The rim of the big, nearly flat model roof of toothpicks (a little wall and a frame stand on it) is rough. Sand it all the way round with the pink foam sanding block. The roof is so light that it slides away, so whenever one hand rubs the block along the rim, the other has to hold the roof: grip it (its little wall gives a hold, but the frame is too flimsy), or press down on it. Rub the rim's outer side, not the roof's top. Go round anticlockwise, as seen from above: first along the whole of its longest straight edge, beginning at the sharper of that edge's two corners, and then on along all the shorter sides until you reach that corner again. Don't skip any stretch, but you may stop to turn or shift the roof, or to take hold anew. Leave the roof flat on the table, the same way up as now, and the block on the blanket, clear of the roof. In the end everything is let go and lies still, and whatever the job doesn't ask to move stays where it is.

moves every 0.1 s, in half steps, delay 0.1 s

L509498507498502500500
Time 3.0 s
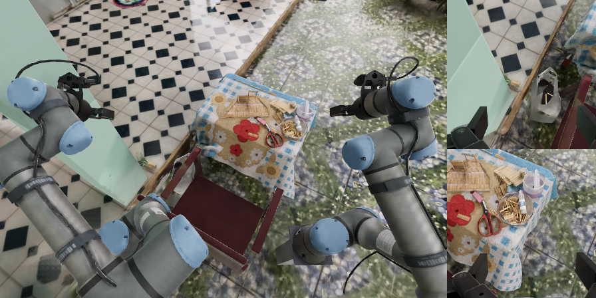C559 R607664387499587550600500502088 L388665381502587549600499498087

L531492527494506499500
L564484554488512498500
L593482576484514499500
L613486583482516501500
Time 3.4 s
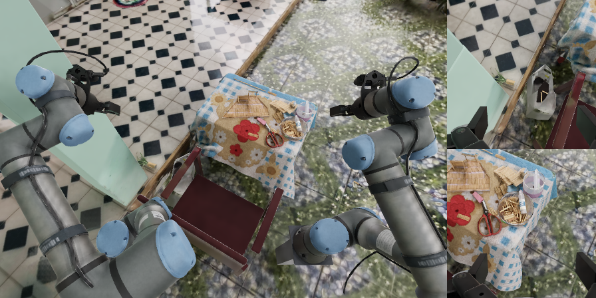C559 R607664387499587550600500502088 L396664387504590544600498494087

L612492575487514504500
L581496552490510504500
L540498524
L509498507
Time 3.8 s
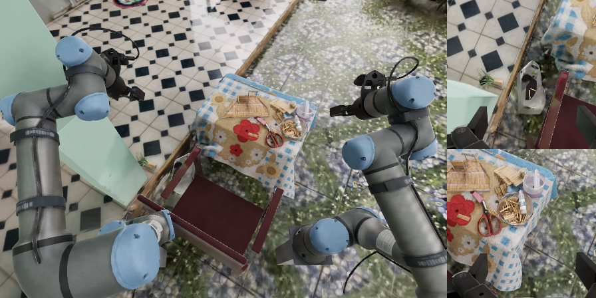C559 R607664387499587550600500502088 L413662399506593536599499486087

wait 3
L501504506
L504520522494496501500
L509544545485490505500
L519570568477486510500
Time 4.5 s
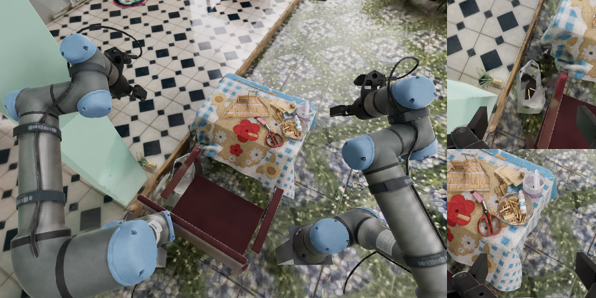C559 R607664387499587550600500502088 L414663401506593535599499487087

L535594588474484514500
L553616601473482519500
L572638608474480527500
L592658606477480532500
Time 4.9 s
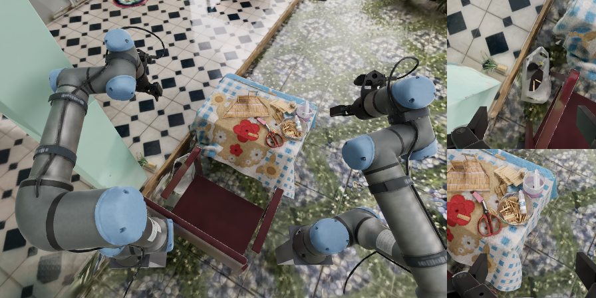C559 R607664387499587550600500502088 L421682418493598517600508498087

L613672599484482539500
L629680584490484540500
L639682567497488543500
L638676548503492540500
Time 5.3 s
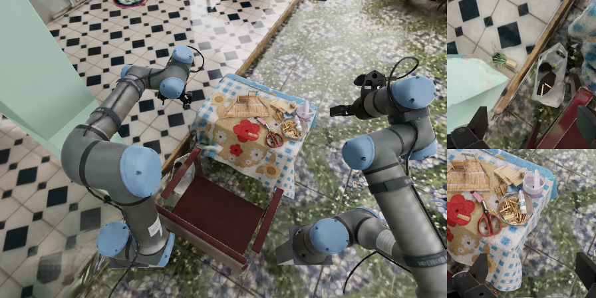C559 R607664387499587550600500502088 L442714435468594506594532507087

L631662531506496538500
L612638516509498531500
L588606506508500523500
L555566501506500513500
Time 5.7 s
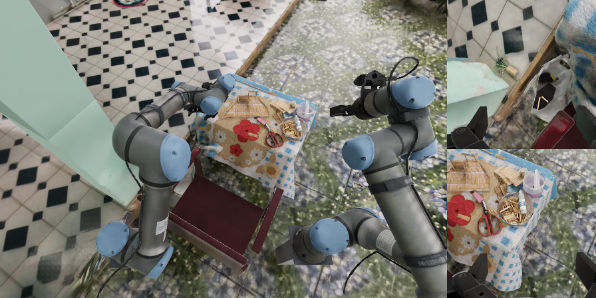C559 R607664387499587550600500502088 L464742441447584508585552512087

L524530500503500506500
L506508499
hold
hold
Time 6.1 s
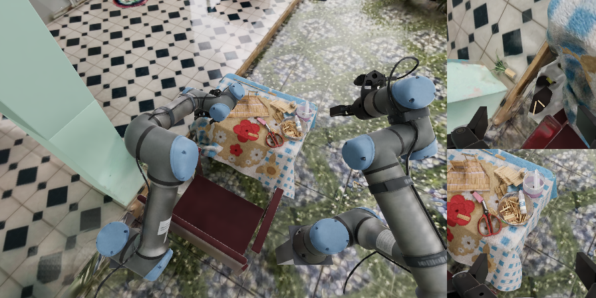C559 R607664387499587550600500502088 L469748441444582510582555513087

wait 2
L511500506504500499500
L541500528514498502500
L586500557529494501500
L632502578543490501500
L670504584554488495500
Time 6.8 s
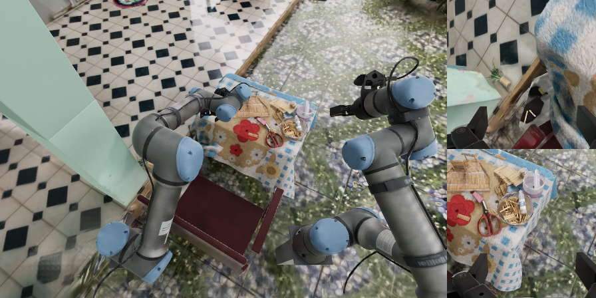C559 R607664387499587550600500502088 L479748448443580518582554521087

L701506575563486492500
L720508559568486485500
L726510534568486481500
L717512511565486475500
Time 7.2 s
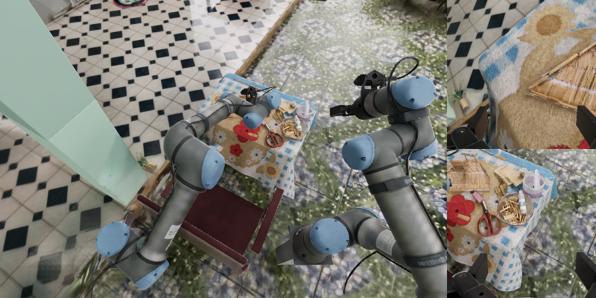C559 R607664387499587550600500502088 L516749460445571544581534547087

L697512488558488472500
L666512475550490474500
L627508471539494477500
L577506477524496486500
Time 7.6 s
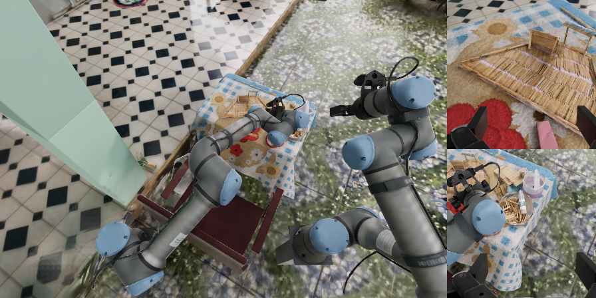C559 R607664387499587550600500502088 L551751459452560564580501559087

L533502489509500494500
L508500497
hold
hold
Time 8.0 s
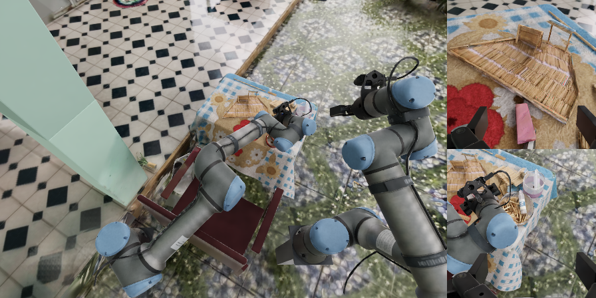C559 R607664387499587550600500502088 L558752457454557568580494560087

hold
hold
L495508505500500500460
L491516510500500500460
L488522512500500500460
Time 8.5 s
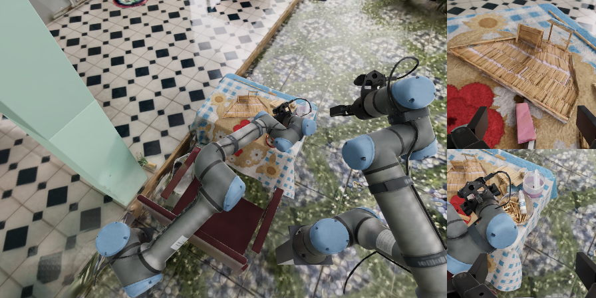C559 R607664387499587550600500502088 L558752457454557568580493560080

L487526510498500500469
L489528508498500500484
L491530508498500502495
L491530508
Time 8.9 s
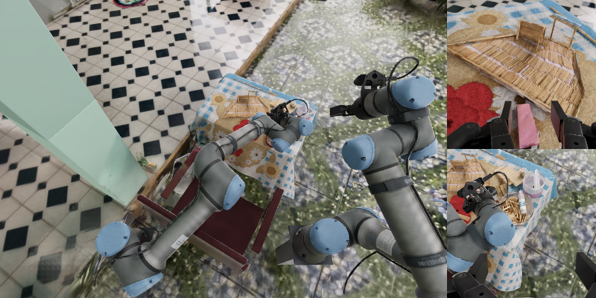C559 R607664387499587550600500502088 L556756458454558568580494560042

L491530508
L493526507
L493532505
L495532505
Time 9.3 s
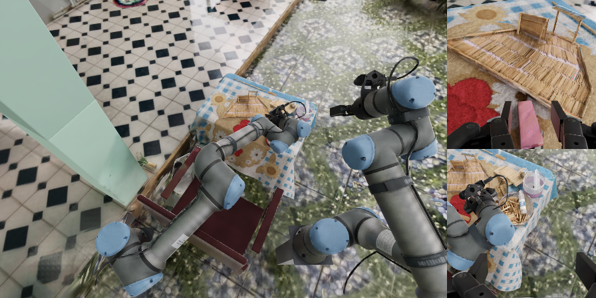C559 R607664387499587550600500502088 L555761459454557568580494559042

L494532503
L496522503
L498514502
L498516500
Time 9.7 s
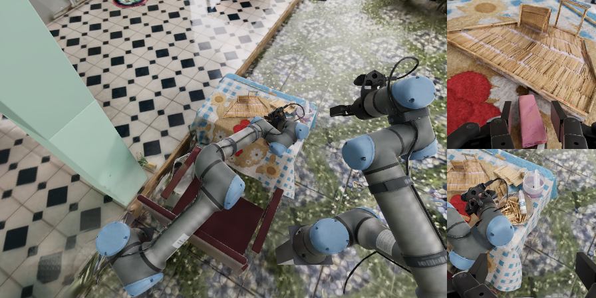C559 R607664387499587550600500502088 L554765460454557568580494559042

L498516500
L498514500
L498510500500500500460
L498506500500500500460
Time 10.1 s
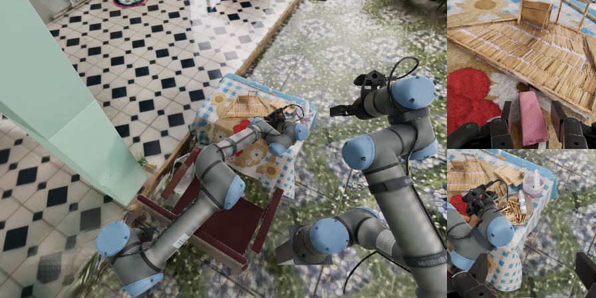C559 R607664387499587550600500502088 L554767460454557568580494559042

L498504500500500500460
L498500502500500500473
L498500502500500500482
L500500502500500500481
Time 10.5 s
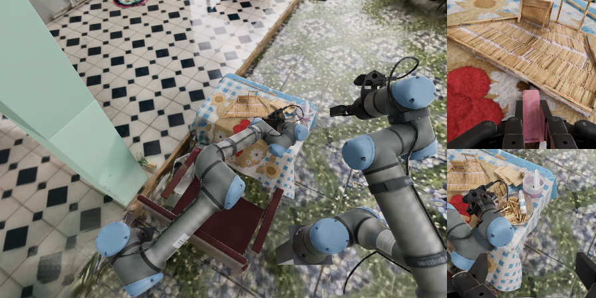C559 R607664387499587550600500502088 L554767460454557568580494559018

L500500500500500500482
hold
hold
hold
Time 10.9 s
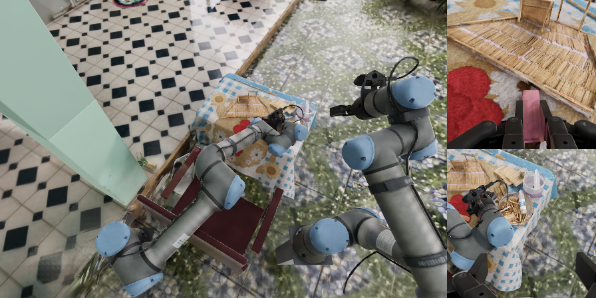C559 R607664387499587550600500502088 L554768460454557568580495559018

hold
L500488500
L500476500
L500466500
L500464500
L500466500
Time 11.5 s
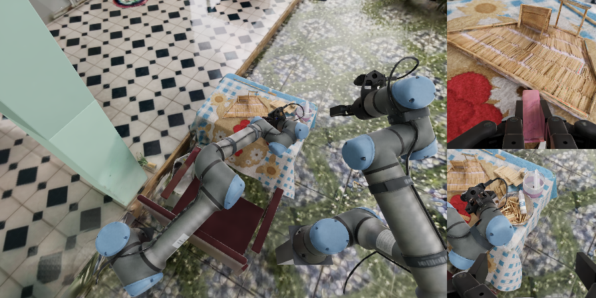C559 R607664387499587550600500502088 L554764460454557568580495559018

L500466500
L500478500
L500486500
L500494500
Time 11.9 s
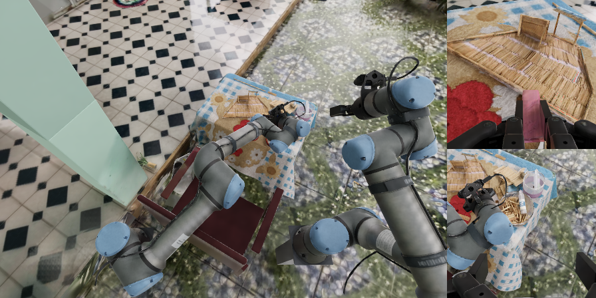C559 R607664387499587550600500502088 L554760460454557568580495559018

L500496500
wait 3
L496498503
L486502510496502499490
L467506522490506500490
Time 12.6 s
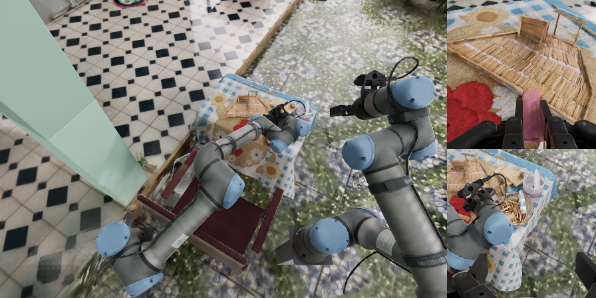C559 R607664387499587550600500502088 L554759460454557568580495559018

L447510533486510498490
L431510538485514496490
L417508538485518494490
L407504536485522494490
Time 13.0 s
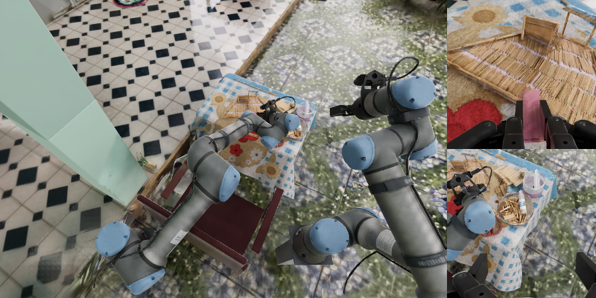C559 R607664387499587550600500502088 L544761466460564565584498554018

L396500531487526494490
L390494522489530496490
L384488511491532495490
L387482500495534497490
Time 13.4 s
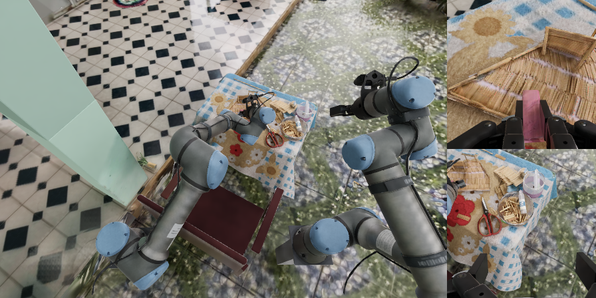C559 R607664387499587550600500502088 L524761471473570566592499539018

L389476490500534498490
L395472479504534501490
L404468471507530503490
L416468469507528503490
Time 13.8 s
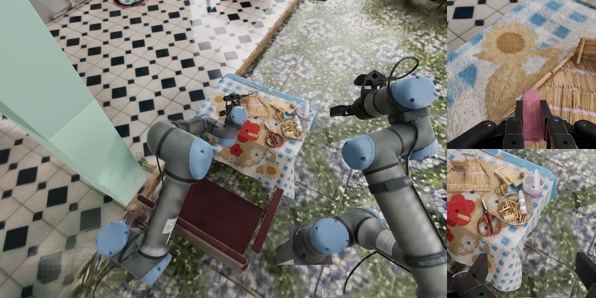C559 R607664387499587550600500502088 L504757468488571570598498518018

L432472471507522503490
L449478474507518503490
L471486482504510501490
L487494492
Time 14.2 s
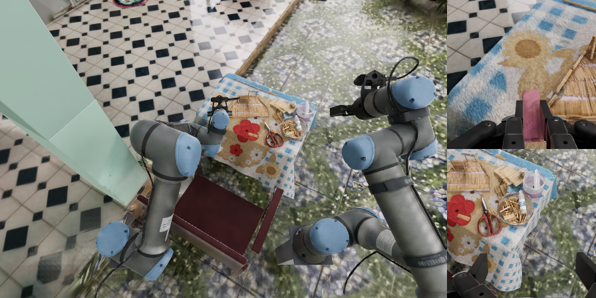C559 R607664387499587550600500502088 L493752463497567574600500504018

hold
hold
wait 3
R497498505500496498500
R496498511499490494500
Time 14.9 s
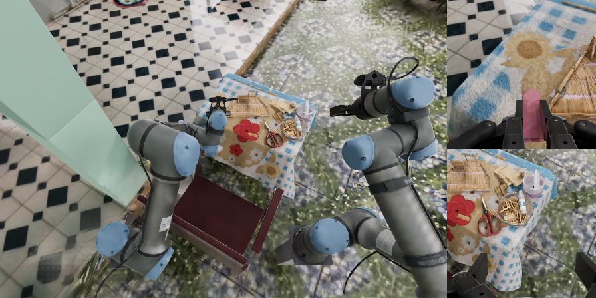C559 R607664387499587550600500503088 L492751462498567574600500503018

R491496518498484490500
R487496522498478488500
R484494529498474486500
R483496533497468484500
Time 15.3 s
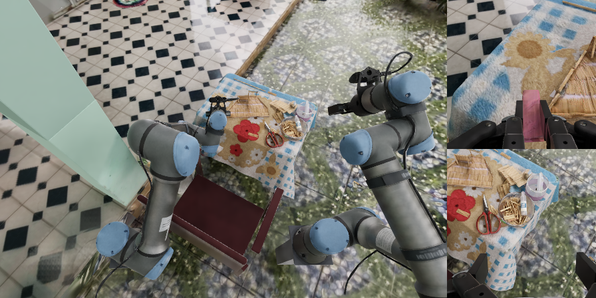C559 R606664390499587549599494513088 L492751462498567574600500503018

R482494537499466482500
R478494542499462480500
R475494547498458478500
R474498551496454476500
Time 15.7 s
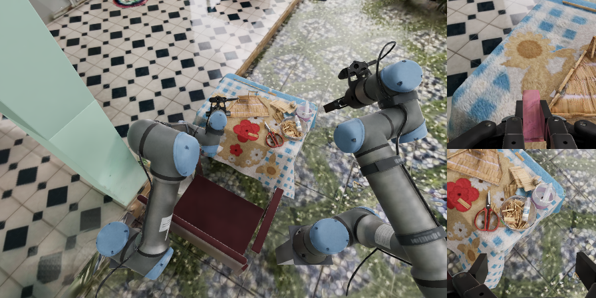C559 R602663397499588548592482535088 L492751462498567574600500503018

R470500554496452474500
R469500558496450474500
R467502560498448474500
R468504562498446474500
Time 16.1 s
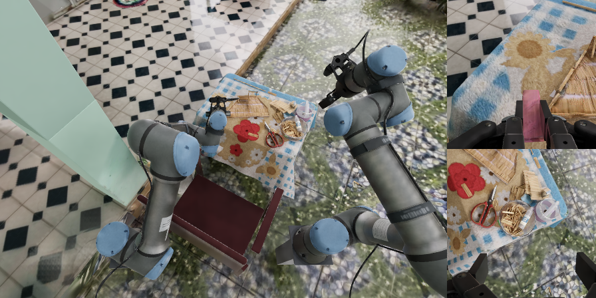C559 R597663407499589545573470562088 L492752462498567574600500503018

R466506562497444472500
R464508563495442472500
R462512563495442472500
R460516563496444474500
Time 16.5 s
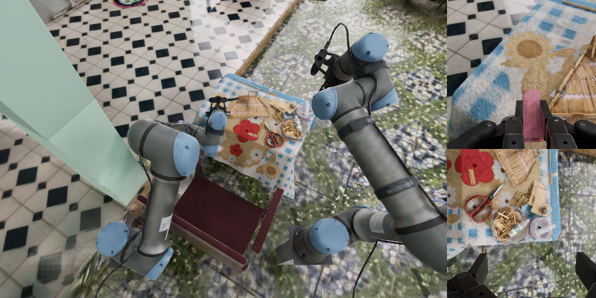C559 R591664418499591542540462583088 L492752462498567574600500503018

R460518563496444474500
R462518563496444476500
R461520561496444476500
R461522559498446478500
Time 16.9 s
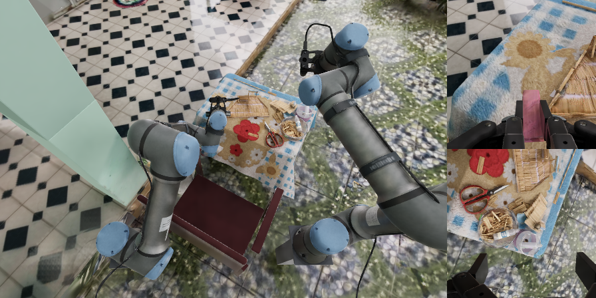C559 R584667430499592540502461592088 L492752462498567574600500503018

R463524557498448478500
R464524554497450480500
R466524550497454480500
R467524546497456482500
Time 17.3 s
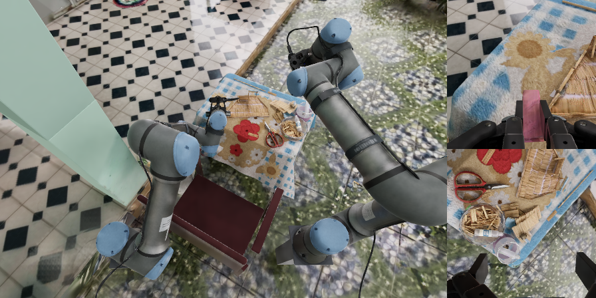C559 R578672440499593538467464587088 L492752462498567574600500503018

R470524541497460484500
R474522539498464486500
R475520532498468488500
R480516528498474490500
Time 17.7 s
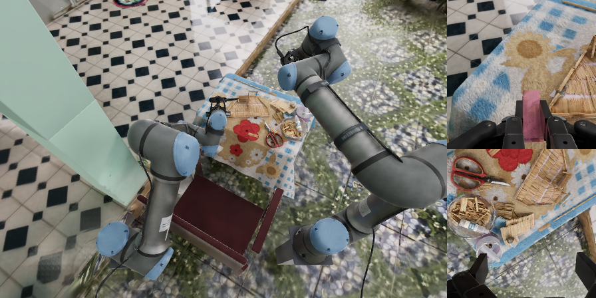C559 R572676447499593536443470576088 L492752462498567574600500503018

R483514521499478492500
R486510516499484494500
R491508510499490496500
R495502505
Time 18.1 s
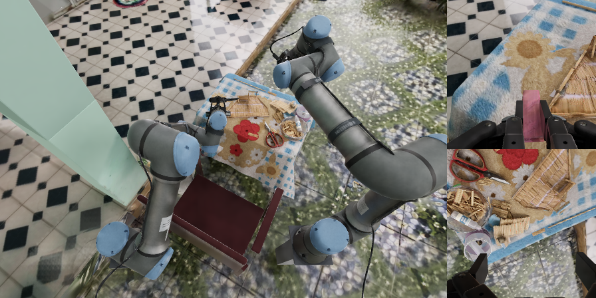C559 R570678451499594535432474568088 L492752462498567574600500503018

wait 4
R498502502
R497504505500496498500
R492508511499490496500
R487512518499482494500
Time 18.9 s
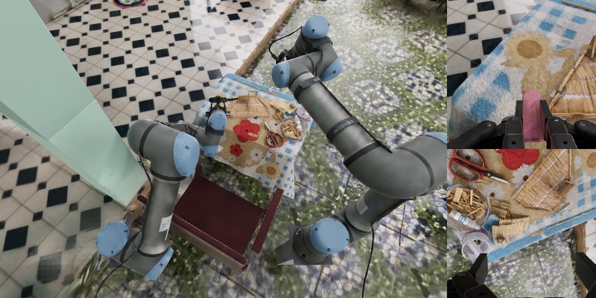C559 R569679452499594534430475567088 L492752462498567574600500503018

R483516523499476492500
R480520528498472490500
R475524532498468488500
R472530537498464488500
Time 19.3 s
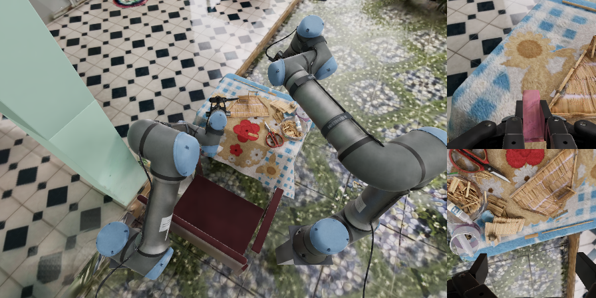C559 R566682456499594533419480555088 L492752462498567574600500503018

R470534539498458486500
R468538542498454486500
R465542544497452484500
R461548545497450482500
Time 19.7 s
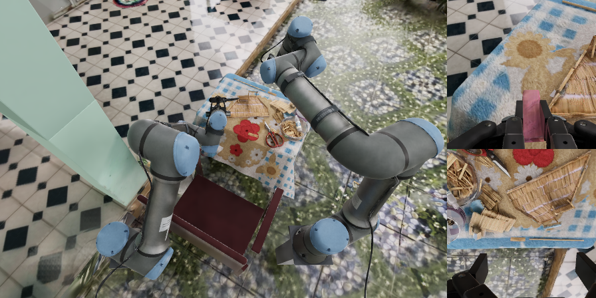C559 R561688464499595532406488532088 L492752462498567574600500503018

R459552547495446483500
R459556547495444483500
R459558547495442483500
R459562545497442482500
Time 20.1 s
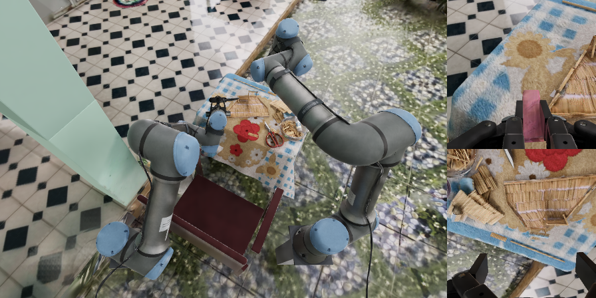C559 R553698472499596528400500498088 L492752462498567574600500503018

R459564547497440482500
R459568545495440483500
R458570543495438483500
R460574539495440485500
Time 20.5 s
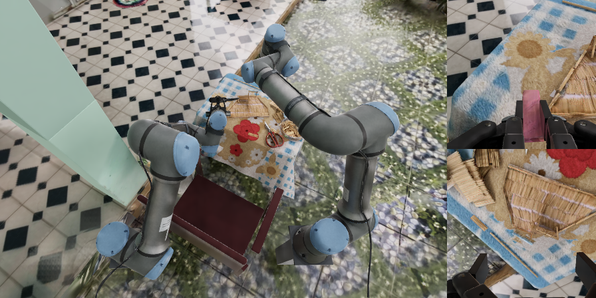C559 R546710481500597526409510461088 L492752462498567574600500503018

R461574537495440485500
R461574537495442485500
R463572534495444485500
R466572530496446487500
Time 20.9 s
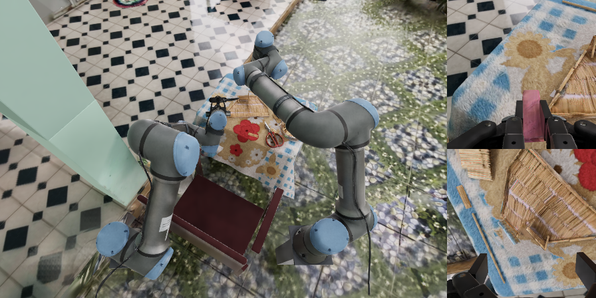C559 R539723488500597523431517429088 L492752462498567574600500503018

R468570528496448488500
R469566523496450488500
R473562521496454490500
R477558518496458490500
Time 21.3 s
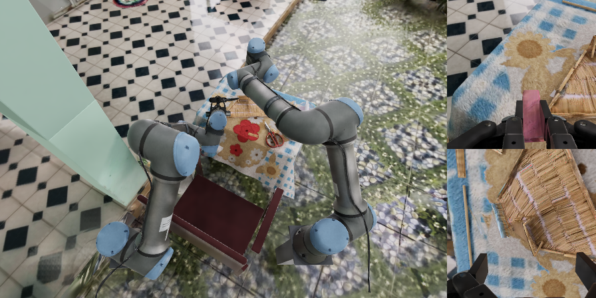C559 R533736492501598521460519411088 L492752462498567574600500503018

R478554516497464492500
R480548513499468492500
R484540511499472494500
R489532510499478496500
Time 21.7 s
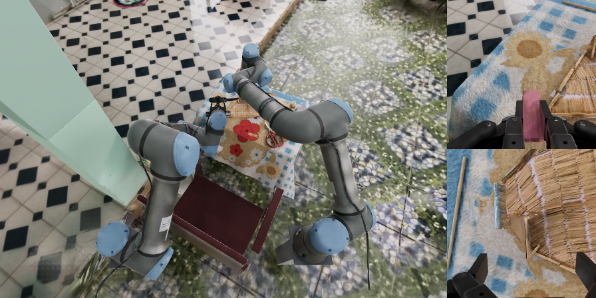C559 R529745495501598519482519403088 L492752462498567574600500503018

R491524506497484496500
R494514503498490498500
R496506501
hold
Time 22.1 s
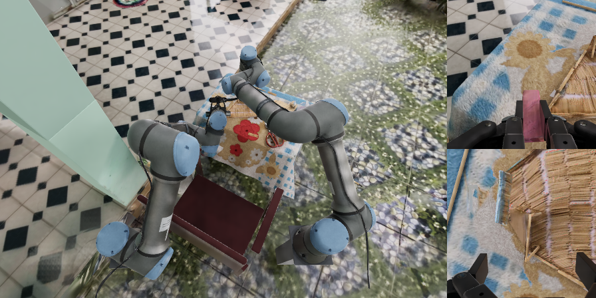C559 R528749496502598518492518402088 L492752462498567574600500503018

hold
hold
hold
R500512502500500500460 L501508504
R500520502500500500460 L501518506
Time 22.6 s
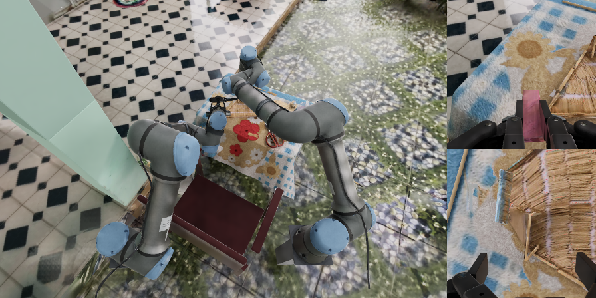C559 R528750496501598518493518402087 L492752462498567574600500503018

R501526504500500500460 L501524508
R501526504500500500460 L499524508502502500490
R501526504500500500476 L499524508
R501526504500500500485 L499524508
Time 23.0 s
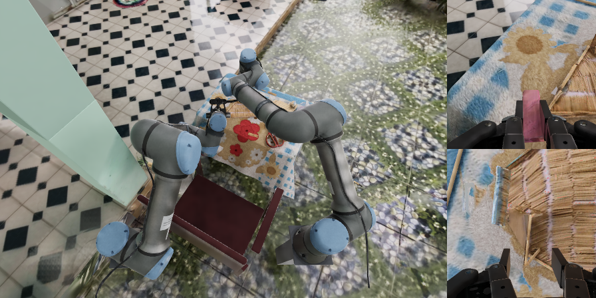C559 R527754497501598518493518402038 L492756463498567574600500503018

R501526504 L501524504
R501526504 L501520504
R501520504 L501516504
R503518504 L501514504500502500490
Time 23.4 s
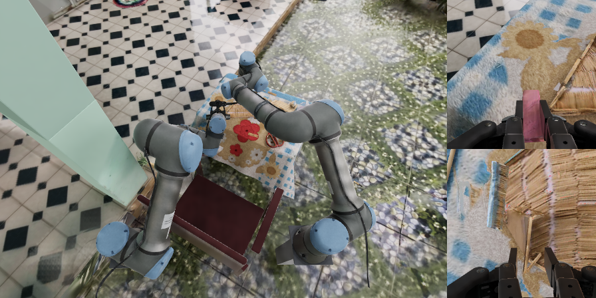C559 R527758497502598518493518402030 L491761464498567574600500502018

R503518504 L500512502
R502518502 L500512502
R500516502 L500512500
R500512502 L500506502
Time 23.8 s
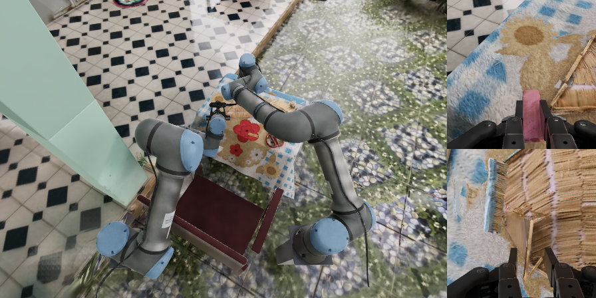C559 R527761498502598518493518402030 L492763464499567574600500502018

R500514502 L500500502
R501510504
R503510504
R503508504
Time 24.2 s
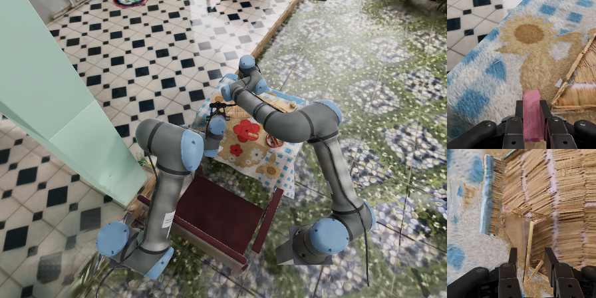C559 R527763498502598518493518402030 L492764465499567574600500502018

R500508502
R500508502
R500506502
R500506502
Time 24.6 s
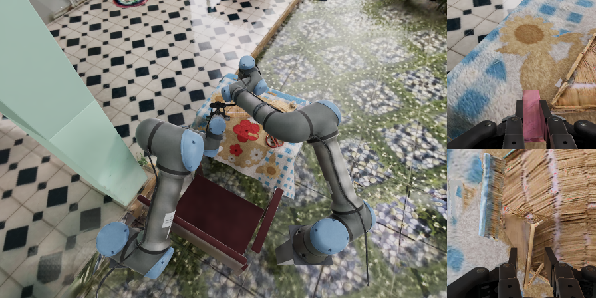C559 R527765499502598518493518402030 L492764465499567574600500502018

R500504502
R502506502
R502506502
R502506502
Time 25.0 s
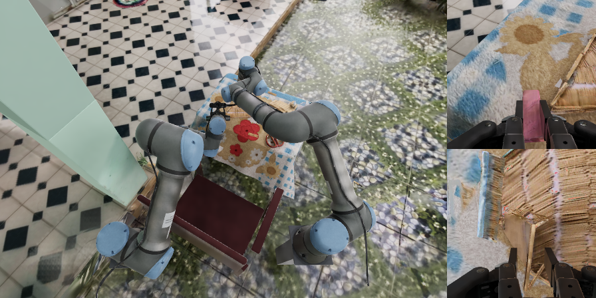C559 R527766499502598518493518402030 L492763465499567574600500502018

R500506500
R500506502
R500506502
R500506502
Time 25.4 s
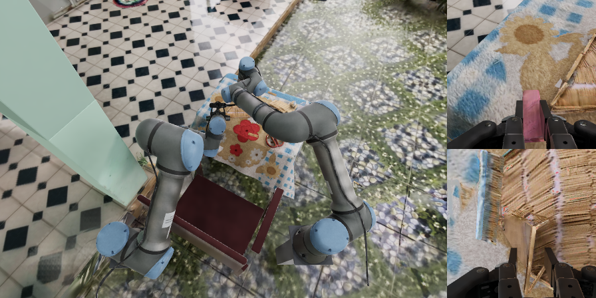C559 R527767499502598518493518402030 L492763465499567574600500502018

R500504502
hold
R502502500502500500470
R502500502502500500470
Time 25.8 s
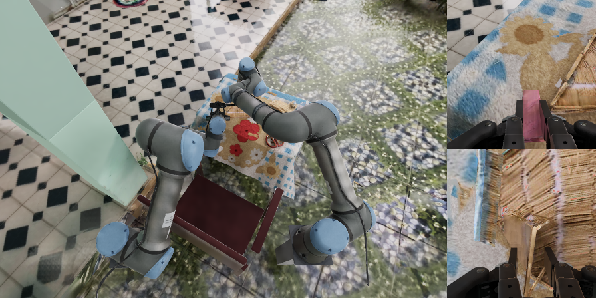C559 R527768499502598518493518402029 L492763465499567574600500502018

R502498500500500500472
R498494502500500500488
R500500500500500500488
R500500500500500500488
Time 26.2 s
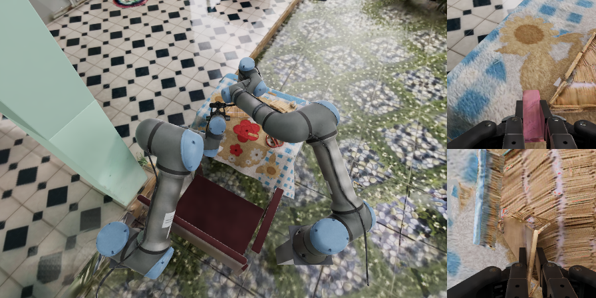C559 R528767499502598518493518402012 L492763465499567574600500502018

hold
hold
hold
hold
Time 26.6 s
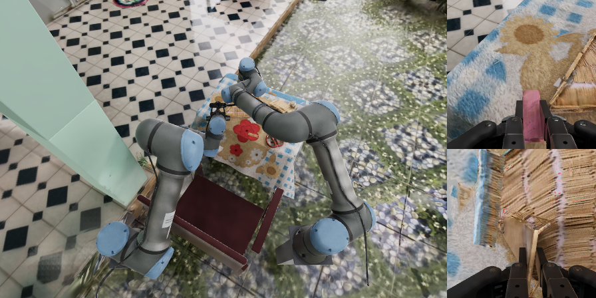C559 R527767499502598518493518402012 L492763465499567574600500502018

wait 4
R498500502
R495500505
R486502512500502500490
R481504517
R475504522
R482504515
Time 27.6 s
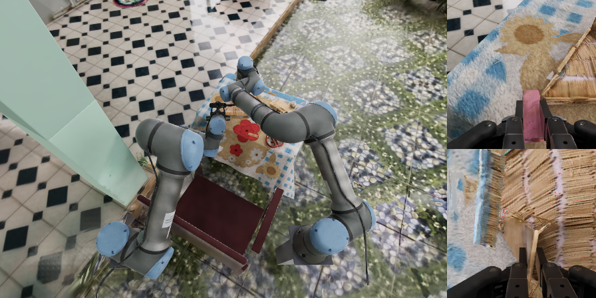C559 R525767502501598518492518402012 L492763465499567574600500502018

R484502513500502500490 L500512500500502500490
R484502513 L500522500
R487502510500502498490 L499522506
R495504505501500496490 L498512511
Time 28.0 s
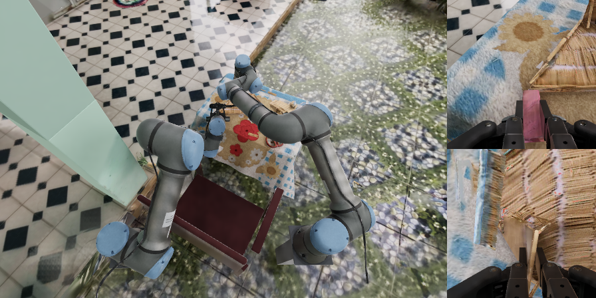C559 R522767505502598518491518402012 L492766465500567574600500501018

L499506516
L499506516
R498502498500502498490 L493504517500508500490
L483500517500514500490
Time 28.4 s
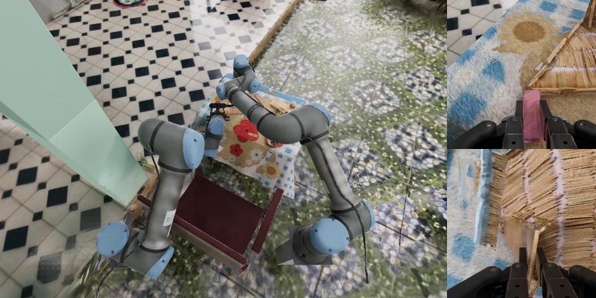C559 R522767505503598519491519402012 L491767468500567574600500500018

R495502497498504500490 L490500514500516500490
R495504497498506500490 L504500510500512500490
R495504495498508502490 L517500507500510500490
R497504496500510500490 L521500507500510500490
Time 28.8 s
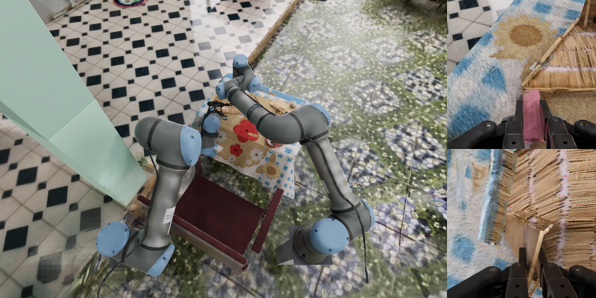C559 R522767505504598518488519403012 L490767470506567574600500492018

R495502497500510500490 L521500507500510500490
R493500495500510500490 L523500504500512500490
R493502495500508500490 L523500504500512500490
R495504495500510500490 L523500502500512500490
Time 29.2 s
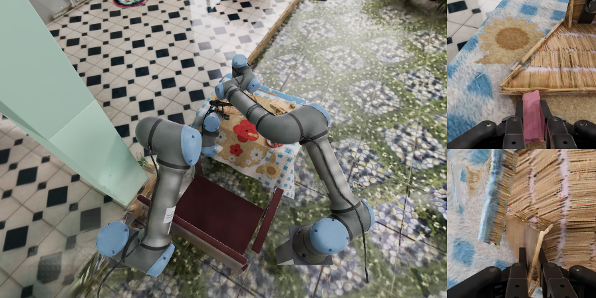C559 R521767505505598519481519404012 L494767471511567574599500485018

R493500495498510502490 L525500502500512500490
R491500493498510502490 L524500500500512500490
R493502493498510502490 L524500500500512500490
R497504492500512500490 L524500498500514498490
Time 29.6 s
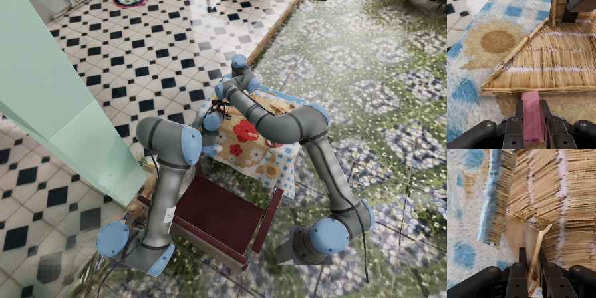C559 R521767505505598518476519405012 L497767471516567573598500479018

R496504490498514500490 L524500498500514498490
R494502489498514500490 L524500496500516500490
R492500489498514500490 L526500496500516500490
R492502489500514500490 L525498494500516500490
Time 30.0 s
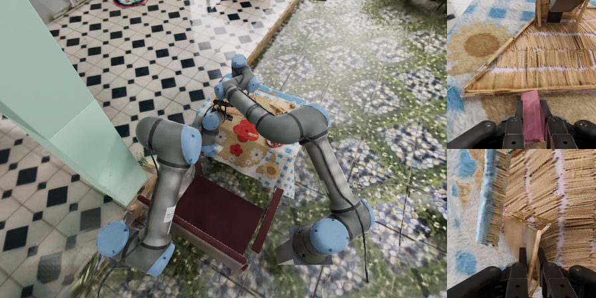C559 R522767504507598518466519408012 L501767471523567571595500469018

R492502489500516502490 L525498492500516498490
R492500487498516502490 L525498490500516500490
R494502487498516502490 L525496490500518500490
R494502487498518500490 L524496488500518500490
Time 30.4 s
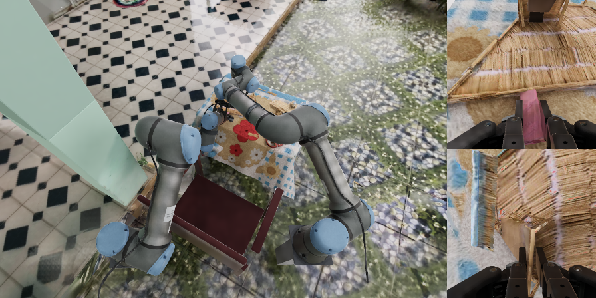C559 R523767503509598517456519412012 L505768470530567568592500460019

R494502489498518502490 L524494486500518498490
R494500489498520502490 L524494484500518498490
R498502490498520502490 L522494484500518500490
R502502489500522500490 L520494485500518500490
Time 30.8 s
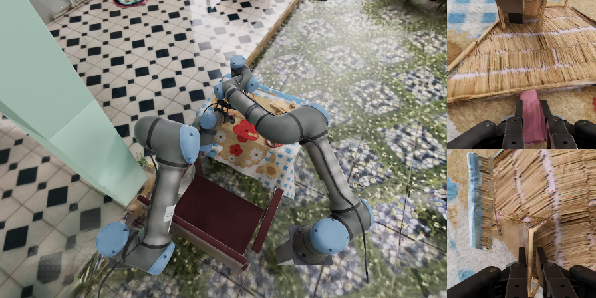C559 R523767502510598516446519418013 L509768467537567564587499450019

R503500491500522500490 L517494483500518500490
R505498491500522500490 L517494481500520500490
R505496493500524502490 L515494479502522500490
R507498493500524502490 L513494480502522500490
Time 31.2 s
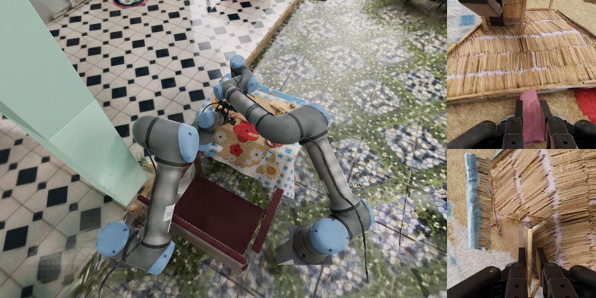C559 R524768501512598514435518427013 L512768464545567559580500440019

R509496494502526500490 L511494480500522500490
R511498494500524500490 L511496480500522500490
R511496494502526500490 L511496478500522500490
R511496494500524502490 L508496476500522500490
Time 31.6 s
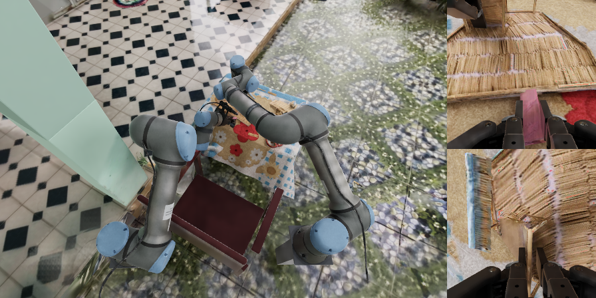C559 R526768499514598512424519438013 L514768461553567552571500429019

R513496494502526502490 L508494474500522500490
R513496494500526502490 L506494475500522500490
R513496494502526500490 L504496473500522500490
R513496496500526500490 L502496473500524500490
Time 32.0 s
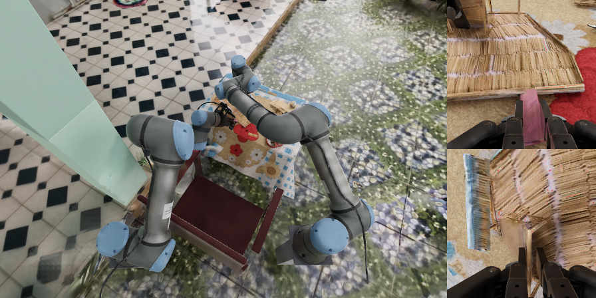C559 R528768498515598510415518451013 L515767456559567544560500420018

R513498496500526500490 L500496474500524498490
R513496496500526502490 L498496474500524498490
R515500493502526500490 L498496474500522500490
R515500493502526500490 L496494474502522500490
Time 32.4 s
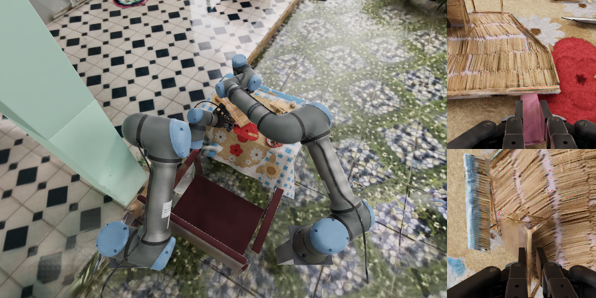C559 R530767497517598508408518466013 L515768452566567535547499412018

R515496493502526500490 L494494473502522500490
R513496494500526502490 L492496473500524500490
R515496493500528502490 L485496484500500500490
R515496493500530500490 L479496495500476500490
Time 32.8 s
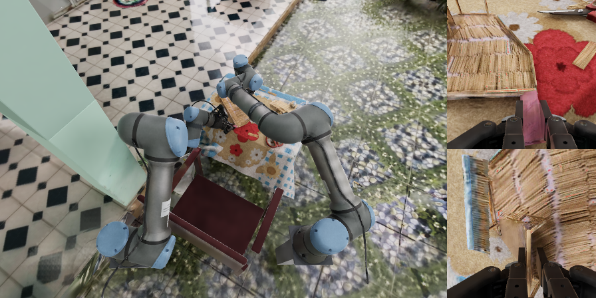C559 R533768496518598506403519482013 L513767447569567526536500407018

R515496491500530500490 L472494503500458500490
R515496491500530500490 L474496502500458500490
R513500490500530500490 L477496506500458500490
R513498490500532500490 L477496508500458500490
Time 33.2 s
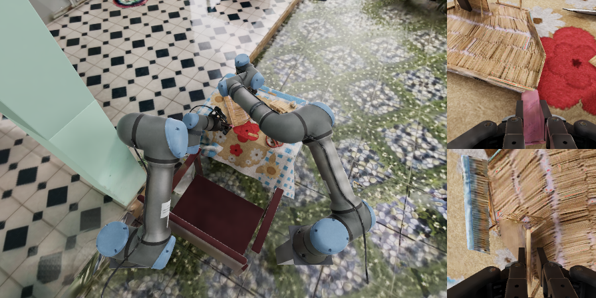C559 R536767494519598502402519500013 L508767448561567542556500417018

R508496489502530500490 L477496510500460500490
R508496489502528502490 L477496510502460500490
R506496487500524502490 L480498513502460500490
R506498489500522502490 L480500515500458500490
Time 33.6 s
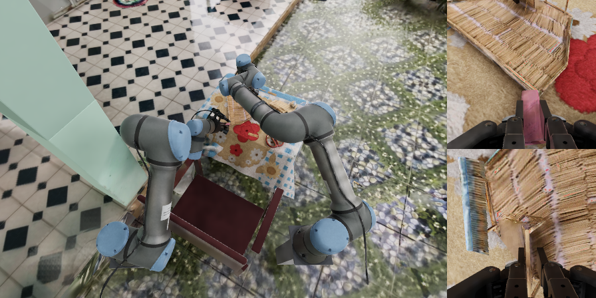C559 R538767492519598499404519519014 L503767450548567557576500435018

R504498487500520500490 L481502517498458498490
R506496487500520500490 L483500519500458498490
R504496487500520500490 L483500521500460500490
R504496487500518500490 L485500521500462500490
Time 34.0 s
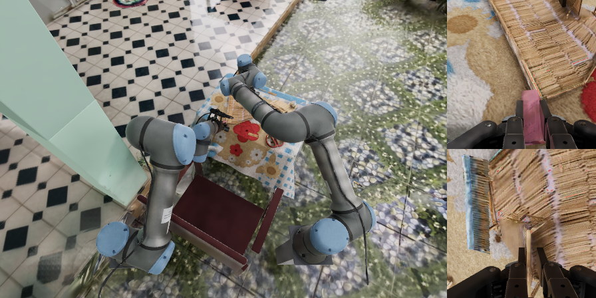C559 R539768490519598497406519530013 L500767454534567566589499455018

R503496493502512500490 L490500514500476500490
R501496492502514500490 L502500510500500500490
R500496490502518500490 L507500507500518500490
R498496486502524500490 L512500510500526500490
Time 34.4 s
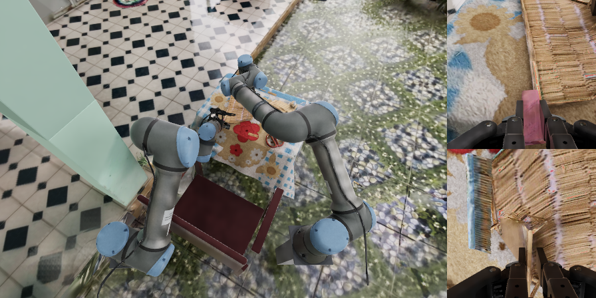C559 R539767488519598495410519540013 L497767457523567570595500468018

R495498485502526502490 L511500508500526500490
R491498485502528502490 L511500508500530500490
R485498484500528502490 L511500506500530498490
R479498483500528502490 L511500506500532498490
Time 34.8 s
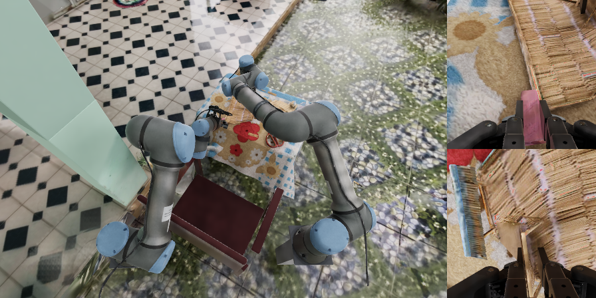C559 R541767486518598493419519555016 L497767459535567566588500453018

R477498483500526502490 L515500508500530498490
R500500500500500500490 L500500500500500500490
R500500500500500500485 L500500500500500500490
R507498515500486500484 L492500491500486500490
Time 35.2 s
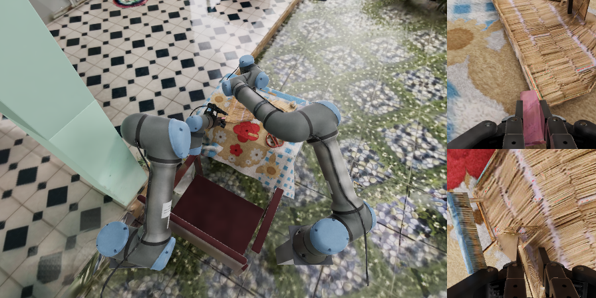C559 R541767484518598491425519563016 L497767460542567561583500444018

R502498512500494500486 L503498493500494500490
R503500508500500500486 L501498496
R502500502500500500486
hold
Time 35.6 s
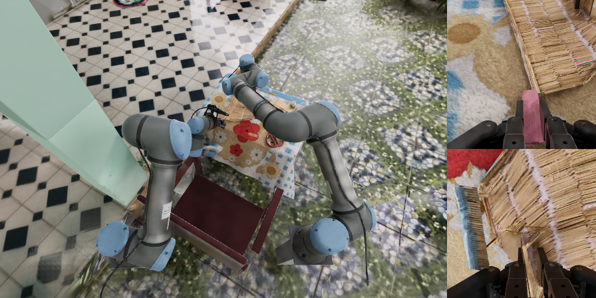C559 R541767486518598492422520559014 L496768460539567563585500447018

hold
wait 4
R500500502500494500490 L494498499
R500500502500488500490 L486498498
R500500500500490500515 L476496500
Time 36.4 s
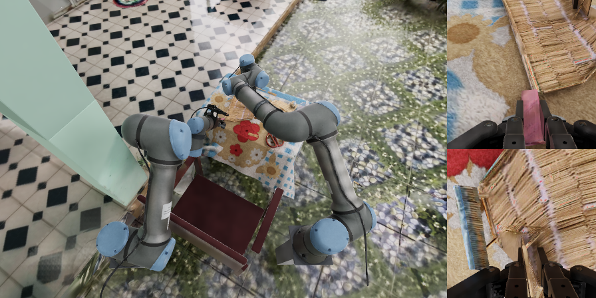C559 R542767486518598492421519558012 L496767459539567563585500447017

R500498498500496500518 L472492503
R503496504498490502518 L482494503
R504496512496480503508 L490498502
R507496515495474505500
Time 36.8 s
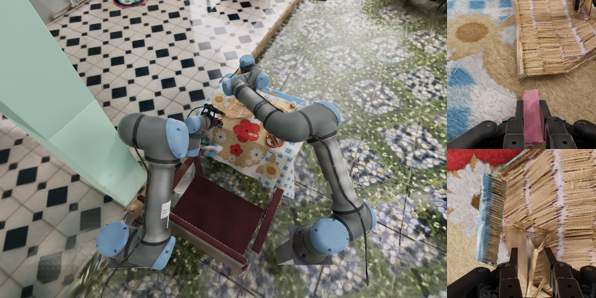C559 R542767487518598493417519553028 L493766459539567563585500447017

R508502513492476503500
R505502507494486503472
R503502504498494500472
R500502500500500500473
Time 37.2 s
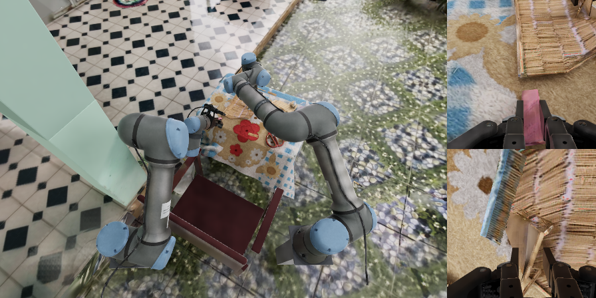C559 R543767489517598492411519541020 L493766459539567563585500447017

R502500500500500500488
R502500498500500500488
R502500498500500500489
hold
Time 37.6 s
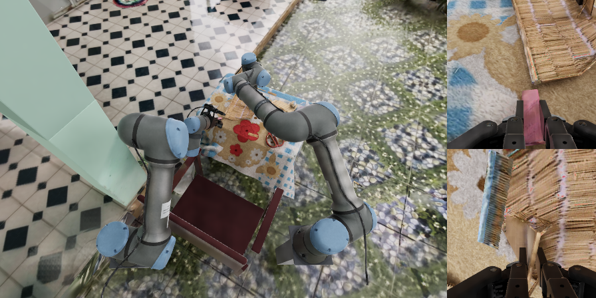C559 R543767489517598492411518541012 L492766459539567563585500447017

hold
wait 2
R496498503500494500490 L503500504500496500490
R493496505500488500490 L505500505500494500490
R482496513500476500490 L507498507500492500490
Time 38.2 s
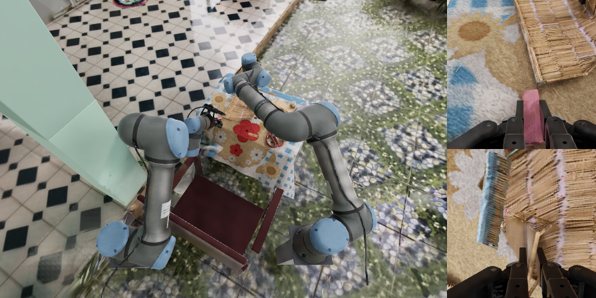C559 R543767489517598492410519540012 L492767459538567563586500448017

R475498518500466500490 L507498507500492500490
R480500513500474500490 L507498505
R482500511500474500490 L507500505500496498490
R478500514500468500490 L507498505500496498490
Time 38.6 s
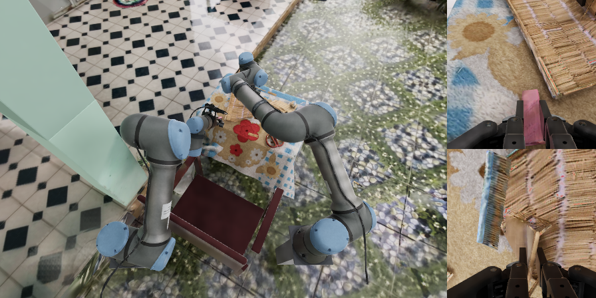C559 R540767491518598495405519524012 L493766461535567565588500452017

R473500519500456500490 L507498507500492500490
R473500519502454500490 L509498507500492500490
R474500516502456500490 L509500507500492500490
R474500514500456500490 L509500507500492500490
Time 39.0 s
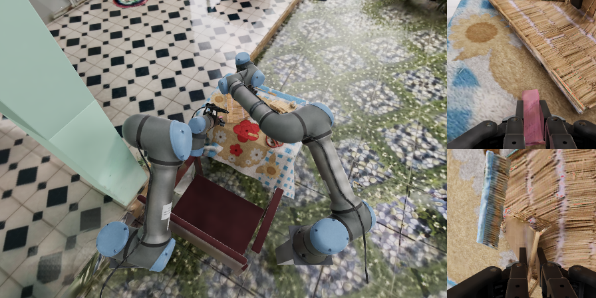C559 R536767494519598500402519499012 L494766462532567567590500456017

R476500514500456500490 L507498507500492500490
R474500514500454500490 L507498507500492500490
R476502512502456500490 L507500507500494498490
R476498512500456500490 L509500507500492500490
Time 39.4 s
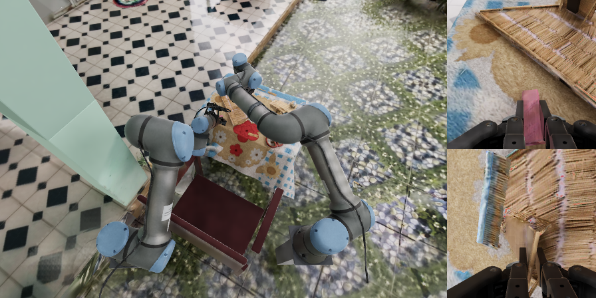C559 R532767497518598505406519471011 L494766463529567568592500461017

R475500510500456500490 L509500507500492500490
R475496510500458502490 L509498505500492500490
R481500507500472502490 L507500503
R485498507500474502490 L505498503500496500490
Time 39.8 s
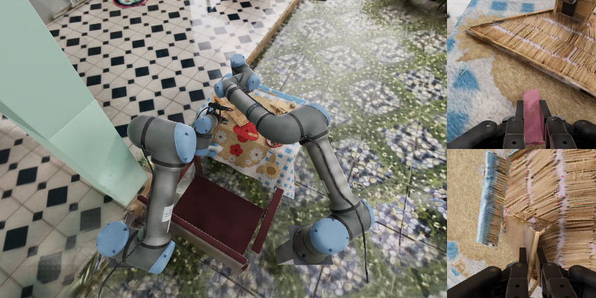C559 R528767499516598509417519448012 L495766464526567569594500465017

R483496507502472500490 L507500503
R483500505502470500490 L507498505500496500490
R483496507502474500490 L507500503500496498490
R485496507500474500490 L507498503500494498490
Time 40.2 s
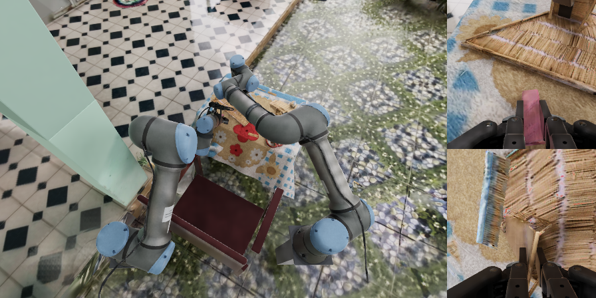C559 R526767500514598512427519434011 L496766465524567570595500468017

R485496507500474500490 L507500503
R487498504500480500490 L507498503
R487500506500482502490 L505500503500498500490
R489500506500482502490 L505500503500496500490
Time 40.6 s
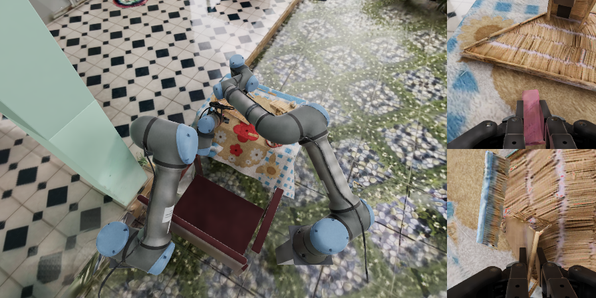C559 R524767501513598514437519425012 L496766466523567571595499470017

R489500506500480502490 L505500503
R493500505500482500490 L504498501500496500490
R492500503500484500490 L506498501
R494500503500490500490 L506498501
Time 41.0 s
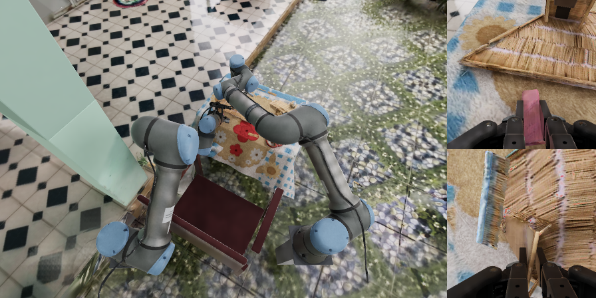C559 R522767502510598515446518418012 L497766466521567571596500472017

R494500503500490500490 L505500503
R495500505500488500490 L502500502500498500490
R495500505500484500490 L503500504
R495500505502484502490 L504500501500496500490
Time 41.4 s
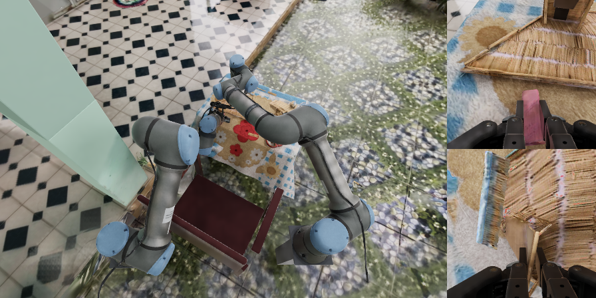C559 R522767502509598516453518414011 L497766466520567571596500473017

R495500505502484502490 L505500503
R495498505500486500490 L504500501
R497496505500486500490 L503500504500498500490
R497498507500484500490 L503500504500496500490
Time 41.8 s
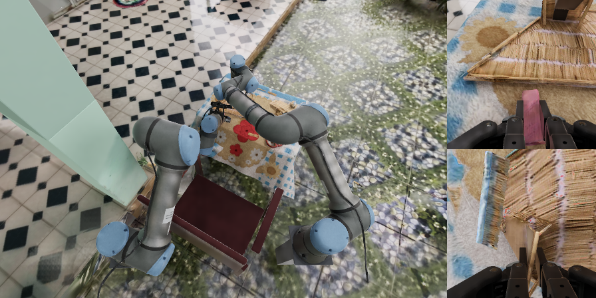C559 R521767503508598517461519410011 L497766467519567572597500475017

R499502504500480500490 L505498503
R497496507500480500490 L504498501500496500490
R499500504500484500490 L504500501
R499500504500492502490
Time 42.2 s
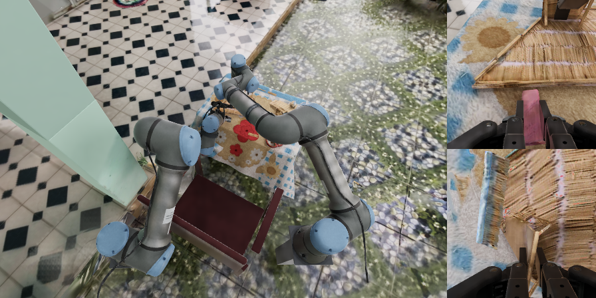C559 R521767504506598517472518406011 L498766467517567572597500477017

hold
hold
hold
hold
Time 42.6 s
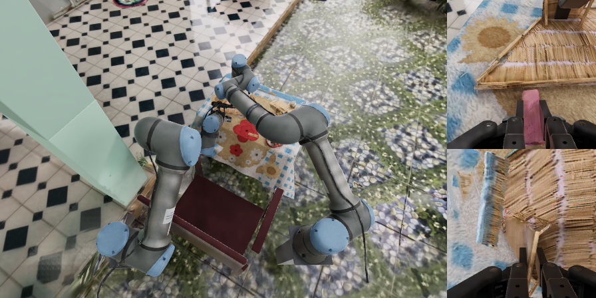C559 R521767504505598518474518405011 L498766467517567572597500477017

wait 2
L500502510498502500490
R500498500 L499504518494504501490
L498506527492506501490
L496508525492506501490
R500498498500504498490 L505506517496508501490
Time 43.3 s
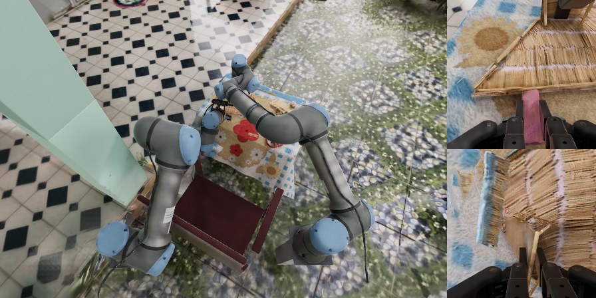C559 R521767504505598518474518405011 L498767470518569570597499475017

R497498496500508498490 L513500508498512500490
R495500493500512498490 L520500501500514500490
R492502491500514500490 L522500496500516500490
R494502491500514500490 L522498496500516500490
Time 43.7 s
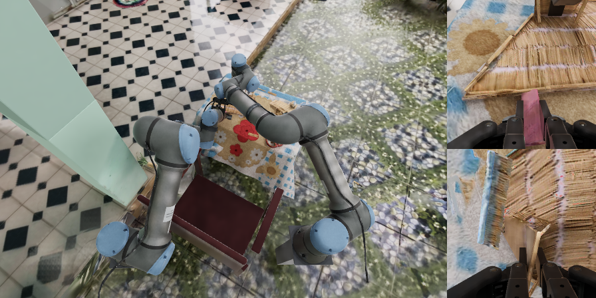C559 R522766504507598518469519407012 L501768472523571567595499468017

R496500488498514502490 L521498494500516498490
R494498489498516502490 L521498494500516498490
R494500489498518502490 L521498493500516498490
R496502488498518500490 L521496491500516500490
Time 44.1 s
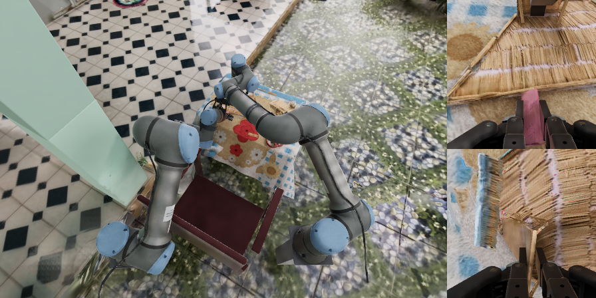C559 R522766504508598518459519411012 L504768471530571564591499459017

R496500488498518500490 L523496490500516500490
R496500488500518500490 L522496488500516500490
R496498490500520502490 L522494486502518500490
R498498490500520502490 L520494487502518500490
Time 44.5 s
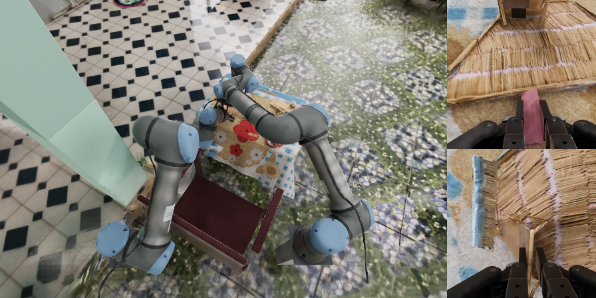C559 R523766502510598516448519416012 L508768469536571560586499450017

R500498490500522502490 L520494485502518500490
R503496491500522502490 L518494485500518500490
R505498491500522500490 L517494481500518500490
R505496493500522500490 L515494481500520500490
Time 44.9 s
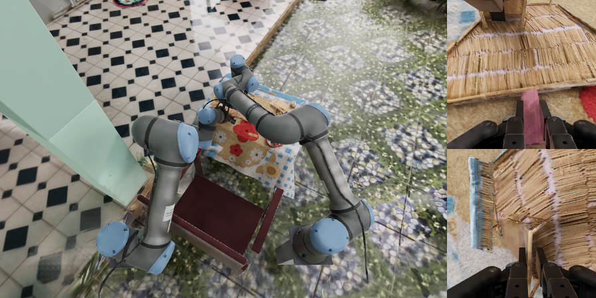C559 R524767501511598515437519424012 L512768466543571556580499440017

R505496493500524500490 L515494481500520498490
R507494493500526502490 L511494482500522498490
R507494495500526502490 L511494480502522500490
R509496492500526502490 L510494476502522500490
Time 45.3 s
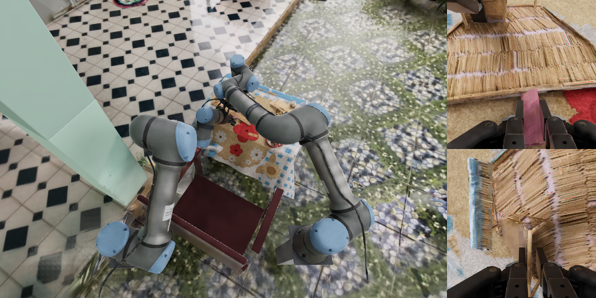C559 R526767500514598513426519435012 L514768462550571550572499430017

R509496494500526502490 L508494476502522500490
R511498492500526500490 L506494477500522500490
R511496494502524500490 L504494477500522500490
R506496497502516500490 L504494485500514500490
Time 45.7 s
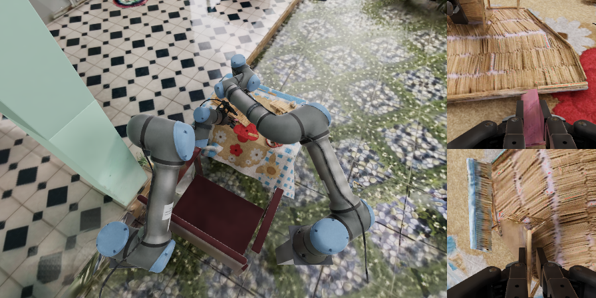C559 R528767499515598511417518448013 L516768458556571542561499421017

R506496497502516502490 L502494486500514498490
R508496497500516502490 L500496486502514500490
R507496495500518502490 L499494484502516500490
R507496495500514500490 L500494486502514500490
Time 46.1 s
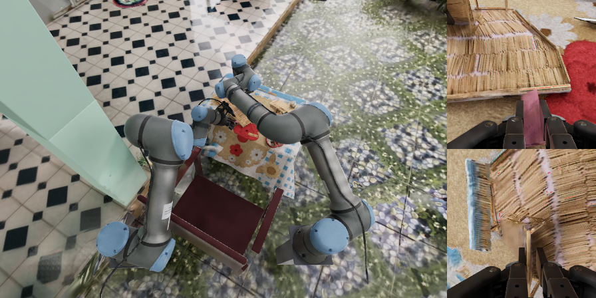C559 R529767498516598510411518457013 L516768455560571537553499415017

R506494497500514500490 L500494486500512500490
R506494497500514500490 L500494486500512500490
R504494499502512502490 L498494488500510500490
R504500497500512500490 L496496490500510498490
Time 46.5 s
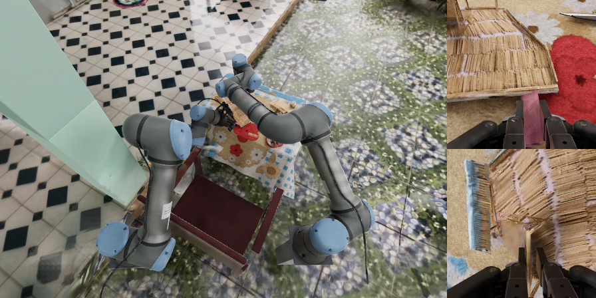C559 R531766497517598508408519465013 L516768452563571532546499411017

R504498497500510500490 L496496490500508498490
R504496497500510500490 L496496490502508500490
R504500497502508502490 L498496490502508500490
R504498499502508502490 L499496492500508500490
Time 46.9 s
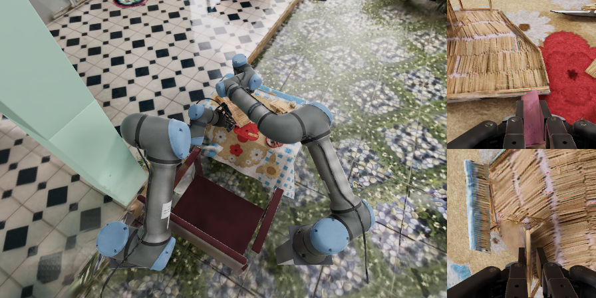C559 R531767497517598507406519470013 L516768451564571529542499409017

R504496499500508502490 L497496494500506500490
R502496500 L497496496
R502498500500504500490 L497496496502504500490
R502500498500504500490 L497496494
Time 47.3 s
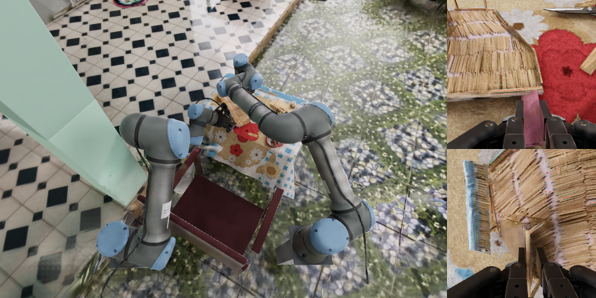C559 R532766497517598507405518475013 L516768449565571526538499408017

R502500498500506500490 L497496494500506500490
R502500498500506500490 L495496495
R502500500500506500490 L497496494500506500490
R502500500502506500490 L497496494
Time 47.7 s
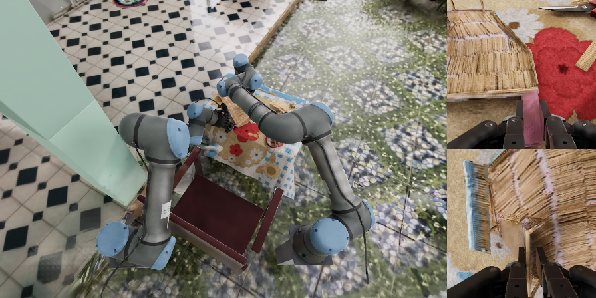C559 R533767496517598506404518478013 L515768448566571524535499406017

R502500500502506500490 L497496494500506498490
R502500498500506500490 L497496494
R500496498500506500490 L495496495500506500490
R502496498 L497498496
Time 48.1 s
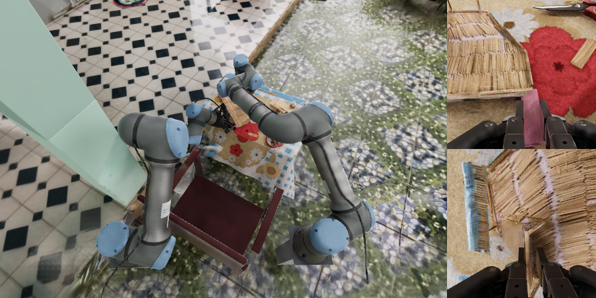C559 R533767496518598506404519481013 L515768447567571522533499405017

L498498498
hold
hold
hold
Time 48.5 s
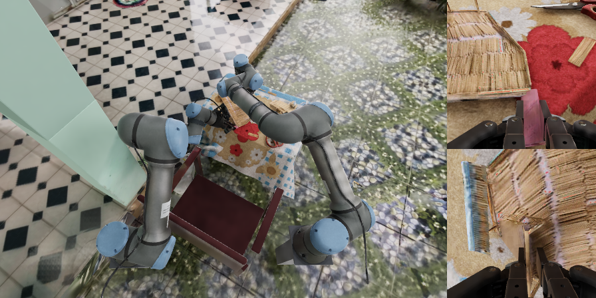C559 R533767496518598506403519482013 L515768447567571521531499405017

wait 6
R506502497500512500490 L491498497500486500490
R511502494500524500490 L485498494500472500490
R515502491500532500490 L477500496500460500490
R513500492500530500490 L477500498500460500490
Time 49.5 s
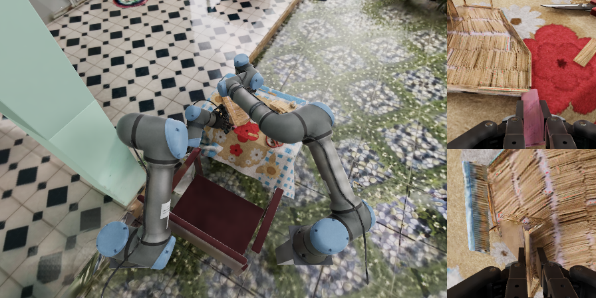C559 R535767495518598504402519492013 L512767447564571529542499409017

R511500490500530500490 L476500502500458500490
R510500488500530500490 L477500506500458500490
R510500488500528502490 L479500509500460500490
R508500487500526502490 L479502509500460500490
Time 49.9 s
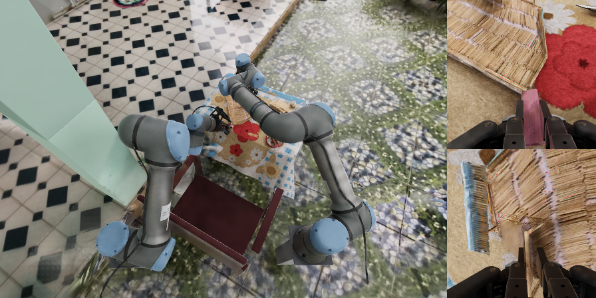C559 R537767493519598501402519511013 L508768448554571545565499424017

R506500487498524500490 L482502513500460500490
R506500485498524500490 L480502515500458500490
R504500487498520500490 L481502519500464500490
R502504486500516500490 L479504522500468500490
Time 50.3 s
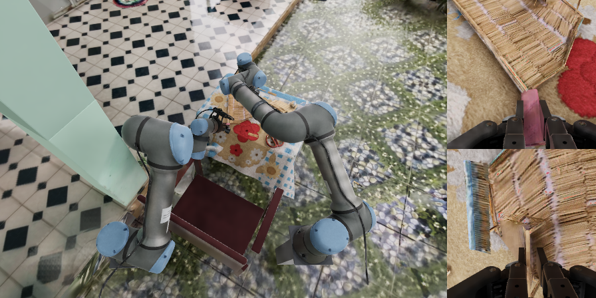C559 R539766491519598497405519526013 L503767450541571558582499443017

R500500490500512500490 L483504521500474500490
R501500492500510500490 L483506521500474500490
R501500492500510500490 L483504521500474500490
R503500491500510500490 L482504523500474500490
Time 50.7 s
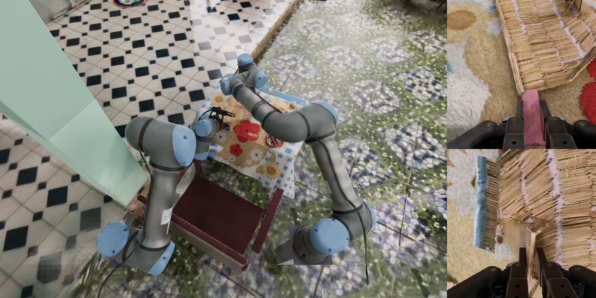C559 R539767490518598496407518533012 L500767454531571563590499456017

R501500494500508500490 L488504514500482500490
R499500494500512500490 L500506510500502500490
R500500490502518500490 L508504509500518500490
R500500486502524500490 L508504513500526500490
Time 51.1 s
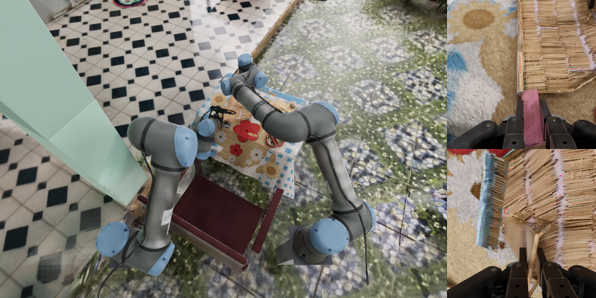C559 R539767488518598495410519540011 L498767457526570566593499464017

R498500486502526500490 L506504511498526500490
R495500485500526500490 L506506509498528500490
R495500485500528500490 L504506510500528500490
R493500485500528500490 L502504510500528500490
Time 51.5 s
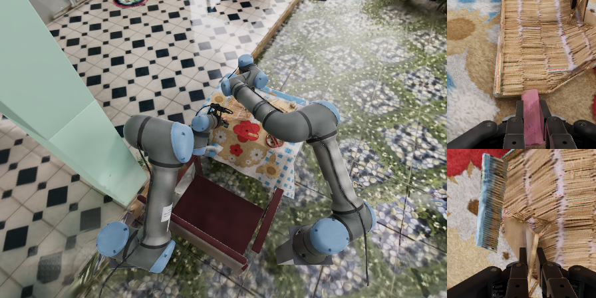C559 R539767486517598493418518555011 L499767459537571560586499449017

R492500487500528500490 L499504508500528500490
R494500491500516500490 L499504504500518500490
R495498493500510500490 L497502507500502500490
R495498495500508500490 L495504509500490500490
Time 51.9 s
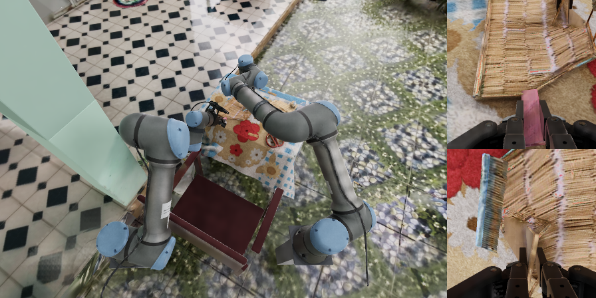C559 R538767484516598491427518566011 L499767460545570555578499437017

R495500495500510500490 L493504509500486500490
R495500495500510500490 L495506507500488500490
R495500495500508500490 L497504507498488500490
R497500494500508500490 L497506507498490500490
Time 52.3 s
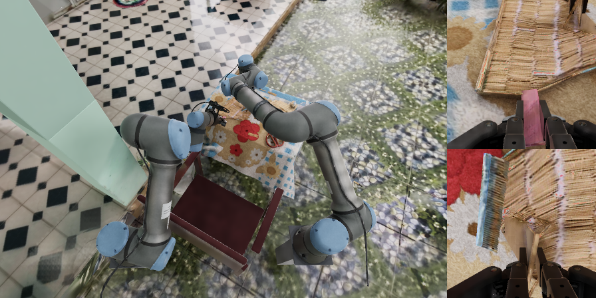C559 R538767483516598490431518570011 L498767462541570558582499442017

R497500494 L499504504500492500490
R497500496500504500490 L499504504500494500490
R495500497500504500490 L499504504500494500490
R495500497500506500490 L499506504500494500490
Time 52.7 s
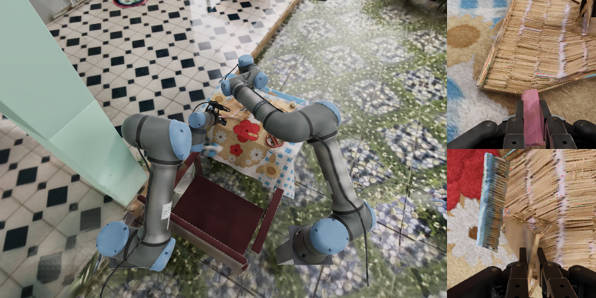C559 R538767482515598490434518573011 L497767463538570560585499447017

R495500497 L499506504500492500490
R497500496500504500490 L499504504500492500490
R497500496500504500490 L499504504498492500490
R495500497500506500490 L499504504500494500490
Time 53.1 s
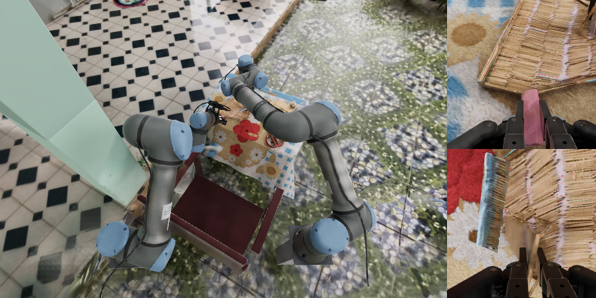C559 R537767482515598489436518575011 L497767464535570562587499451017

R495500497 L499504504500494500490
R495500497498506500490 L499504504500494500490
R495502497 L499504504498494500490
R497502496500506500490 L501504504500494500490
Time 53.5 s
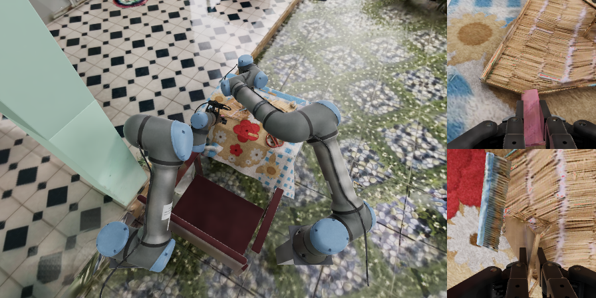C559 R537766481515598489439518577011 L496767465533570563589499455017

R499504496 L500506502
L502504502
L502504500
L502504500
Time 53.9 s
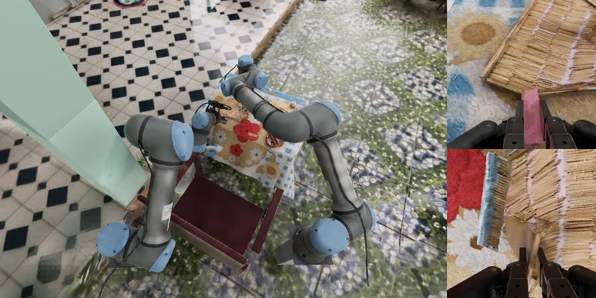C559 R537767481514598488440518578011 L496767465531570564590499457017

L502504500
hold
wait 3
R495500497498510500490 L503500506500510500490
R492500491498520500490 L506500509502518500490
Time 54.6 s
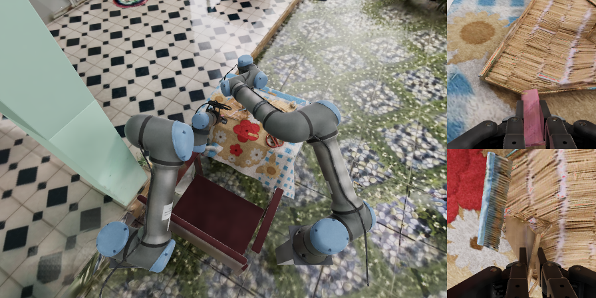C559 R536767481514598488440518578011 L496768465531570564590499457017

R488500490498528500490 L506500513502526500490
R490504487500528500490 L506500511504526499490
R488502490500530500490 L506500511502528500490
R486504490500530502490 L505500507500528500490
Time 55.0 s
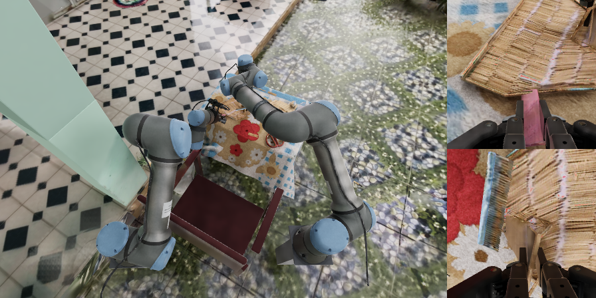C559 R535766479513598486452519586011 L498768467540569560583499445017

R484500490500530502490 L503500506500528500490
R484502490500528502490 L503500504500528500490
R484500490498528500490 L503500504500528500490
R484500490498530502490 L502500502500530500490
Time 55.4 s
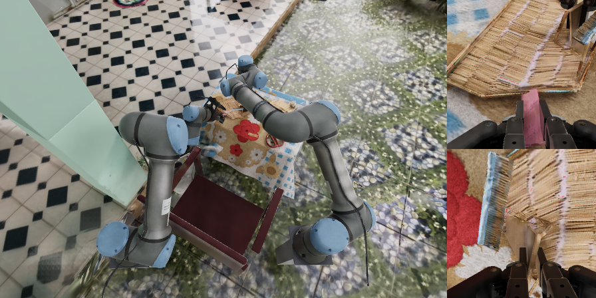C559 R532767477509598484472518594011 L499768468551569551571500429017

R482500491500530502490 L500500498500530498490
R482502491500530502490 L500500498500530498490
R481498493500530500490 L499500496500530500490
R481500493500530502490 L497500496500530500490
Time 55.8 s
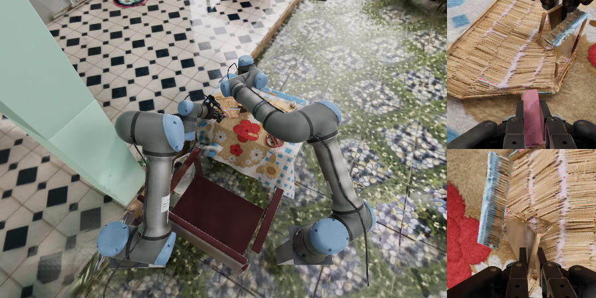C559 R530767476506598482488518598012 L499768468559569541558499418017

R481500493500530502490 L497500492500532500490
R479500493500530502490 L494498491500530500490
R477498494500532502490 L490500502500506500490
R477500494500534502490 L484500513500482500490
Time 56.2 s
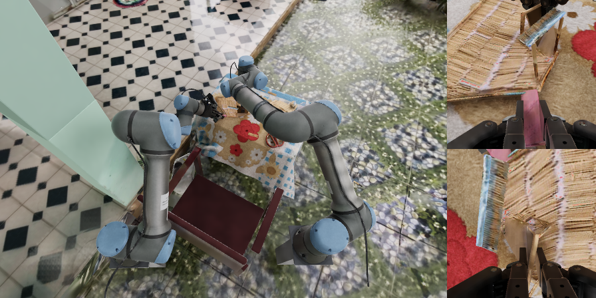C559 R528767474502598481507519598011 L498768467566569529541500409017

R477500494500536502490 L481500521500464500490
R479500493500538500490 L485502521500464500490
R477500494500536500490 L489500522500462498490
R477500496500536500490 L492500524500462498490
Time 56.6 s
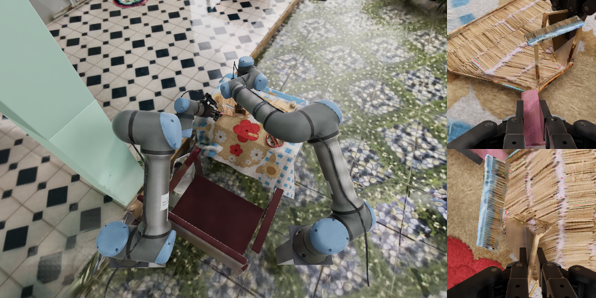C559 R524767473498598482529518594011 L495768470560569540555500416017

R477500496500534502490 L493500521500462500490
R479500497500532502490 L495502521498462500490
R482498499500528502490 L504502512498486500490
R482498501500526502490 L511502504500508500490
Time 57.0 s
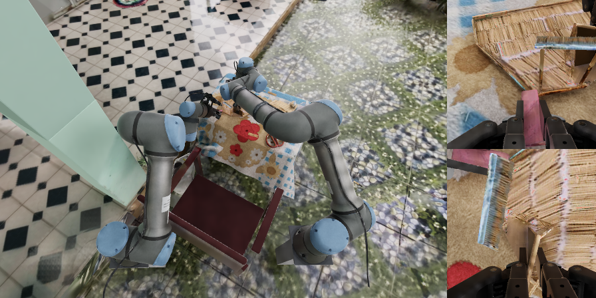C559 R521767472493598483549518585012 L493767475549569553574500432017

R482500501500524502490 L514500498500524500490
R484500501500524502490 L510500496500522500490
R484500503500522502490 L509500494500522500490
R484500503502522502490 L509500492500522500490
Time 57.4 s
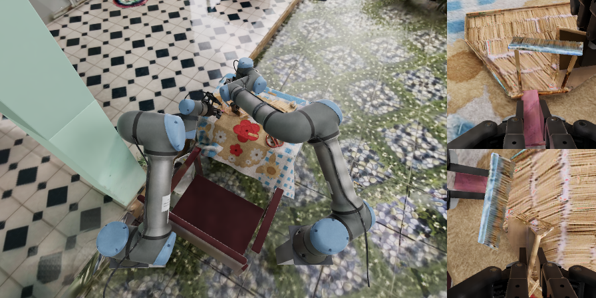C559 R518767473490598484562519576012 L495768475553569549568499427017

R485500505502520502490 L509500490500520500490
R485500505502520502490 L509500490500520500490
R485498507500520502490 L506500489500520500490
R485500507500520502490 L506498489500520500490
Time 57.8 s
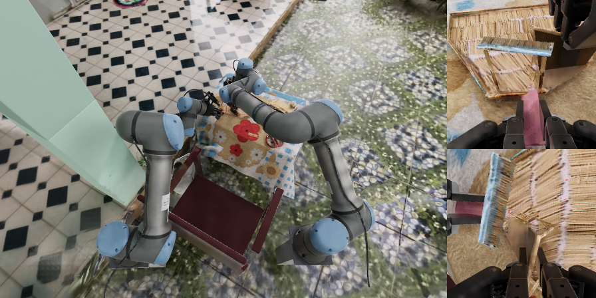C559 R515767473487598487573518566012 L497768474560569541556500417017

R485500507500520502490 L501498494500498500490
R487504506500518502490 L496498503500478500490
R489506506500520500490 L495500509500464500490
R489506506500520500490 L495500509498466500490
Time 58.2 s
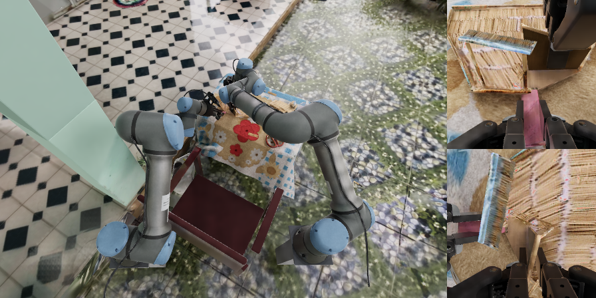C559 R513766474485598489579519558012 L497768473560569541557500418017

R489506506500522500490 L498500511500466500490
R489506506500520500490 L498502511500466498490
R489506508500522500490 L507500503500486500490
R487506506500522500490 L512502496500506500490
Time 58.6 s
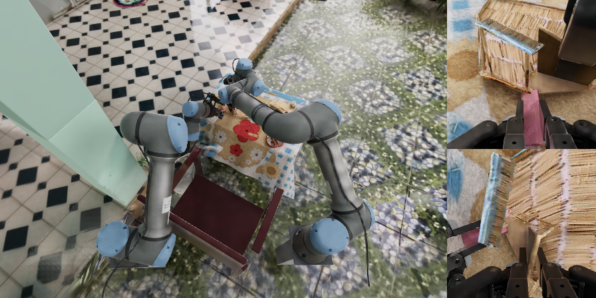C559 R511766476483598492586519547012 L497767475549569553574500432017

R487504508500522502490 L519500491500520500490
R489504510500522502490 L515500491500520498490
R489504510500522502490 L514500490498520500490
R489506510500522502490 L514500488500520500490
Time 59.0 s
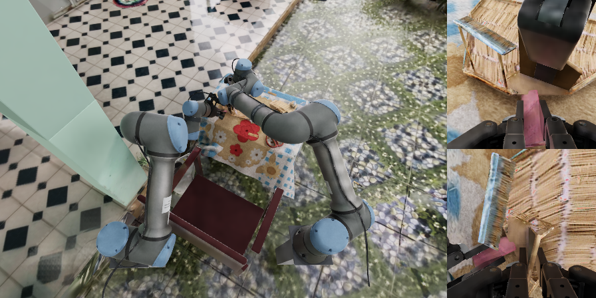C559 R509766477482598495593519533012 L500768474553569549568499427017

R489504510502520502490 L514500486500518500490
R489506510502520500490 L514498484500516500490
R491504510502520500490 L514498484498516500490
R492502511500520502490 L513498482498516500490
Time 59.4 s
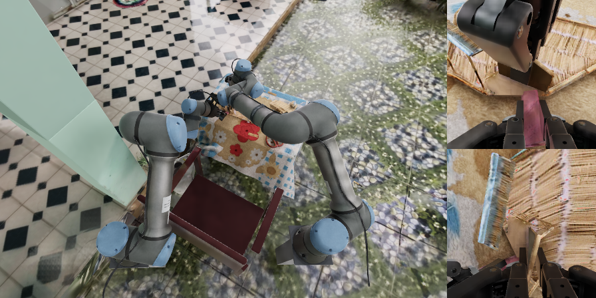C559 R508767479481598498596519520012 L502768472558569543559500420017

R492502511500518502490 L508498489500498500490
R491502510500516502490 L503498495500478500490
R491502510500516500490 L502498500500464500490
R491502510500518500490 L500498502500464498490
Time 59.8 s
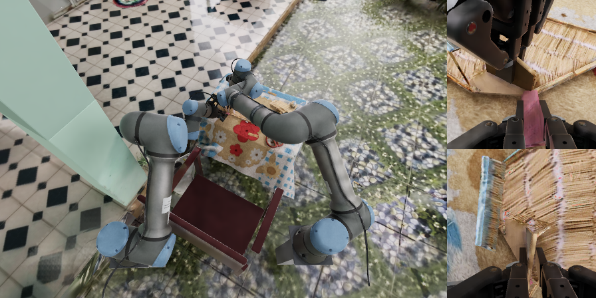C559 R507767481481598501598519509011 L503768471556569545563500423017

R491504510500518500490 L500498502500464500490
R493504509500518500490 L503500504500464500490
R493504509500516502490 L510500498500484500490
R491502510500518502490 L517500495500504498490
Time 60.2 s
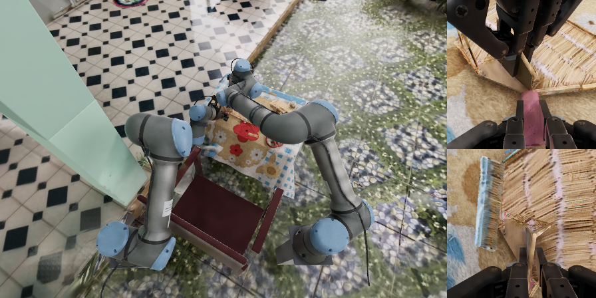C559 R506767483481598503598519498011 L503768471544569557579500439017

R491502510500516502490 L522500488500518500490
R491504510500518502490 L521500491500516500490
R490504514500518502490 L524500484500518500490
R491504518502522502490 L529498479500520498490
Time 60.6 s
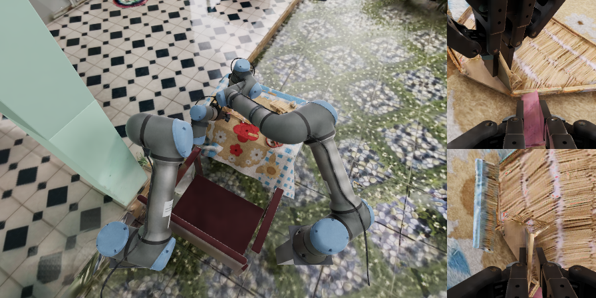C559 R506766485481598506597520487012 L506768470549569553574500433017

R492506515502520500490 L525498482500518500490
R496504515502516502490 L520498485500514500490
R498504512500514502490 L516498485500510500490
R496504515500514502490 L517498481500510500490
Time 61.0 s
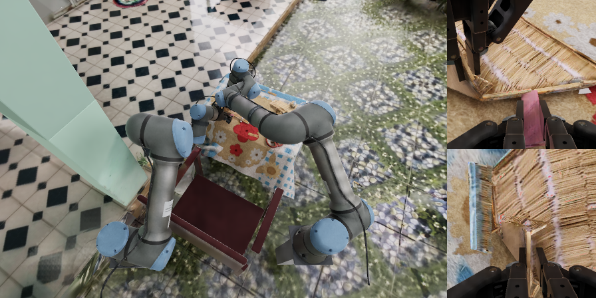C559 R505766488481598510595521476012 L510768467554569548567500426017

R498504514500514500490 L517498481500510500490
R499504516502514500490 L517498481500512500490
R500504514502514500490 L513498482500512500490
R498504514502514500490 L513498480500512500490
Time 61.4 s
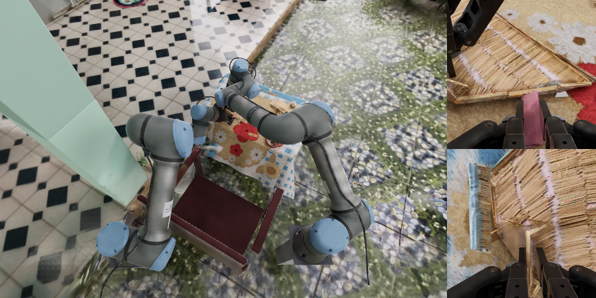C559 R504766490482598512592521468012 L513768464557569545562500421017

R498504514500512500490 L511498480498510500490
R500504510500508500490 L508498487498506500490
R500504510500508500490 L506498487
R502504512500510500490 L506498485
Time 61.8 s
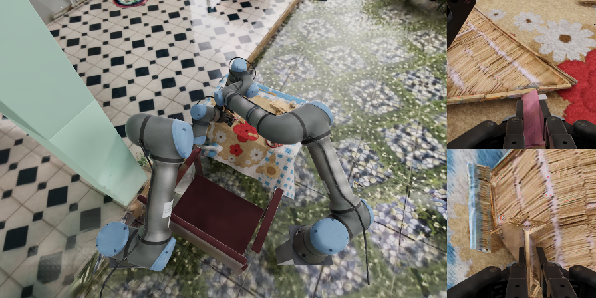C559 R504767492482598513590521462012 L515768461559569541558499418017

R500502510500510500490 L506498487
R501504508500508500490 L501498494500486500490
R502504510500510500490 L497498496500470500490
R500504512500510502490 L501498492500476500490
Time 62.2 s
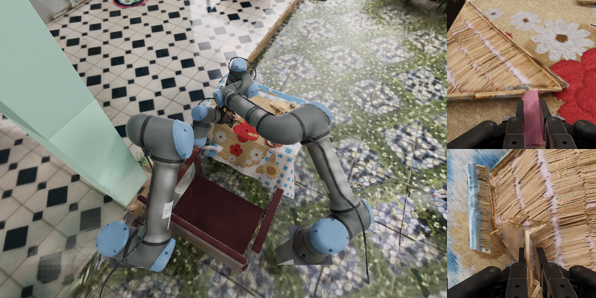C559 R504766494483598515588522457012 L515768460557569544561499421017

R500504510500510500490 L504498489500494500490
R501504508500508500490 L506498489500506500490
R501502508500506500490 L507498491500506500490
R499504508500504500490 L505498491
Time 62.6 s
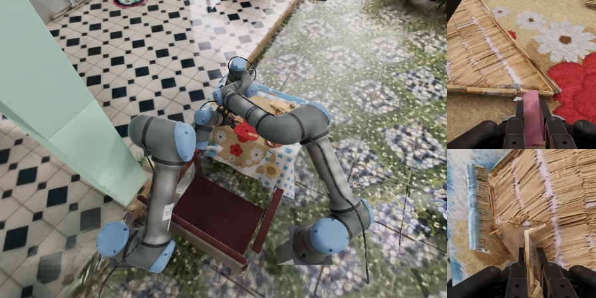C559 R504766496484597516585522452013 L516768459555569547566499425017

R501504508500506500490 L505498491500504500490
R501504506500506500490 L503498491500504500490
R503504506 L503498491
R501504506502504500490 L501498494500504500490
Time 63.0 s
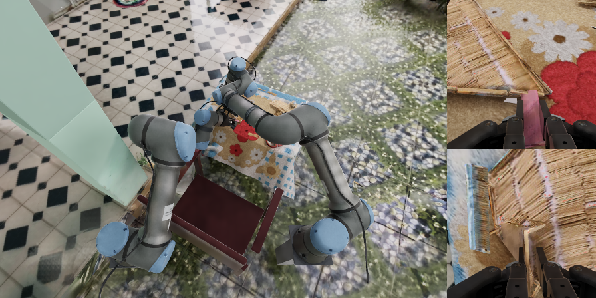C559 R504766497484597516584522450013 L517768457556569546564499423017

R501504506 L501498494
R501504504 L501498496
R501502504500502500490 L499498496500502500490
R501502504500504500490 L501500494
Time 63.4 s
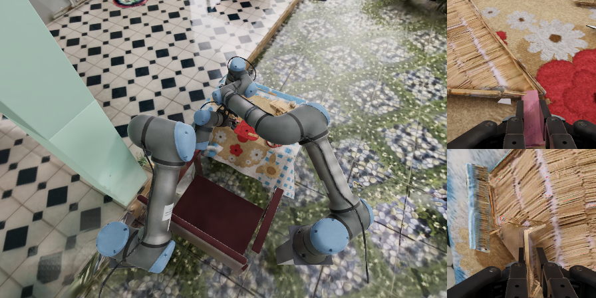C559 R503767497485597517583522449013 L517768456557569545563500422017

R501504506 L501500494500504500490
R501502506500504500490 L501500494
R501502506500504500490 L501500494
R503502504 L499500494498502500490
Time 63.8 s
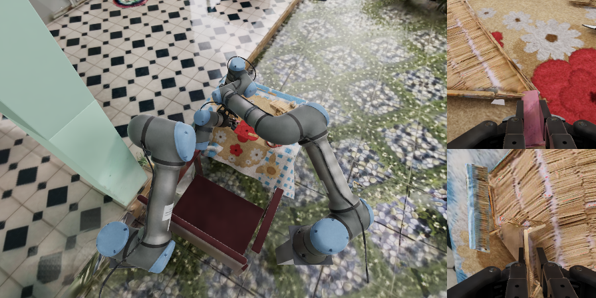C559 R503767498485597518582522447013 L518768456557569544561500421017

R501502504500504500490 L501500492498504500490
R501502504 L501500492
L499500496
hold
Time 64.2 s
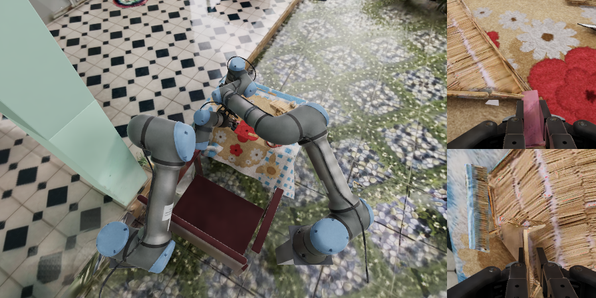C559 R503767498485597518581522445013 L518768455558569543560499420017

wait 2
R499498504498508500490 L502500498
R495496507496514501490 L508500497
R490496512494524501490 L516500497
R486498514494528501490 L522498496
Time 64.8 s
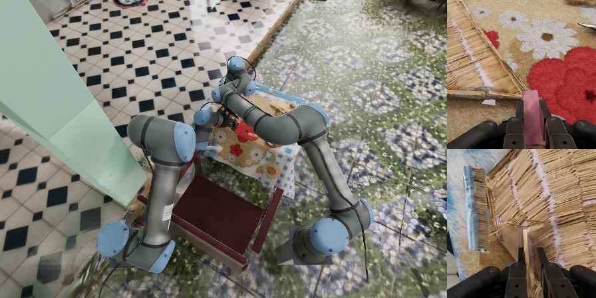C559 R503767499486598517577521440014 L519768454558569543560499420017

R482500515492530503486 L524498496
R482500515492530503486 L522500496
R488500512494522501489 L516502497
R493500507496514501489 L510502500
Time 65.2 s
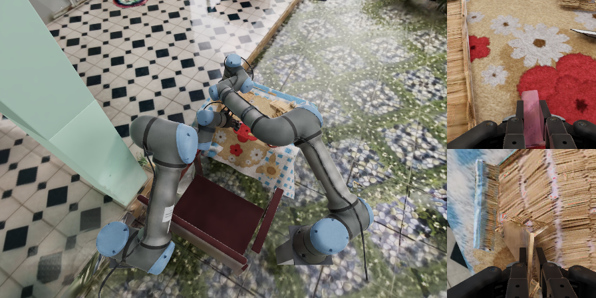C559 R500766502488598515565520426011 L523767454558569543560499420017

R496500503498506500517 L504502499500500500517
R498500500500502500517 L502502502500500500517
R500500500500500500517 L500502500500500500517
R502500500500500500507 L500502500500500500510
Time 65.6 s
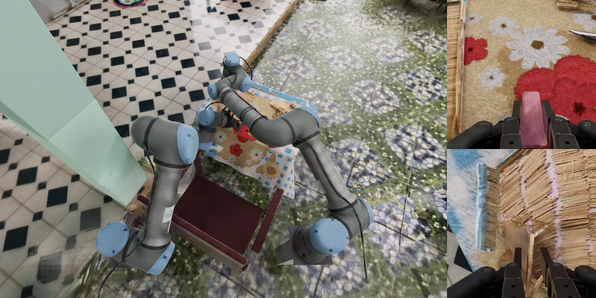C559 R500767503488598514561519423025 L524767454558569543560499420029

R500496500
hold
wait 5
R502488500 L500488500500500500508
R502476498 L500478500500500500508
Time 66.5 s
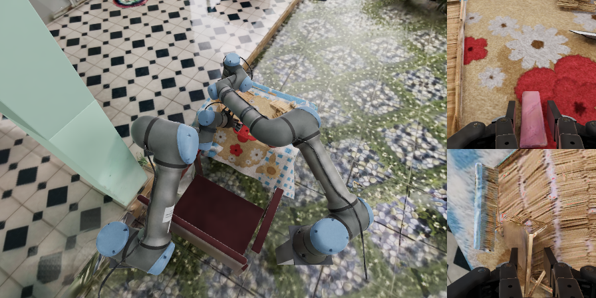C559 R500767503488598514561519423028 L524767454558569543560499420034

R503468495 L495470497500500500540
R503470495 L491468493502500500540
R503470495 L486468490502500500540
R505470495 L485468492502500500534
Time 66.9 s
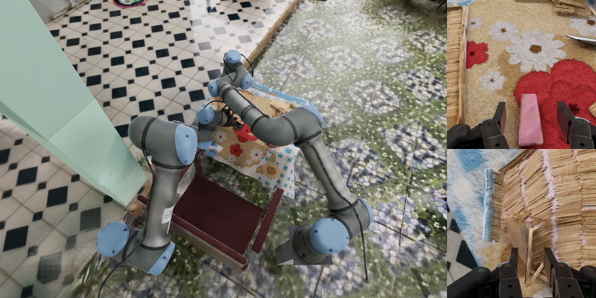C559 R500761502488598515561519423028 L523763453558569543560499420060

R505470495 L485468492500500500522
R503468495 L485468492500500500510
R503470493500500500522 L483468493
R503470493500500500522 L485468492
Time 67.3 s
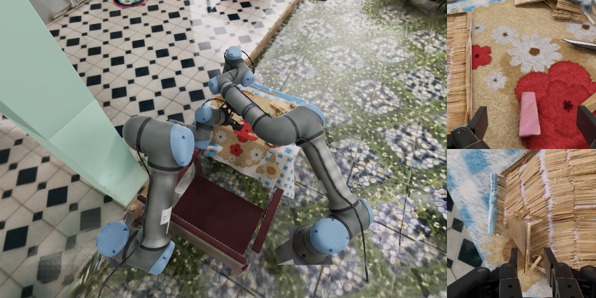C559 R501756501488598514561519423029 L520758451558569543560499420088

R501480496500500500520 L489478496
R502494498500500498508 L496488499
L496496501
L498496500
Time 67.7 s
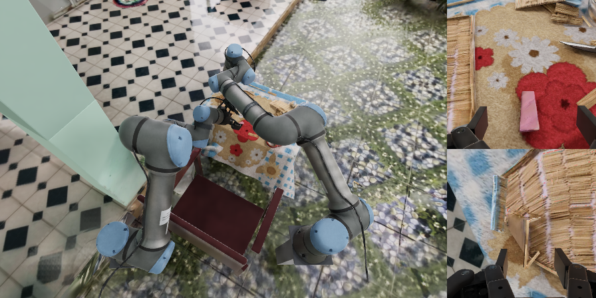C559 R502752501489598515561519423050 L519755450558569543560499420088

L498496500
R496500499
hold
hold
hold
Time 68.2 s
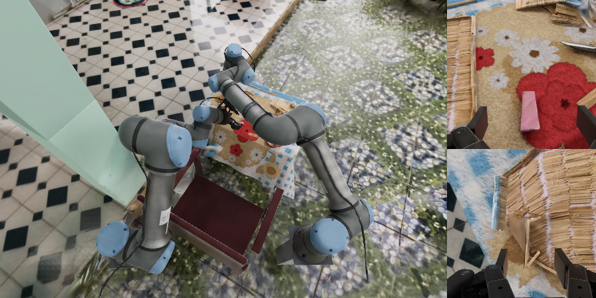C559 R501752501489598515561519423050 L519755450558569543560499420088

hold
hold
hold
hold
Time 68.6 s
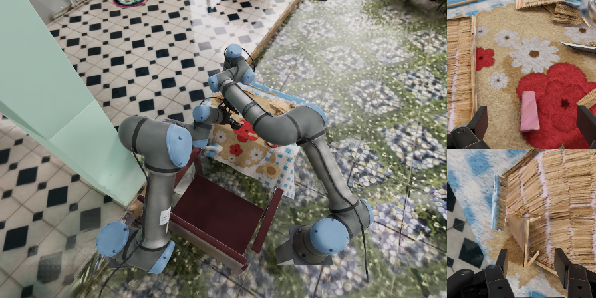C559 R501752501489598515561518423050 L519755450558569543560499420088

hold
hold
hold
hold
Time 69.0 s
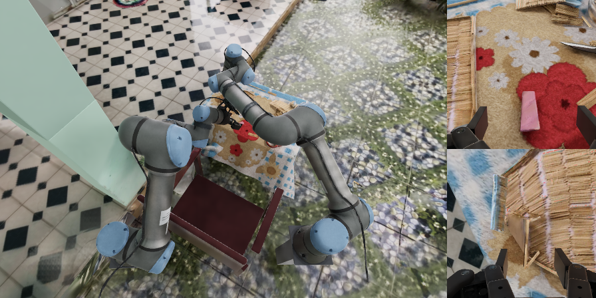C559 R501752501489598515561518423050 L519755450558569543560499420088

hold
hold
hold
hold
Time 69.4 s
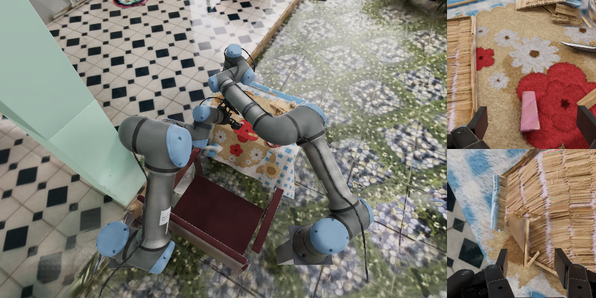C559 R501752501489598515561518423050 L519755450558569543560499420088

done
